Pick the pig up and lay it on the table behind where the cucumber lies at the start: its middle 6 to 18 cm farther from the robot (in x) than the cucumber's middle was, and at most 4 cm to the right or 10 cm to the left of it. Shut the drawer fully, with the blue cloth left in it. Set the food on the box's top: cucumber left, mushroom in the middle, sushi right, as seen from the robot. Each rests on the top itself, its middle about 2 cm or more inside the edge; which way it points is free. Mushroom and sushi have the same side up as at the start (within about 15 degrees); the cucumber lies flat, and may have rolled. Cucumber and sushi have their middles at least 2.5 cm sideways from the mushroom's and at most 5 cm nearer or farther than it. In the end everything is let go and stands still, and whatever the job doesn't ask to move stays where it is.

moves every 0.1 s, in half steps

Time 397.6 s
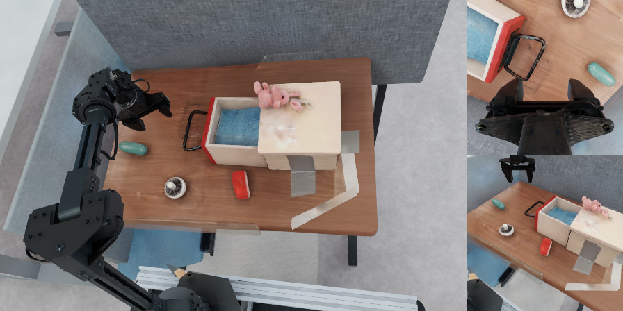C562 R425652349507599516406512468053

R523500503501490503500
R544488514507478505500
R565484517508478508500
R573484518508480508500
R575486517508480508500
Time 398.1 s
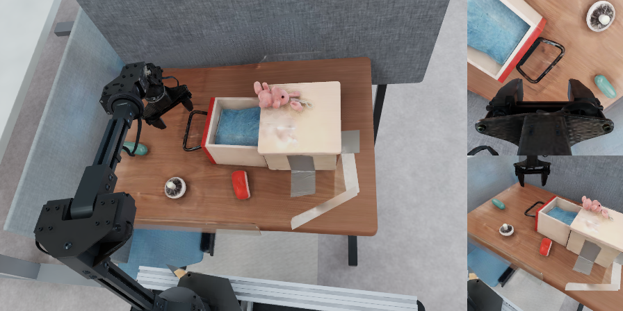C562 R435652350499599515413507451053

R575484519508480508500
R577482518507482505500
R577486518507480505500
R576488515504478506500
R576490515504480506500
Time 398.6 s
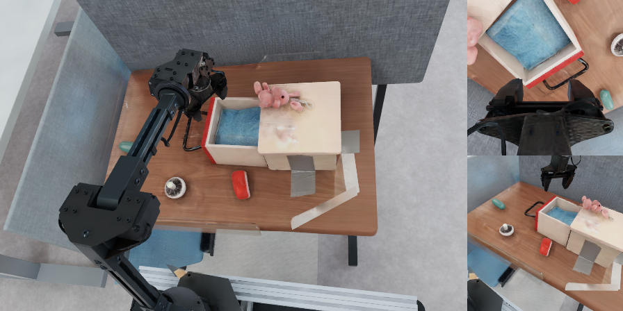C562 R453651352488598516427502432053

R576490515504480506500
R576490515504480506500
R576492515504480506500
R572492514502480505500
R548494510501488503500
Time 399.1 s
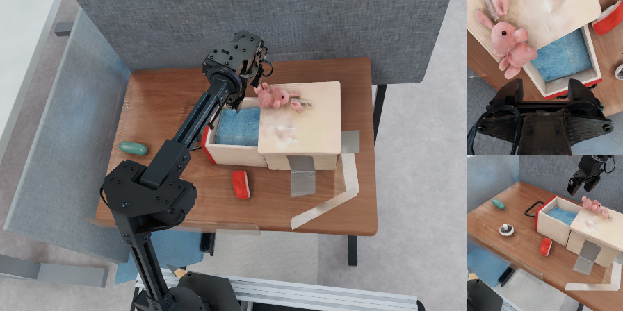C562 R470650355477596514443498418053

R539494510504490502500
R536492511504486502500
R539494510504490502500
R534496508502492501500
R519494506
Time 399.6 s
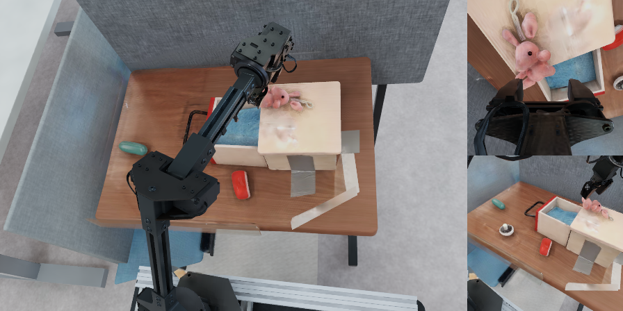C562 R479650356473596512451497413053

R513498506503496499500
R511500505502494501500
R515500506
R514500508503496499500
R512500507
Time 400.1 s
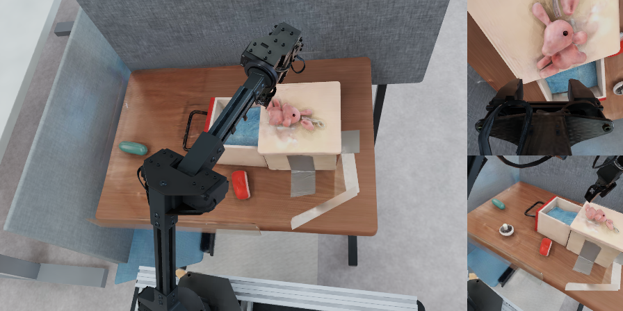C562 R482652357472595511454497411053

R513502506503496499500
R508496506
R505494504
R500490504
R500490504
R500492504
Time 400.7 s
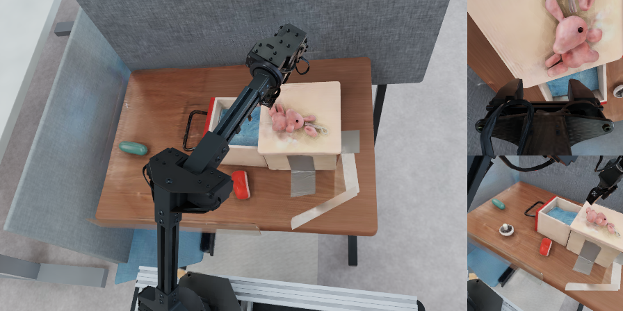C562 R484653357471595511455497411053

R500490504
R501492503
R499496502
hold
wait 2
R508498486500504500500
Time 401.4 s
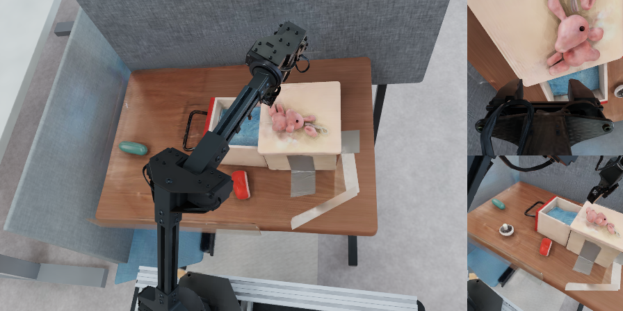C562 R484653357472595512455498411053

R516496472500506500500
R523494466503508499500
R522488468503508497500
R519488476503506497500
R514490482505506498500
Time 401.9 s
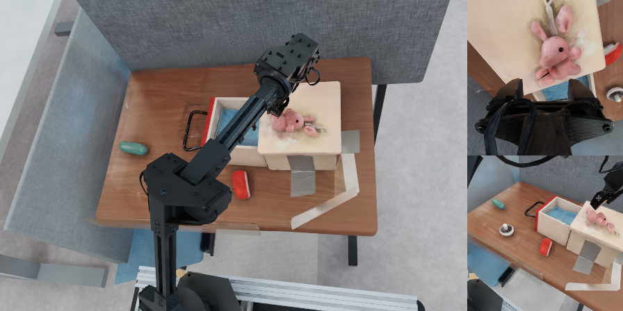C562 R487652350471595512452496412053

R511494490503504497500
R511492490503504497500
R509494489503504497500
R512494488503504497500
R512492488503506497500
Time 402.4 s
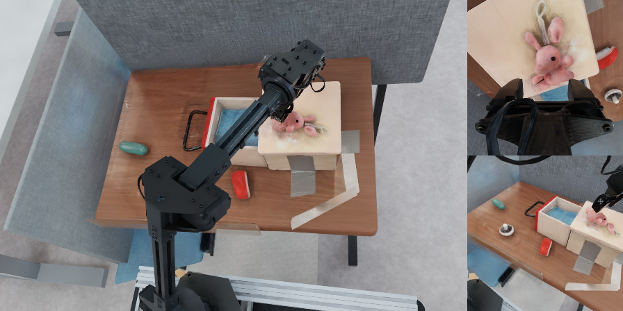C562 R489652347471595512450496413053

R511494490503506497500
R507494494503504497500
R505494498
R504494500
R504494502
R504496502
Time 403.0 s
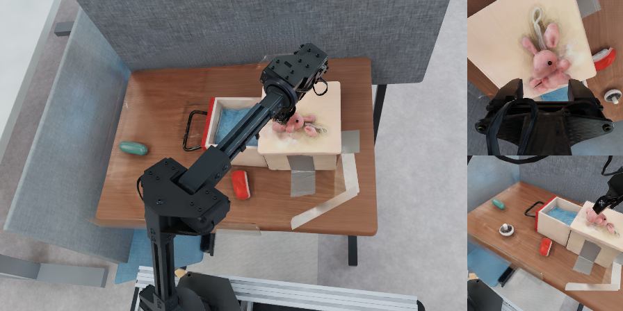C562 R490652346471595513449496414053

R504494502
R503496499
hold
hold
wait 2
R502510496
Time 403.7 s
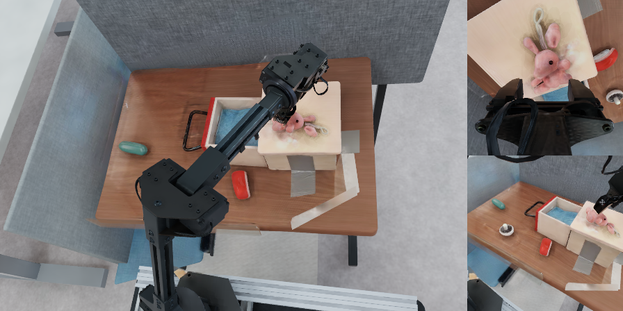C562 R490652346472595514448498415053

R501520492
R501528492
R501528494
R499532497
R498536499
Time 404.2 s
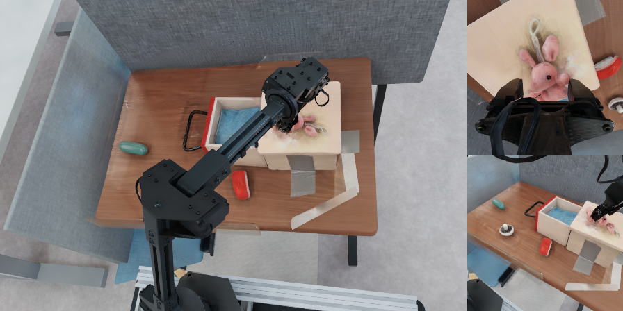C562 R491658345473595515448499415053

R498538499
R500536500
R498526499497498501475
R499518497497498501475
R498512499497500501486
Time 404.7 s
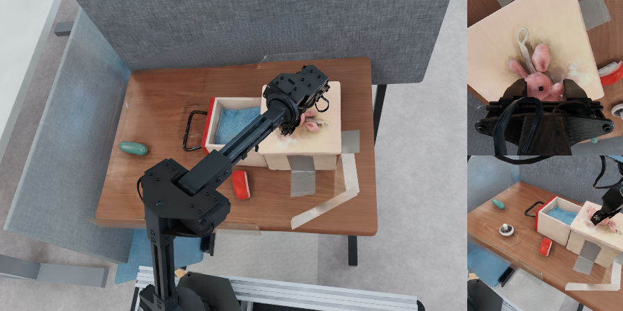C562 R491661345474595516448501414041

R498512499497500503488
R498512499497500503488
R498510499497500503489
R497494501
R496478505
R489460506
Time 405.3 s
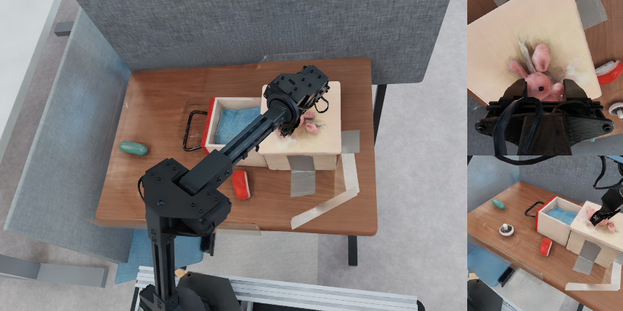C562 R490661344472595514448498414040

R483450510
R480454511
R477460512
R486472507
R492480503
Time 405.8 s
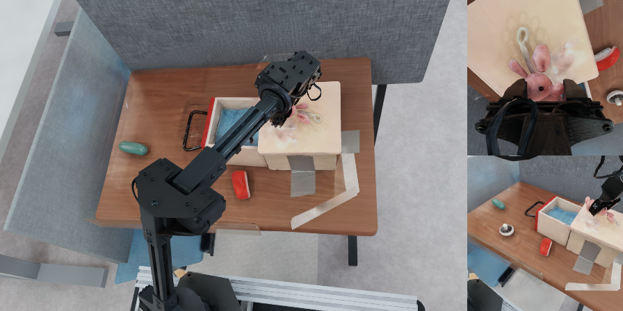C562 R487656346471595514448497415040

R496486500
R496488500
R496488500
R496488498
R497490501
R499494502
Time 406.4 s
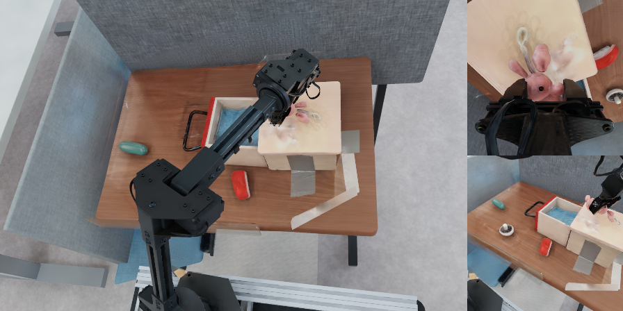C562 R487654346472595514448497415040

R500496500
hold
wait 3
R477500508500502500490
R457502514500506500490
R439504521503504499490
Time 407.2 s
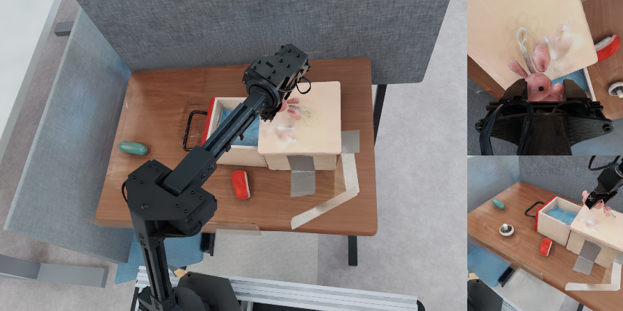C562 R482653348473595515445497416040

R432508525503504499490
R432506525501504498490
R432506527501504498490
R431506525503504499490
R431510525503504499490
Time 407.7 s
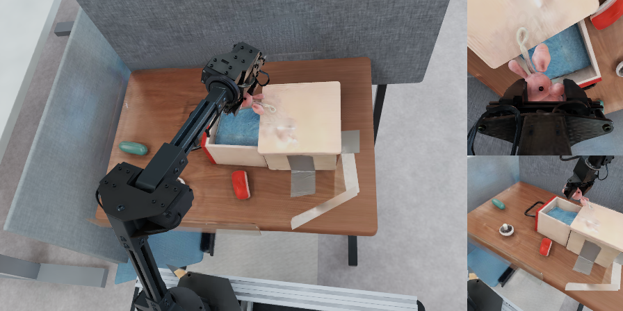C562 R466654355474595516440498420040

R432510525501504498490
R431512525500504500490
R432516525503504499490
R433522524503504499490
R434526522500504500490
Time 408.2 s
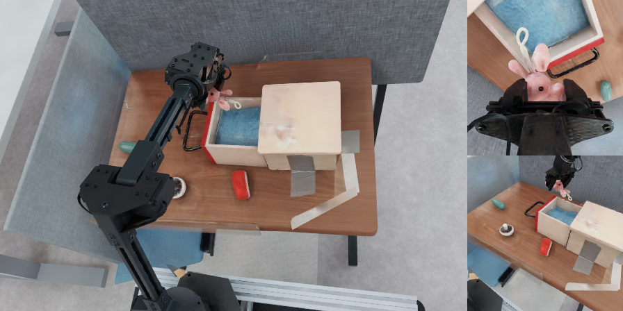C562 R449655361475595520435498424040

R436530523498504499490
R435534524499502497490
R438542523499502497490
R438546523498504499490
R438544523498504499490
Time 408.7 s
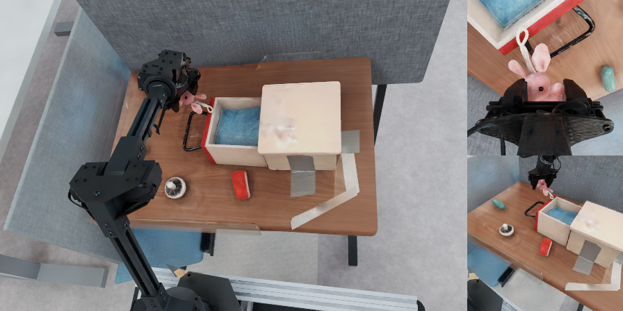C562 R435661365476595519431497427040

R440544524499504497490
R440542524501504498490
R440542524500504500490
R438544523498504499490
R437544525499504497490
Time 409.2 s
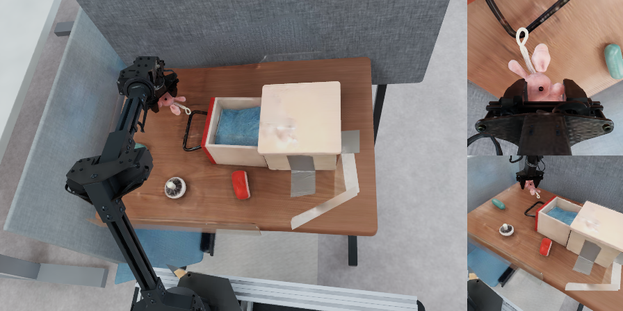C562 R419669371478595520426497432040

R437544525501504498490
R438546523501502498490
R439544521499502497490
R440548522498504499490
R447548516498504499490
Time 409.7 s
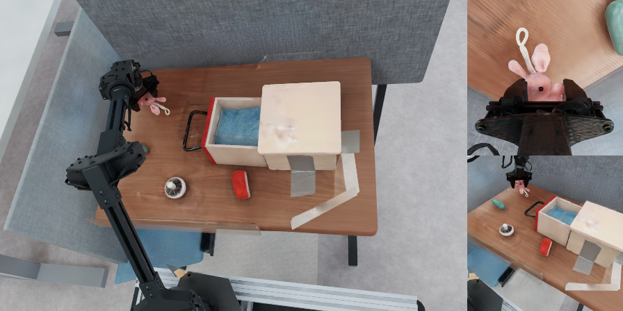C562 R406675377479595522423498436040

R466540509
R475540507
R481538509499502497490
R484540506
R486536503
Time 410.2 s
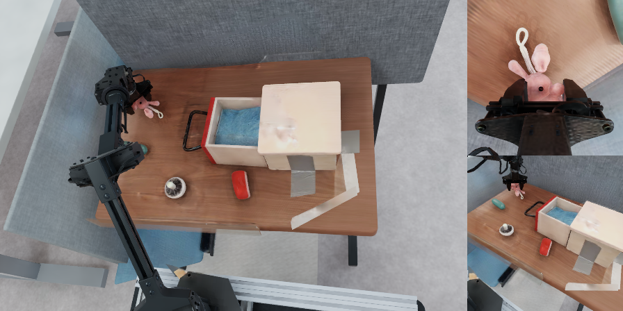C562 R398682380480595522422498438040

R492532503
R497530503
R499530502
R500530500
R497528501
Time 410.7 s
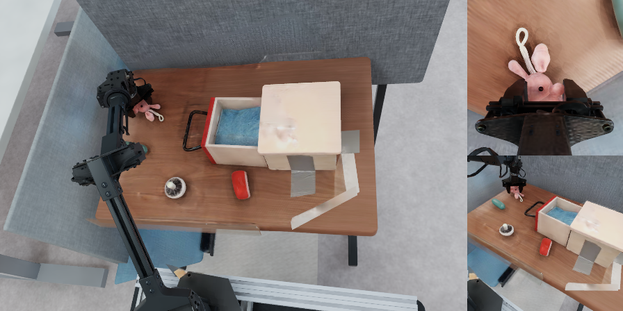C562 R397686380480596521422498437040

R497524501
R499520502500500500514
R501514503502500501514
R501514503502500501510
R502516501
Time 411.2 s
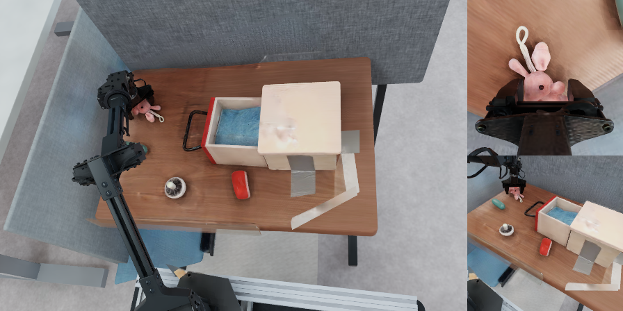C562 R397687380480596522422498438052

R502514501
R503512499
R502506501
R500504500
hold
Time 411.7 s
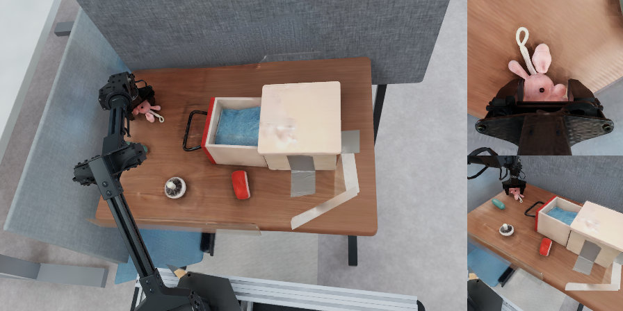C562 R397688381480595522422498438052

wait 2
R504476500
R510454498
R521438492499502497500
R528422486
R549440477498512490460
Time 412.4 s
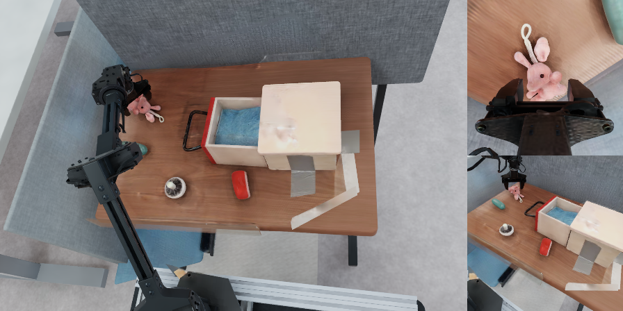C562 R399679379482596522421499438046

R565460469493524482460
R569476462490526478462
R567480461489524480481
R567482461489526480500
R570482463492526479500
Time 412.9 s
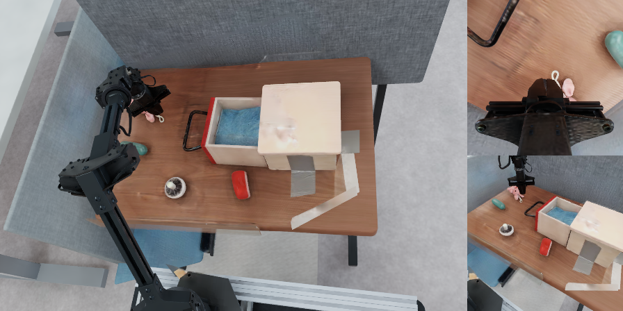C562 R416677370504599515411511456000

R571484461489526480500
R569484460489526480500
R569484460490526478500
R569484460492526479500
R568484464492526479500
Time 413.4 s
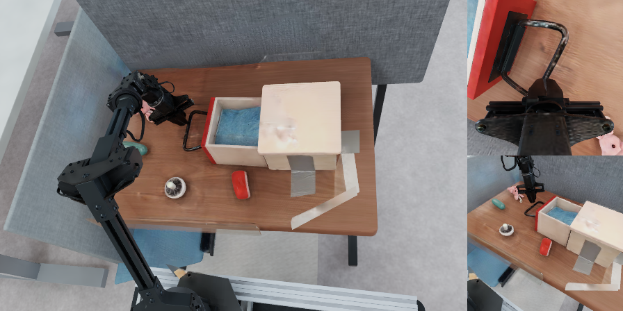C562 R432676360525597503407525474000

R568488464489528480500
R560490476493520486500
R552492485497510492500
R552488490500506496500
R555488493
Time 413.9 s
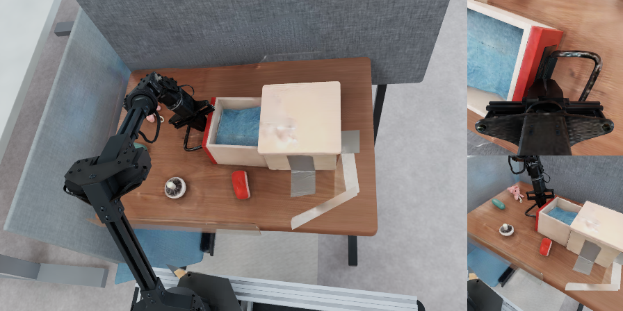C562 R443676356533594495406531484000

R563488495
R579492493
R586492493
R584490492
R560490493
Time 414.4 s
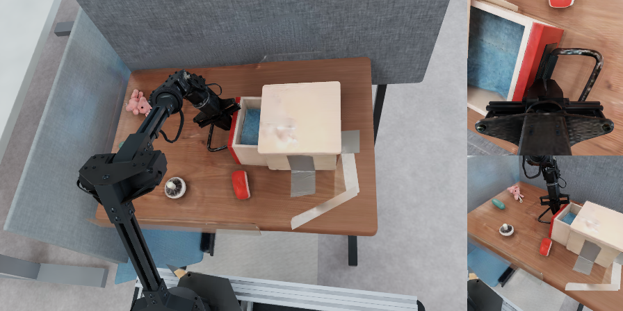C562 R457676355532595494406531484000

R551490493
R548490495
R549490493
R544490495
R537490494
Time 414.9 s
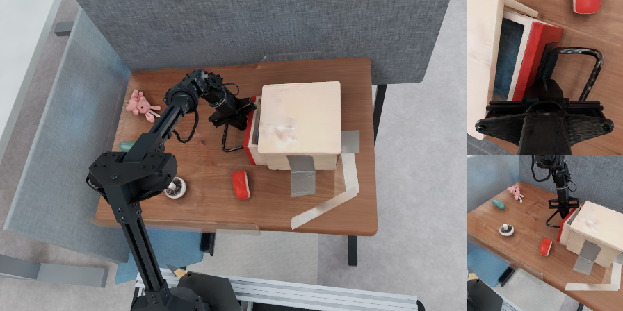C562 R464676354532595494406531484000

R533492495
R532492496
R532490496
R532492496
R530492496
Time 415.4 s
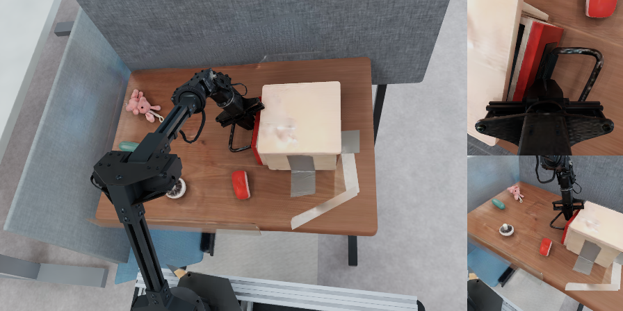C562 R468676354532595495406531484000

R526492496
R522492494
R522494494
R519492495
R519492495
R519492495
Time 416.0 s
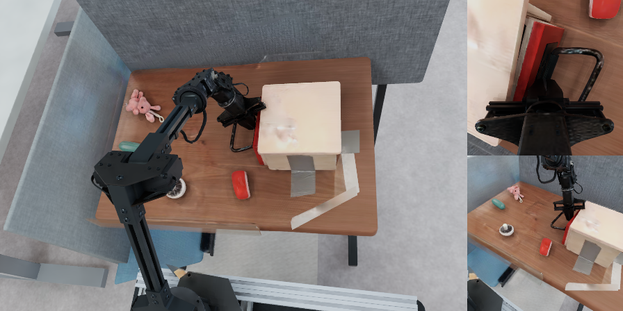C562 R469676353532595495406531483000

R517496496
R512496497
R511498494
R511498496
R510496498
R509496499
R491486490
R474476480
R467468464501502507500
R463468449503502514500
R464476441503500523500
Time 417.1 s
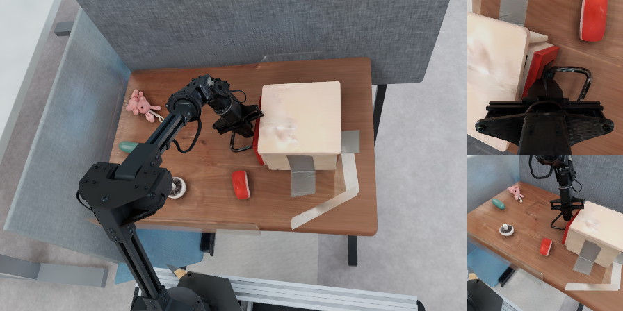C562 R468670345528596494405527485000

R463482439503498529500
R464482441506498531500
R465482444507498529500
R467494445506498527540
R469508450505498524540
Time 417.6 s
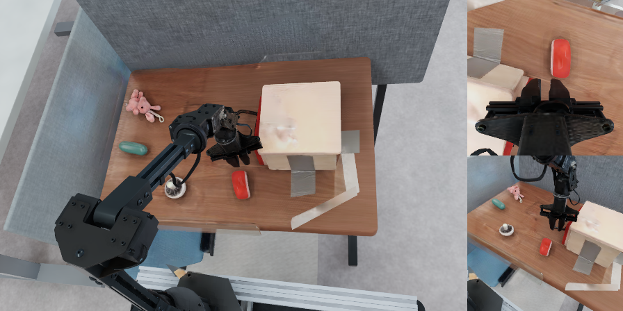C562 R465668330506600496401506485011

R474508469504500515540
R477520492504498506523
R477530503503496503509
R476536501
R474534500498496506500
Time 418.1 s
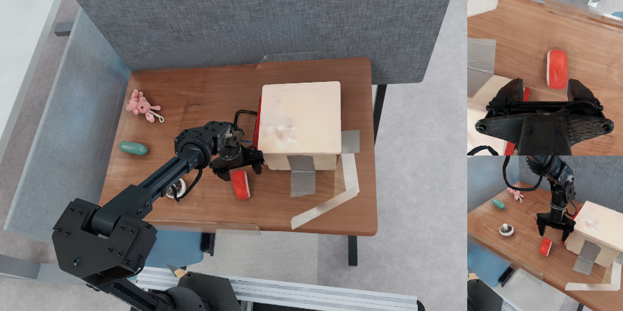C562 R464673325502600500401502486052

R476530501498498506500
R475526502
R476524505
R475522502
R475522502
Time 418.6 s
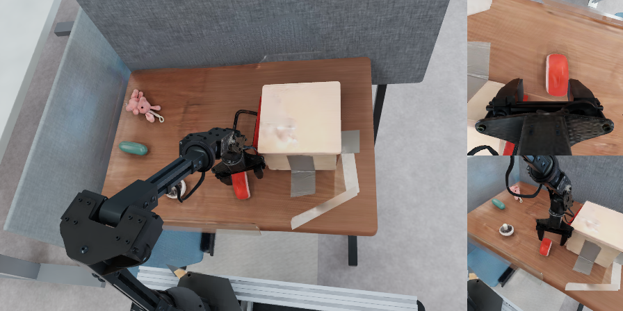C562 R464677325502600500401502486052

R476522505
R476516505
R477510503
R475508502
R476508505
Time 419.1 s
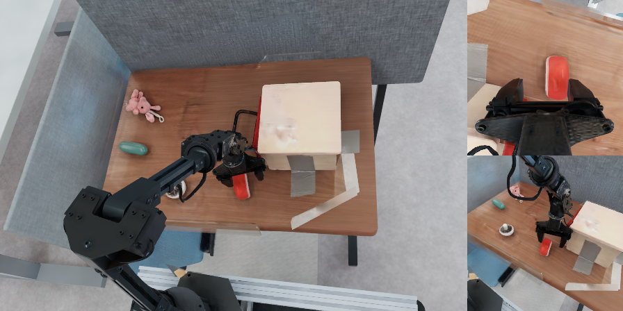C562 R464679325502600499401502486052

R476506505
R476506505
R483504504
R488504502
R493502501
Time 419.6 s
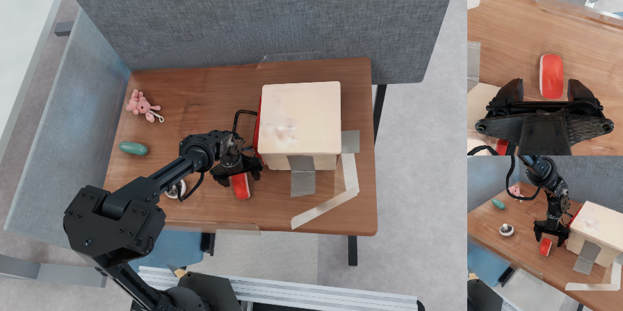C562 R462680325500600499401500485052

R496502500
hold
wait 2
R492510499
R484520497
R486528498
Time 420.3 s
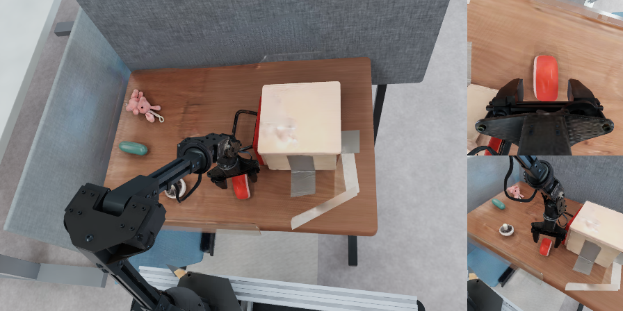C562 R460682325500600500401500484052

R494530499
R498530499
R498528499
R498516499500500500465
R501506498500500500465
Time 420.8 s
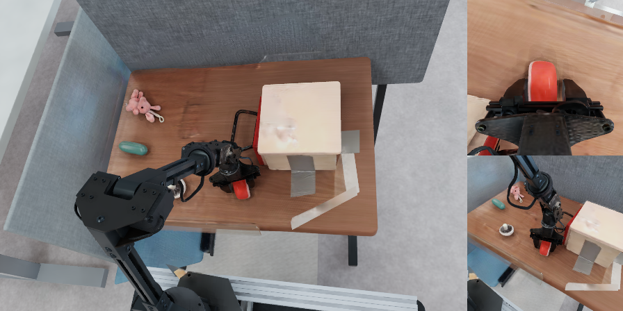C562 R459688325500600499401500484040

R500500500500502500479
R500500500500502500488
R502500501500502500488
R500500500500500500488
R502476501
R506454501
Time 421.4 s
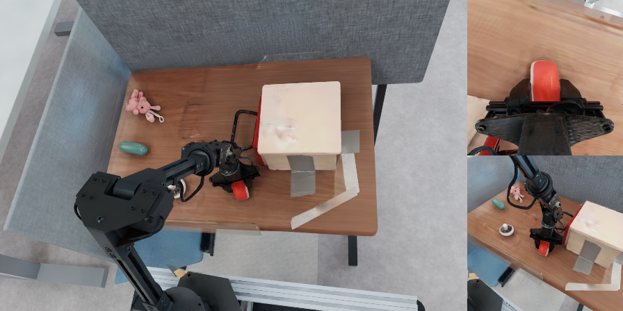C562 R459687324499600498401499484031

R509428499
R511406505
R511400505
R511400505505500498490
R509416504
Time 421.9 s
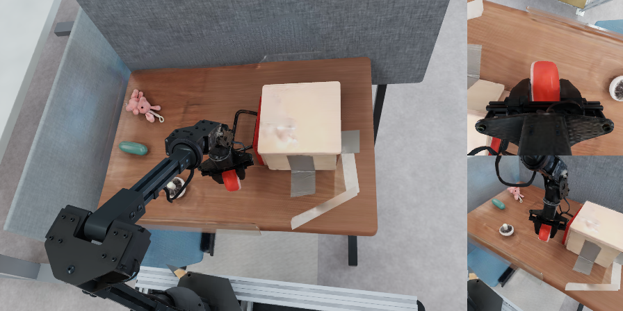C562 R459668323498600495401497485031

R507434503506500496490
R506462501
R506480501
R504488500
R504488500
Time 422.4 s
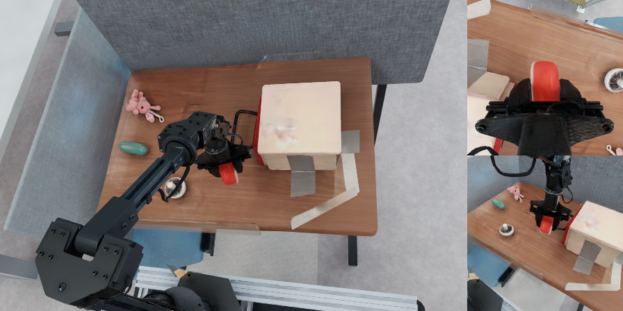C562 R459663324498600497401498485031

R504488500
R503490499
R503494499
hold
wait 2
R520496509500504500490
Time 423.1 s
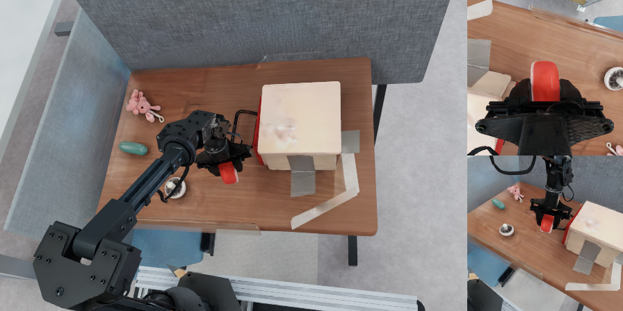C562 R460661324499600498401498486031

R539492515500508500490
R556492517497510501490
R560498517495510502490
R564500519497512501490
R564500519497512501490
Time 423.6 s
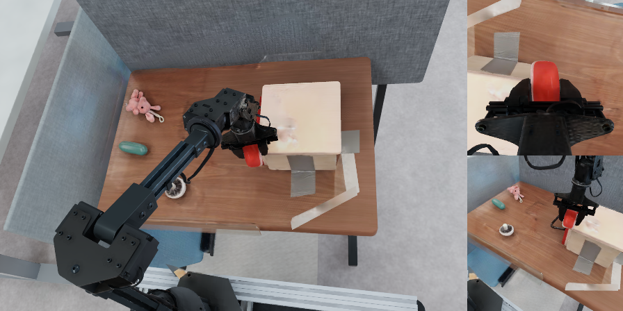C562 R474657329499600500400499494031

R564500519497512503490
R563502521497510503490
R564504519497510501490
R562506518497510501490
R561508520497510503490
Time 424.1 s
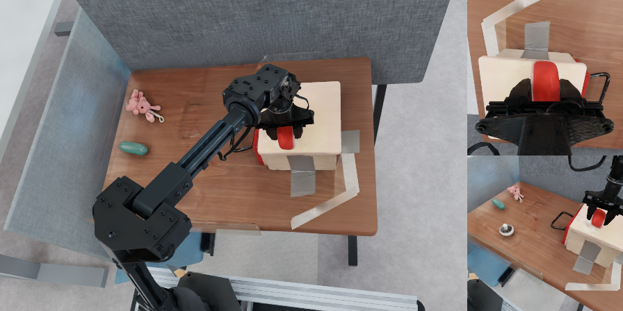C562 R490654335499600501400499503031

R563512521497510503490
R561518520497510503490
R554522517497510503490
R539522510495506502490
R527526507495504502490
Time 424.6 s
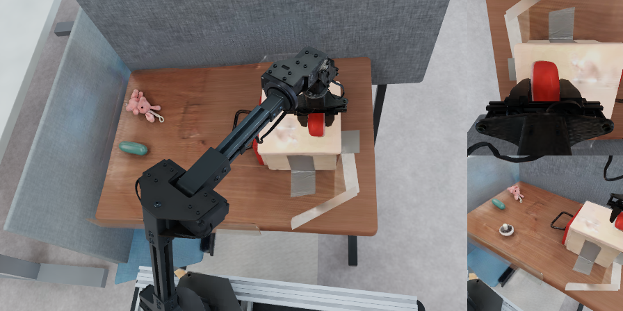C562 R502654339499600500400499510031

R523530508
R519532506497504503490
R514530504
R506526501
R503526499
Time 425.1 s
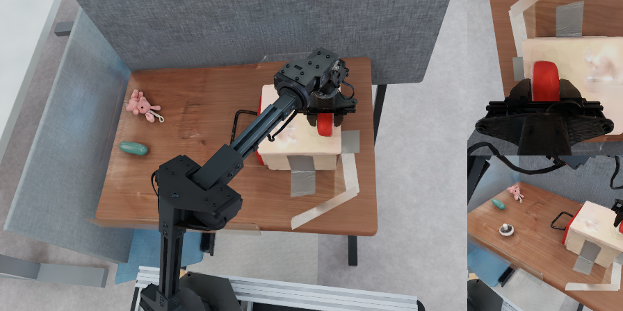C562 R506658341499600500401499512031

R502526501
R503530499
R502530501
R502524501
R502518501500500500514
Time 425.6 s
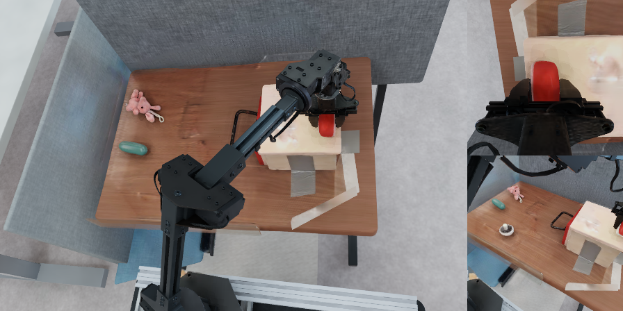C562 R506660341499600500401499512032

R502518501500500500514
R500516500499500502510
R500514500
R500514500
R500512500
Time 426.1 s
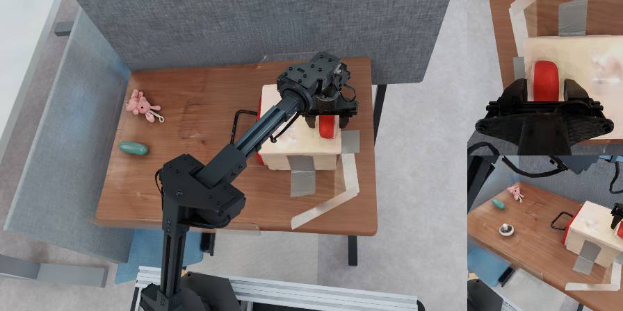C562 R506661341499600500401499512043

R500508500
R500504500
hold
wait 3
R499478502
R496454505
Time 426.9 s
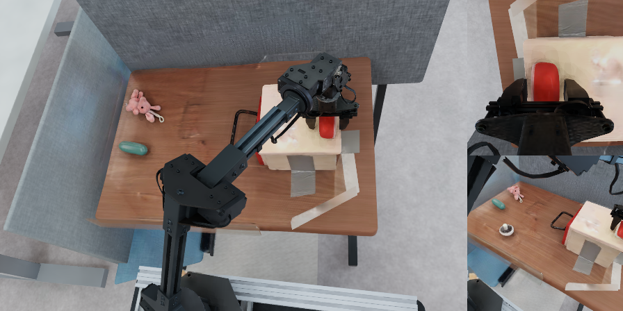C562 R506661341498600499401498512043

R481440505500498500500
R469434511
R447454512501488498507
R428476515503478497507
R420492514503474499500
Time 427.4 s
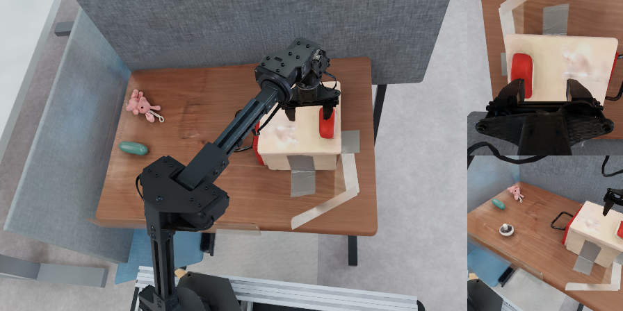C562 R499653342498600498400498506049

R420504514501472498500
R423502513503474497500
R422502514503474499500
R423504513503472499500
R423504513503472499500
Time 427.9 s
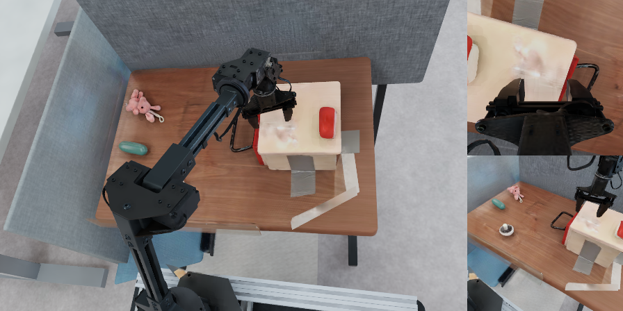C562 R479658345498600497402497482050

R421504512503474499500
R421506512503474499500
R421506512503472499500
R421506512503472499500
R422506510503472499500
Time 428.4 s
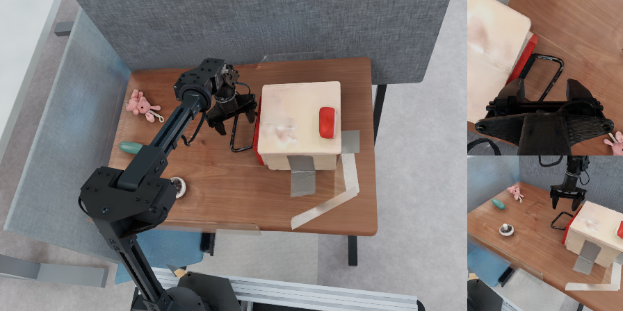C562 R462662347498600497408497461050

R421508512503472499500
R422508510503472499500
R422508510503472499500
R422508510503472499500
R423510508502472501500
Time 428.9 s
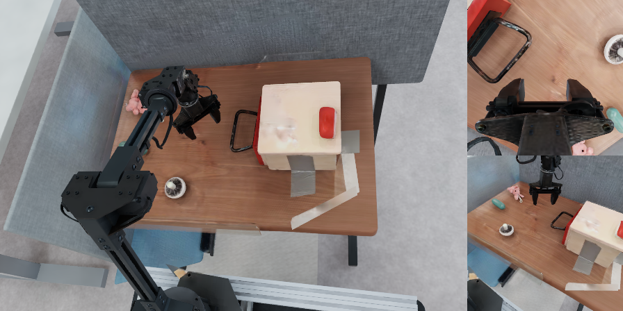C562 R446665349499600498417498444050

R421514507500472500500
R421516507500472500500
R421520507500472500500
R421518507500474500500
R421518507500472500500
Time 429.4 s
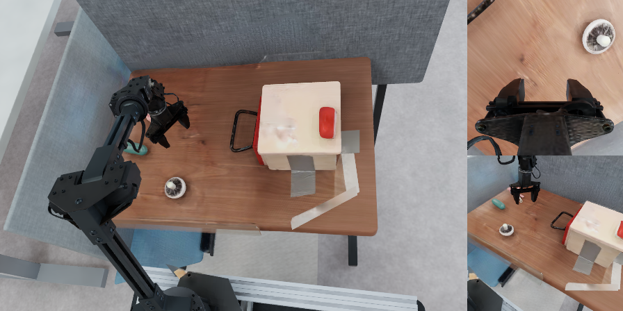C562 R429670350499600497431497428050

R420516509502472501500
R420516509502472501500
R420516509500472500500
R420518509501474498500
R426518505501474498500
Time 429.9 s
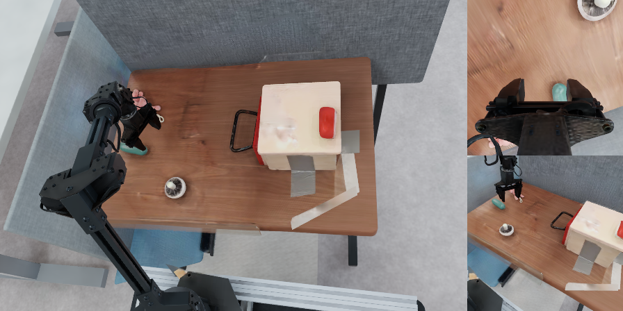C562 R409675353499600498451498413050

R450512500498482499500
R458510502498486499500
R459510504500486500500
R459510500498486499500
R463508499498486499500
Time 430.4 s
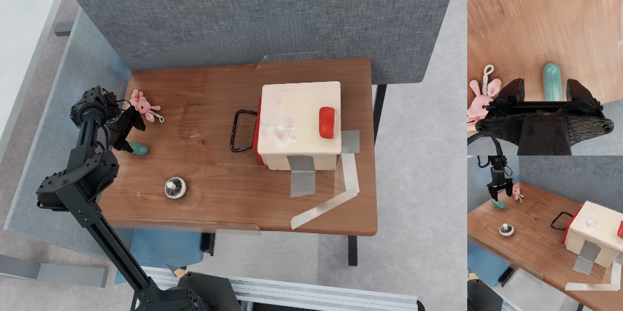C562 R400678354499600499461499408050

R477504497498492499500
R484506497
R486508498498496499500
R484510497
R483510499
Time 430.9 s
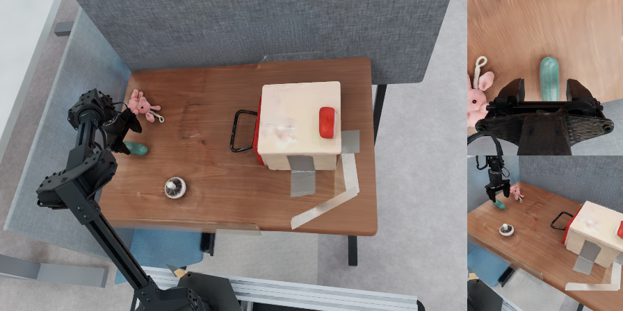C562 R397680354500600498464498407050

R482508501500496500500
R485508500
R486506498
R487500499
R492498499
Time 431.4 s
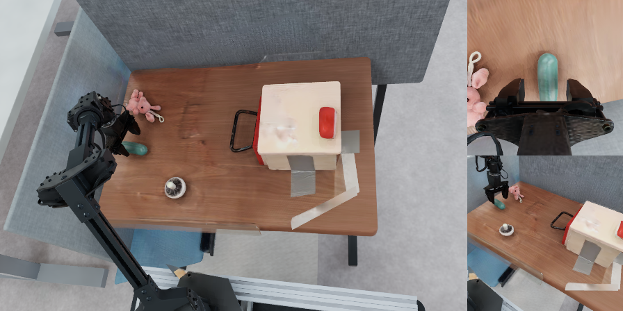C562 R396682354500600497466497406050

R492496499
R492496499
R494496499
R492496499
R494496499
R496498498
hold
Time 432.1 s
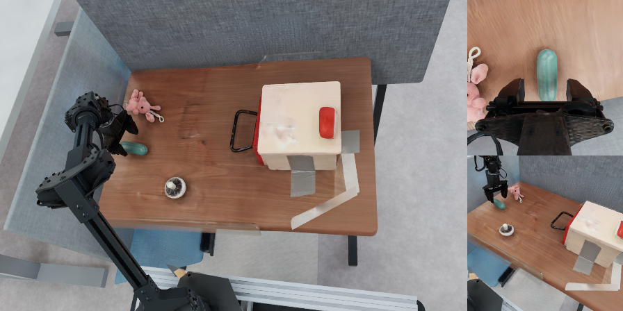C562 R395682354500600498466498406050

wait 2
R497512501
R495524502
R496532500
R499532497
R502530494
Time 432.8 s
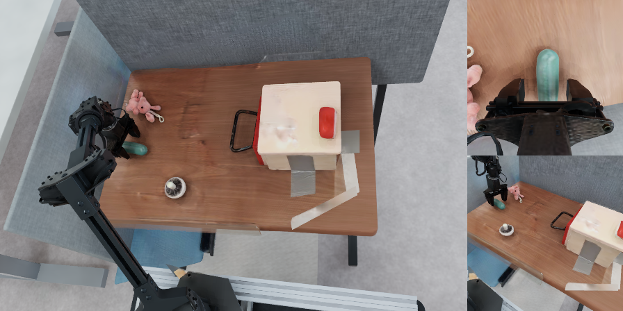C562 R394687355499600499467499406050

R502528494
R502520494498500499463
R502510496498500499463
R501504498500500500476
R500504500500500500488
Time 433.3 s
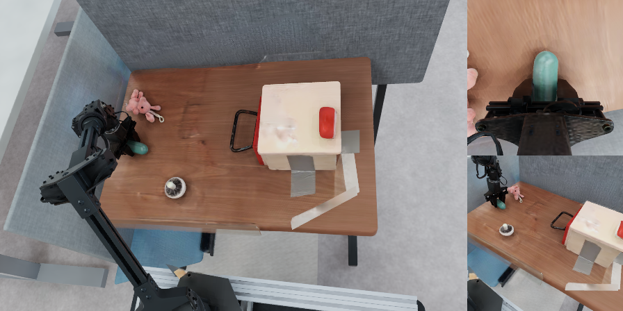C562 R394689355499600499467499406025

R500502500500500500488
R501502498500500500488
R504484500
R506466501
R515442500
R523424501
R523428503
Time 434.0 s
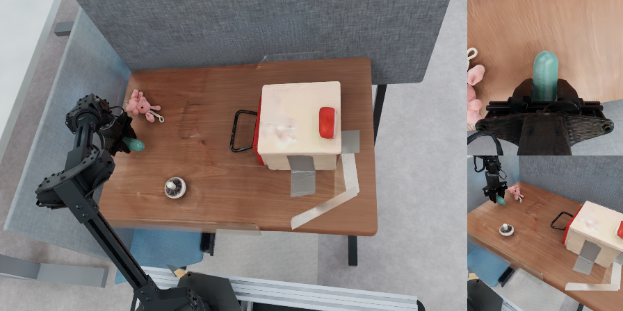C562 R395681354500600498467498405025

R524444504
R519466502
R510480502
R507486503
R508488501
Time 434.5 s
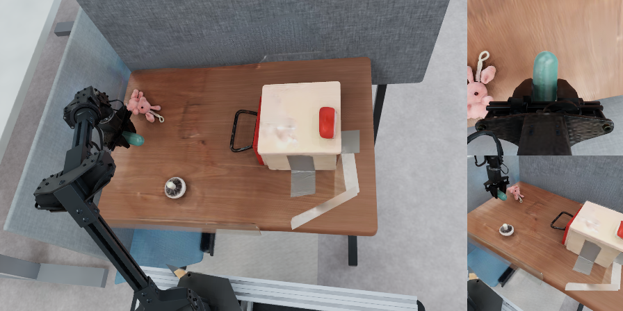C562 R397677354499600499467498406025

R508490501
R506488501
R504490502
R504494502
hold
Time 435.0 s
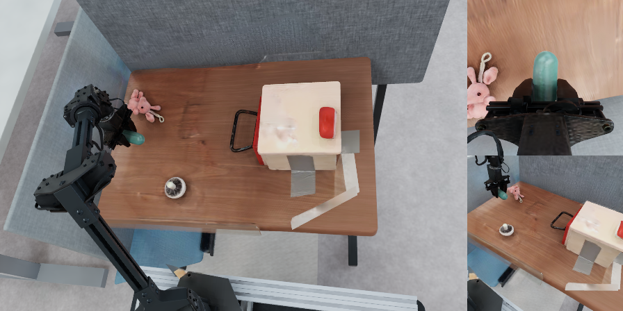C562 R398676354499600498467498406025

hold
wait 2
R520494498500512500490
R543490497501524498490
R560484497500532500490
R568484499502534501490
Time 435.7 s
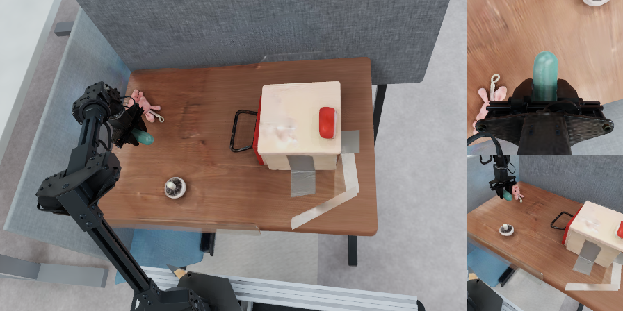C562 R405674353500600497457497410025

R571484498502534501490
R568484499502532501490
R567484501504534500490
R568484499504534500490
R568484499504534502490
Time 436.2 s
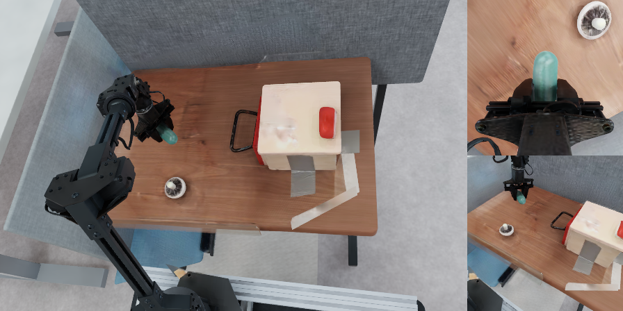C562 R423670351500600497432497427025

R570484500504534502490
R572484500503534499490
R571486498503534499490
R569486497502534501490
R570486495500534500490
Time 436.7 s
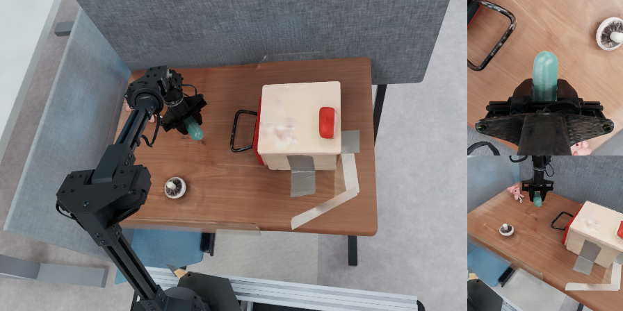C562 R440666351499600499415499447025

R570486493500534500490
R568486494500534500490
R570482495502534501490
R570484495502534501490
R570486493500534500490
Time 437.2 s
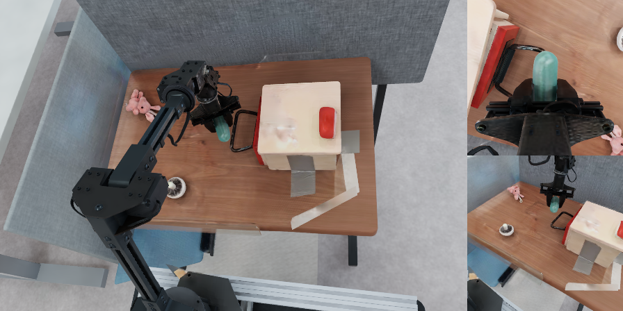C562 R457663348499600497404498472025

R571482496500534500490
R570486495500534500490
R569488497502534501490
R567492496500534500490
R563498496500530500490
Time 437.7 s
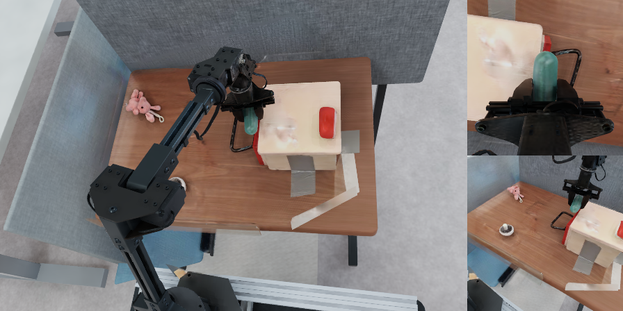C562 R473657348500600500400500498025

R545506497499522502490
R535516495497516501490
R528522495497512501490
R523524497497512501490
R520520500499510502490
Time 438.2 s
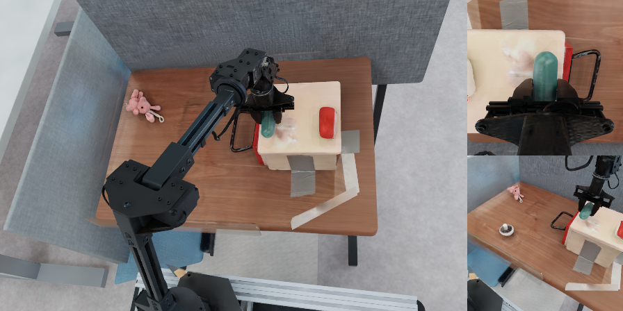C562 R480659346499600498400499509025

R510522502
R504522502
R501524503
R501526503
R502526501
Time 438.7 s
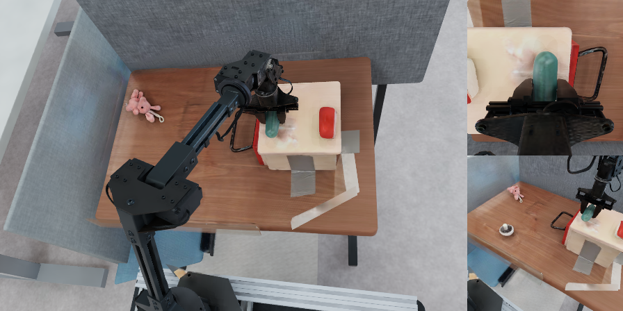C562 R482660347500600500400500510025

R500524500
R502518501500502500516
R502514501500502500516
R501514503500502500511
R501512503
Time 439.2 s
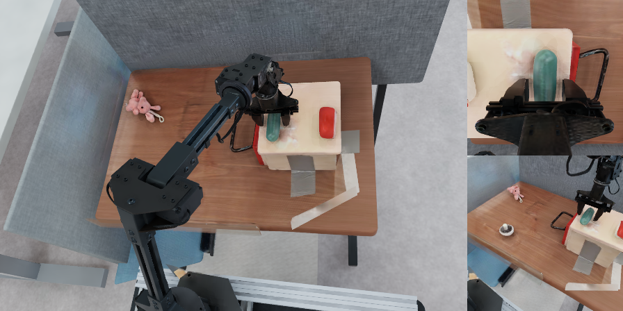C562 R482662346500600500400500510039

R501512503
R500510500
R500506500
hold
hold
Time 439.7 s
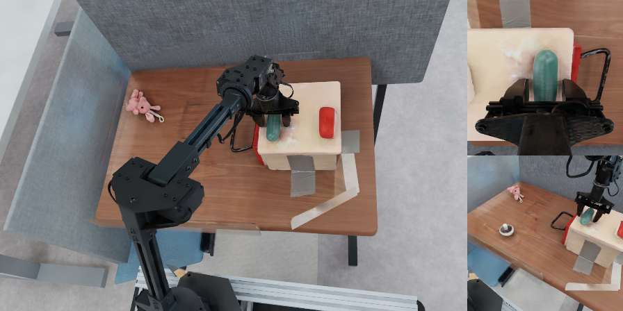C562 R482663346500600500401500510039

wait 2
R499478502
R498456504
R488440502
R480430502
R459444493
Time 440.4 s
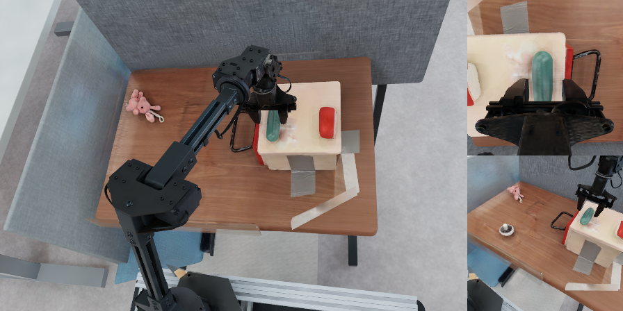C562 R480656345498600497401499513039

R441464486503496497500
R430486481503492499500
R428502480502492501500
R432508482503494499500
R433510484505492498500
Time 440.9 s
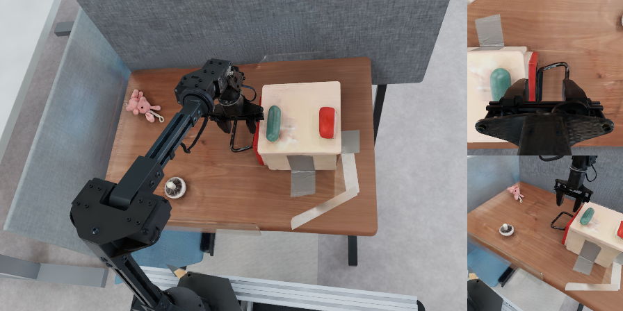C562 R465657341499600497401499511039

R434514482503492499500
R434516481503494499500
R435518483503494499500
R434518482503492499500
R434518482504492500500
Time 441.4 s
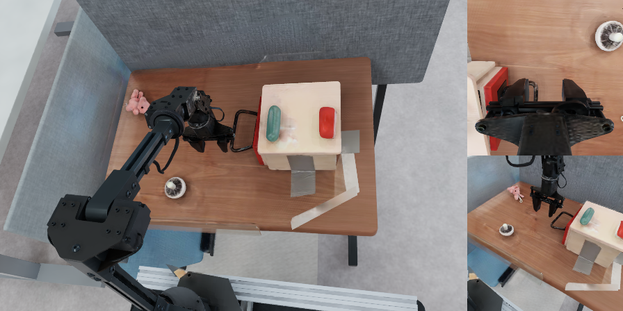C562 R450664336499600497400499509039

R436518481504492500500
R436518481503492499500
R434518481502494501500
R434518482502492501500
R438518482503492499500
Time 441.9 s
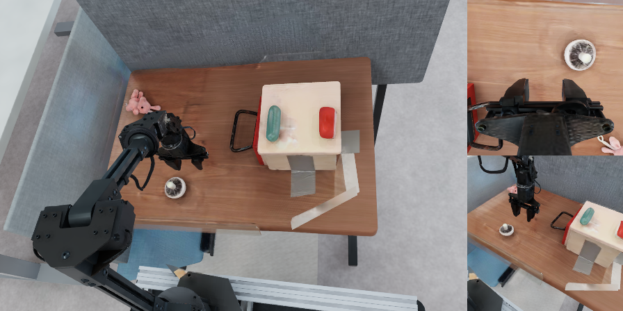C562 R437670331500600497400500506039

R457510488503494499500
R465510491502494501500
R466510492
R467512490502494501500
R471510492502494501500
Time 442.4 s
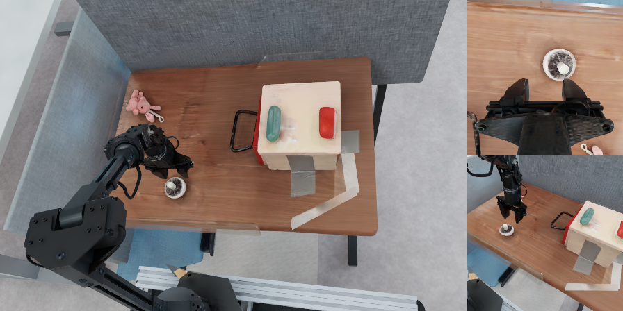C562 R428674328500600499400500504039

R482504497
R486506496
R488512497
R486514496
R489512495
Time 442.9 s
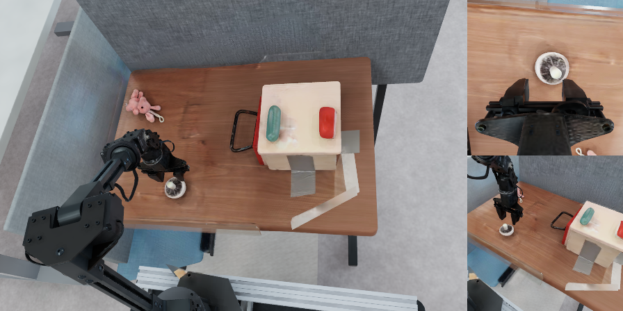C562 R426676328500600499400500504039

R489512495
R486512496
R490508498
R494502498
R496500498
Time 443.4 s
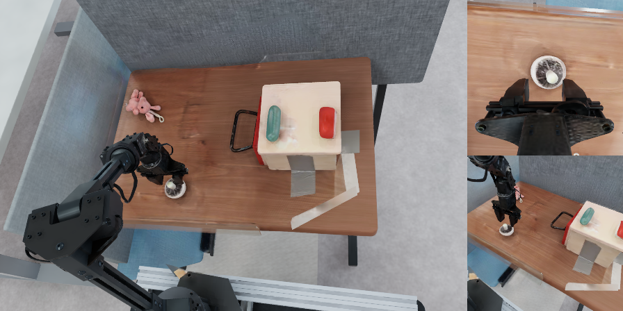C562 R425678327500600499400500503039

R496500498
R496498500
R496498500
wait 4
R496512498
R493526495
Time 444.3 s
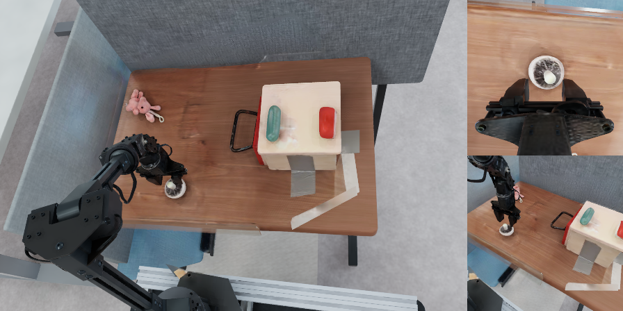C562 R424680327499600500400499503039

R496534494
R498534495
R499520497498500499461
R501508498498500499461
R500502500498500499476
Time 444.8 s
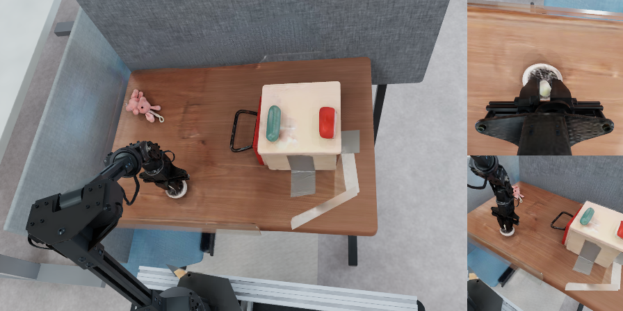C562 R423684327500600499400500503013

R500502500500500500488
R500502500500500500488
R500502500500500500488
R501482503
R502464505
R509440510
R518422514
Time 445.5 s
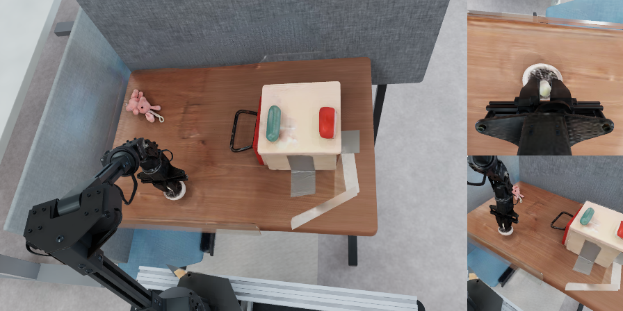C562 R424682325501600494400501503013

R521430518
R523446512
R515468506
R507482505
R503488503
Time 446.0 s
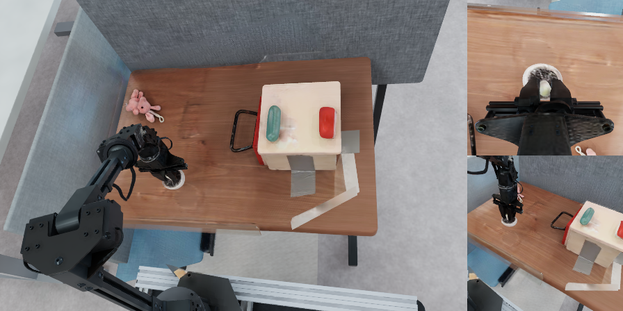C562 R426672327500600496400500503013

R503488503
R504490502
R504490502
R503490503
R502494501
hold
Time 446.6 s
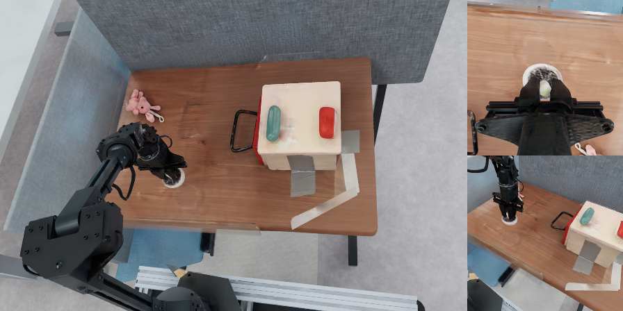C562 R427671327500600497400500503013

hold
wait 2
R522492505
R542484509
R559474514500506500490
R565470517500506500490
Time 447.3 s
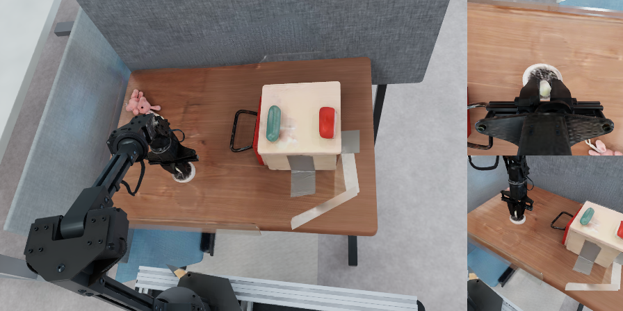C562 R435667329500600496400500502013

R566472518503506499490
R567474516503506499490
R567472516502506501490
R567472516500506500490
R567474516500506500490
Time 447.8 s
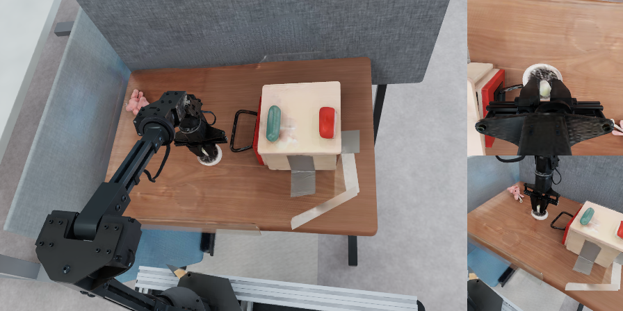C562 R449660333499600498400499504013

R566478513500506500490
R566480513498506499490
R566482513497506501490
R565484515
R568484514497506501490
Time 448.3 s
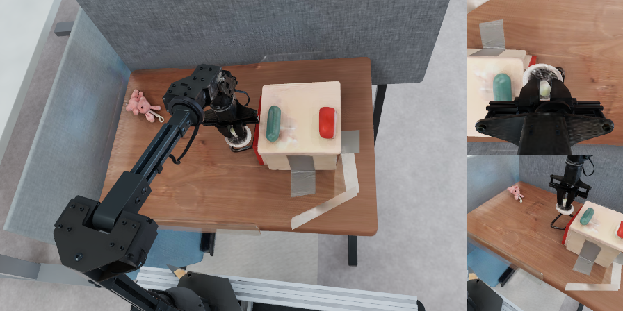C562 R465652337500600500400500507013

R568486514496506500490
R568488514
R568492514497504501490
R569494517
R570504515497506501490
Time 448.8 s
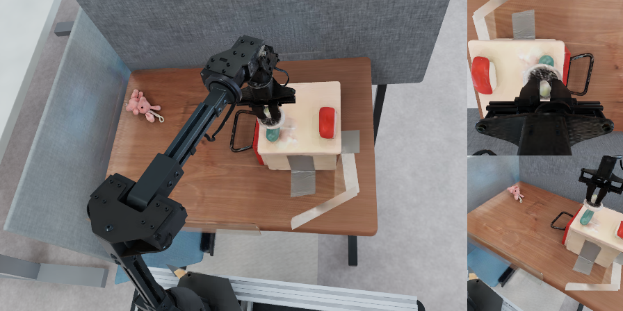C562 R483645341500600500400500509013

R570514515497506501490
R544516508
R530532506
R525540507
R520536504
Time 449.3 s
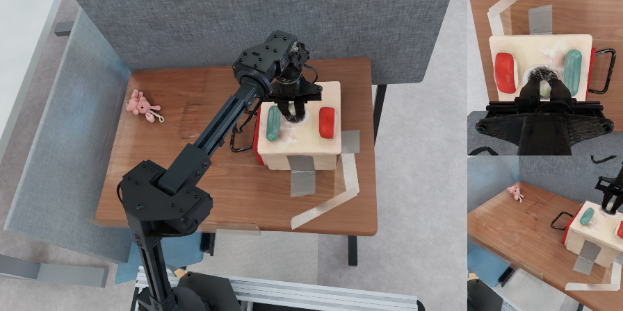C562 R492649343498600498401498511013

R509536504
R505536504
R501540503
R501534503
R501530503
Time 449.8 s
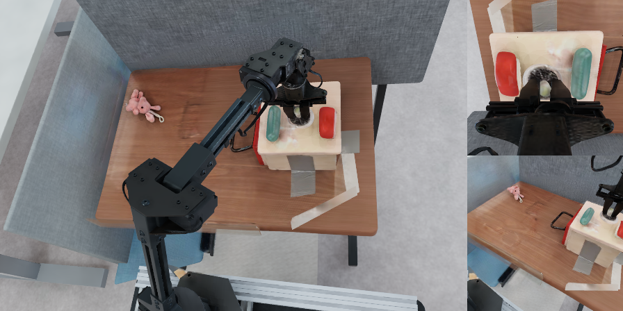C562 R494653344500600500401500512013

R499528502
R500530500
R499530502
R499530502
R499526502
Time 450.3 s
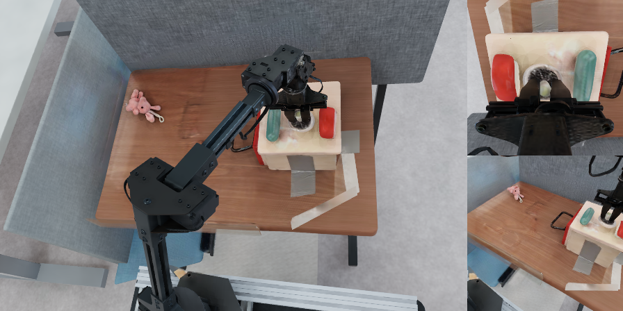C562 R494657344500600500401500512013

R499520502497500501514
R499516502499500502513
R499514502499500502510
R499514502
R500514500
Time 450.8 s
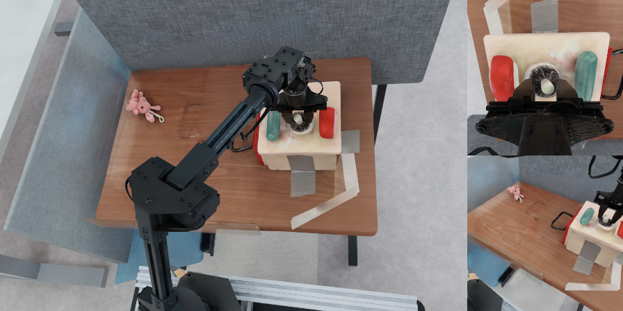C562 R494658344499600500401499512025

R499512502
R500508500
hold
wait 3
R498480504
R497460503
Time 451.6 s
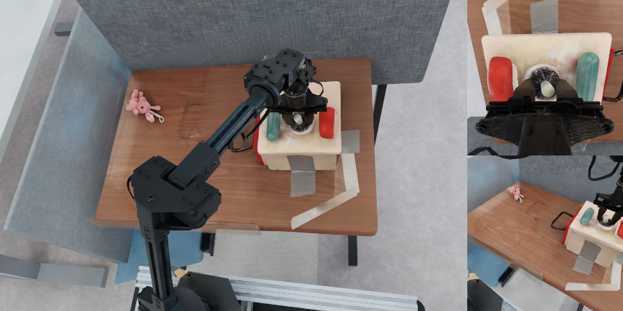C562 R494658343499600498401499512025

R493438501
R492418503
R483414499503500497528
R477412492503500497528
R475426492503500499516
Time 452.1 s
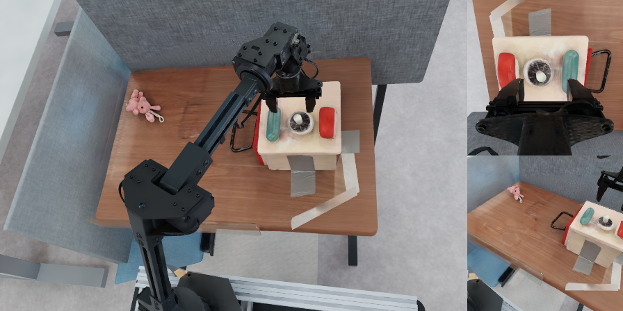C562 R492644342497600497401498511051

R481440494
R486464496
R492478499
R494484498
R494486498
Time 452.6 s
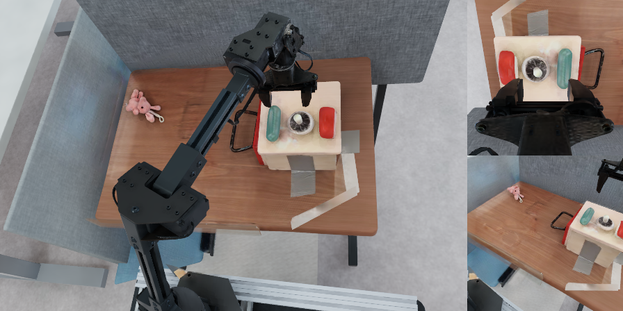C562 R490639342498600497401498511052

R494486499
R496490500
R498494499
R498496499
hold
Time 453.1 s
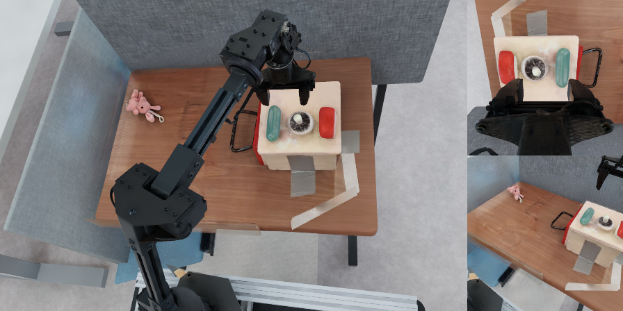C562 R490638342498600497401498511052

hold
hold
hold
hold
hold
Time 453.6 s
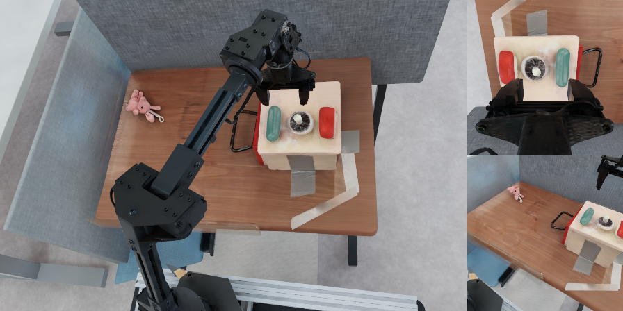C562 R490638342498600498401498511052

hold
hold
hold
hold
hold
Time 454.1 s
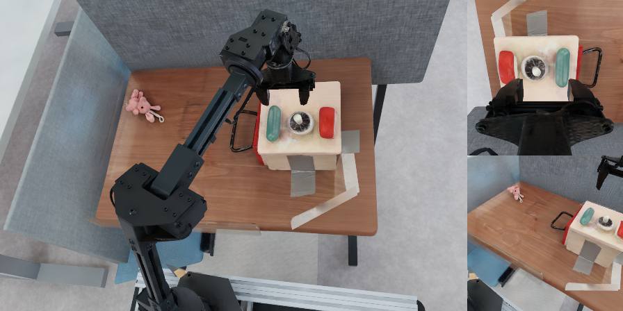C562 R490638342498600498401498511052

hold
hold
hold
hold
hold
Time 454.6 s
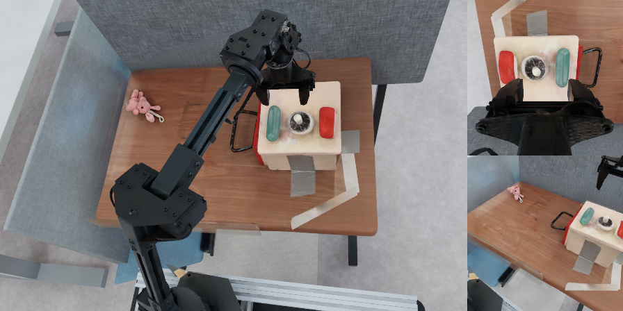C562 R490638342498600498401498511052

done
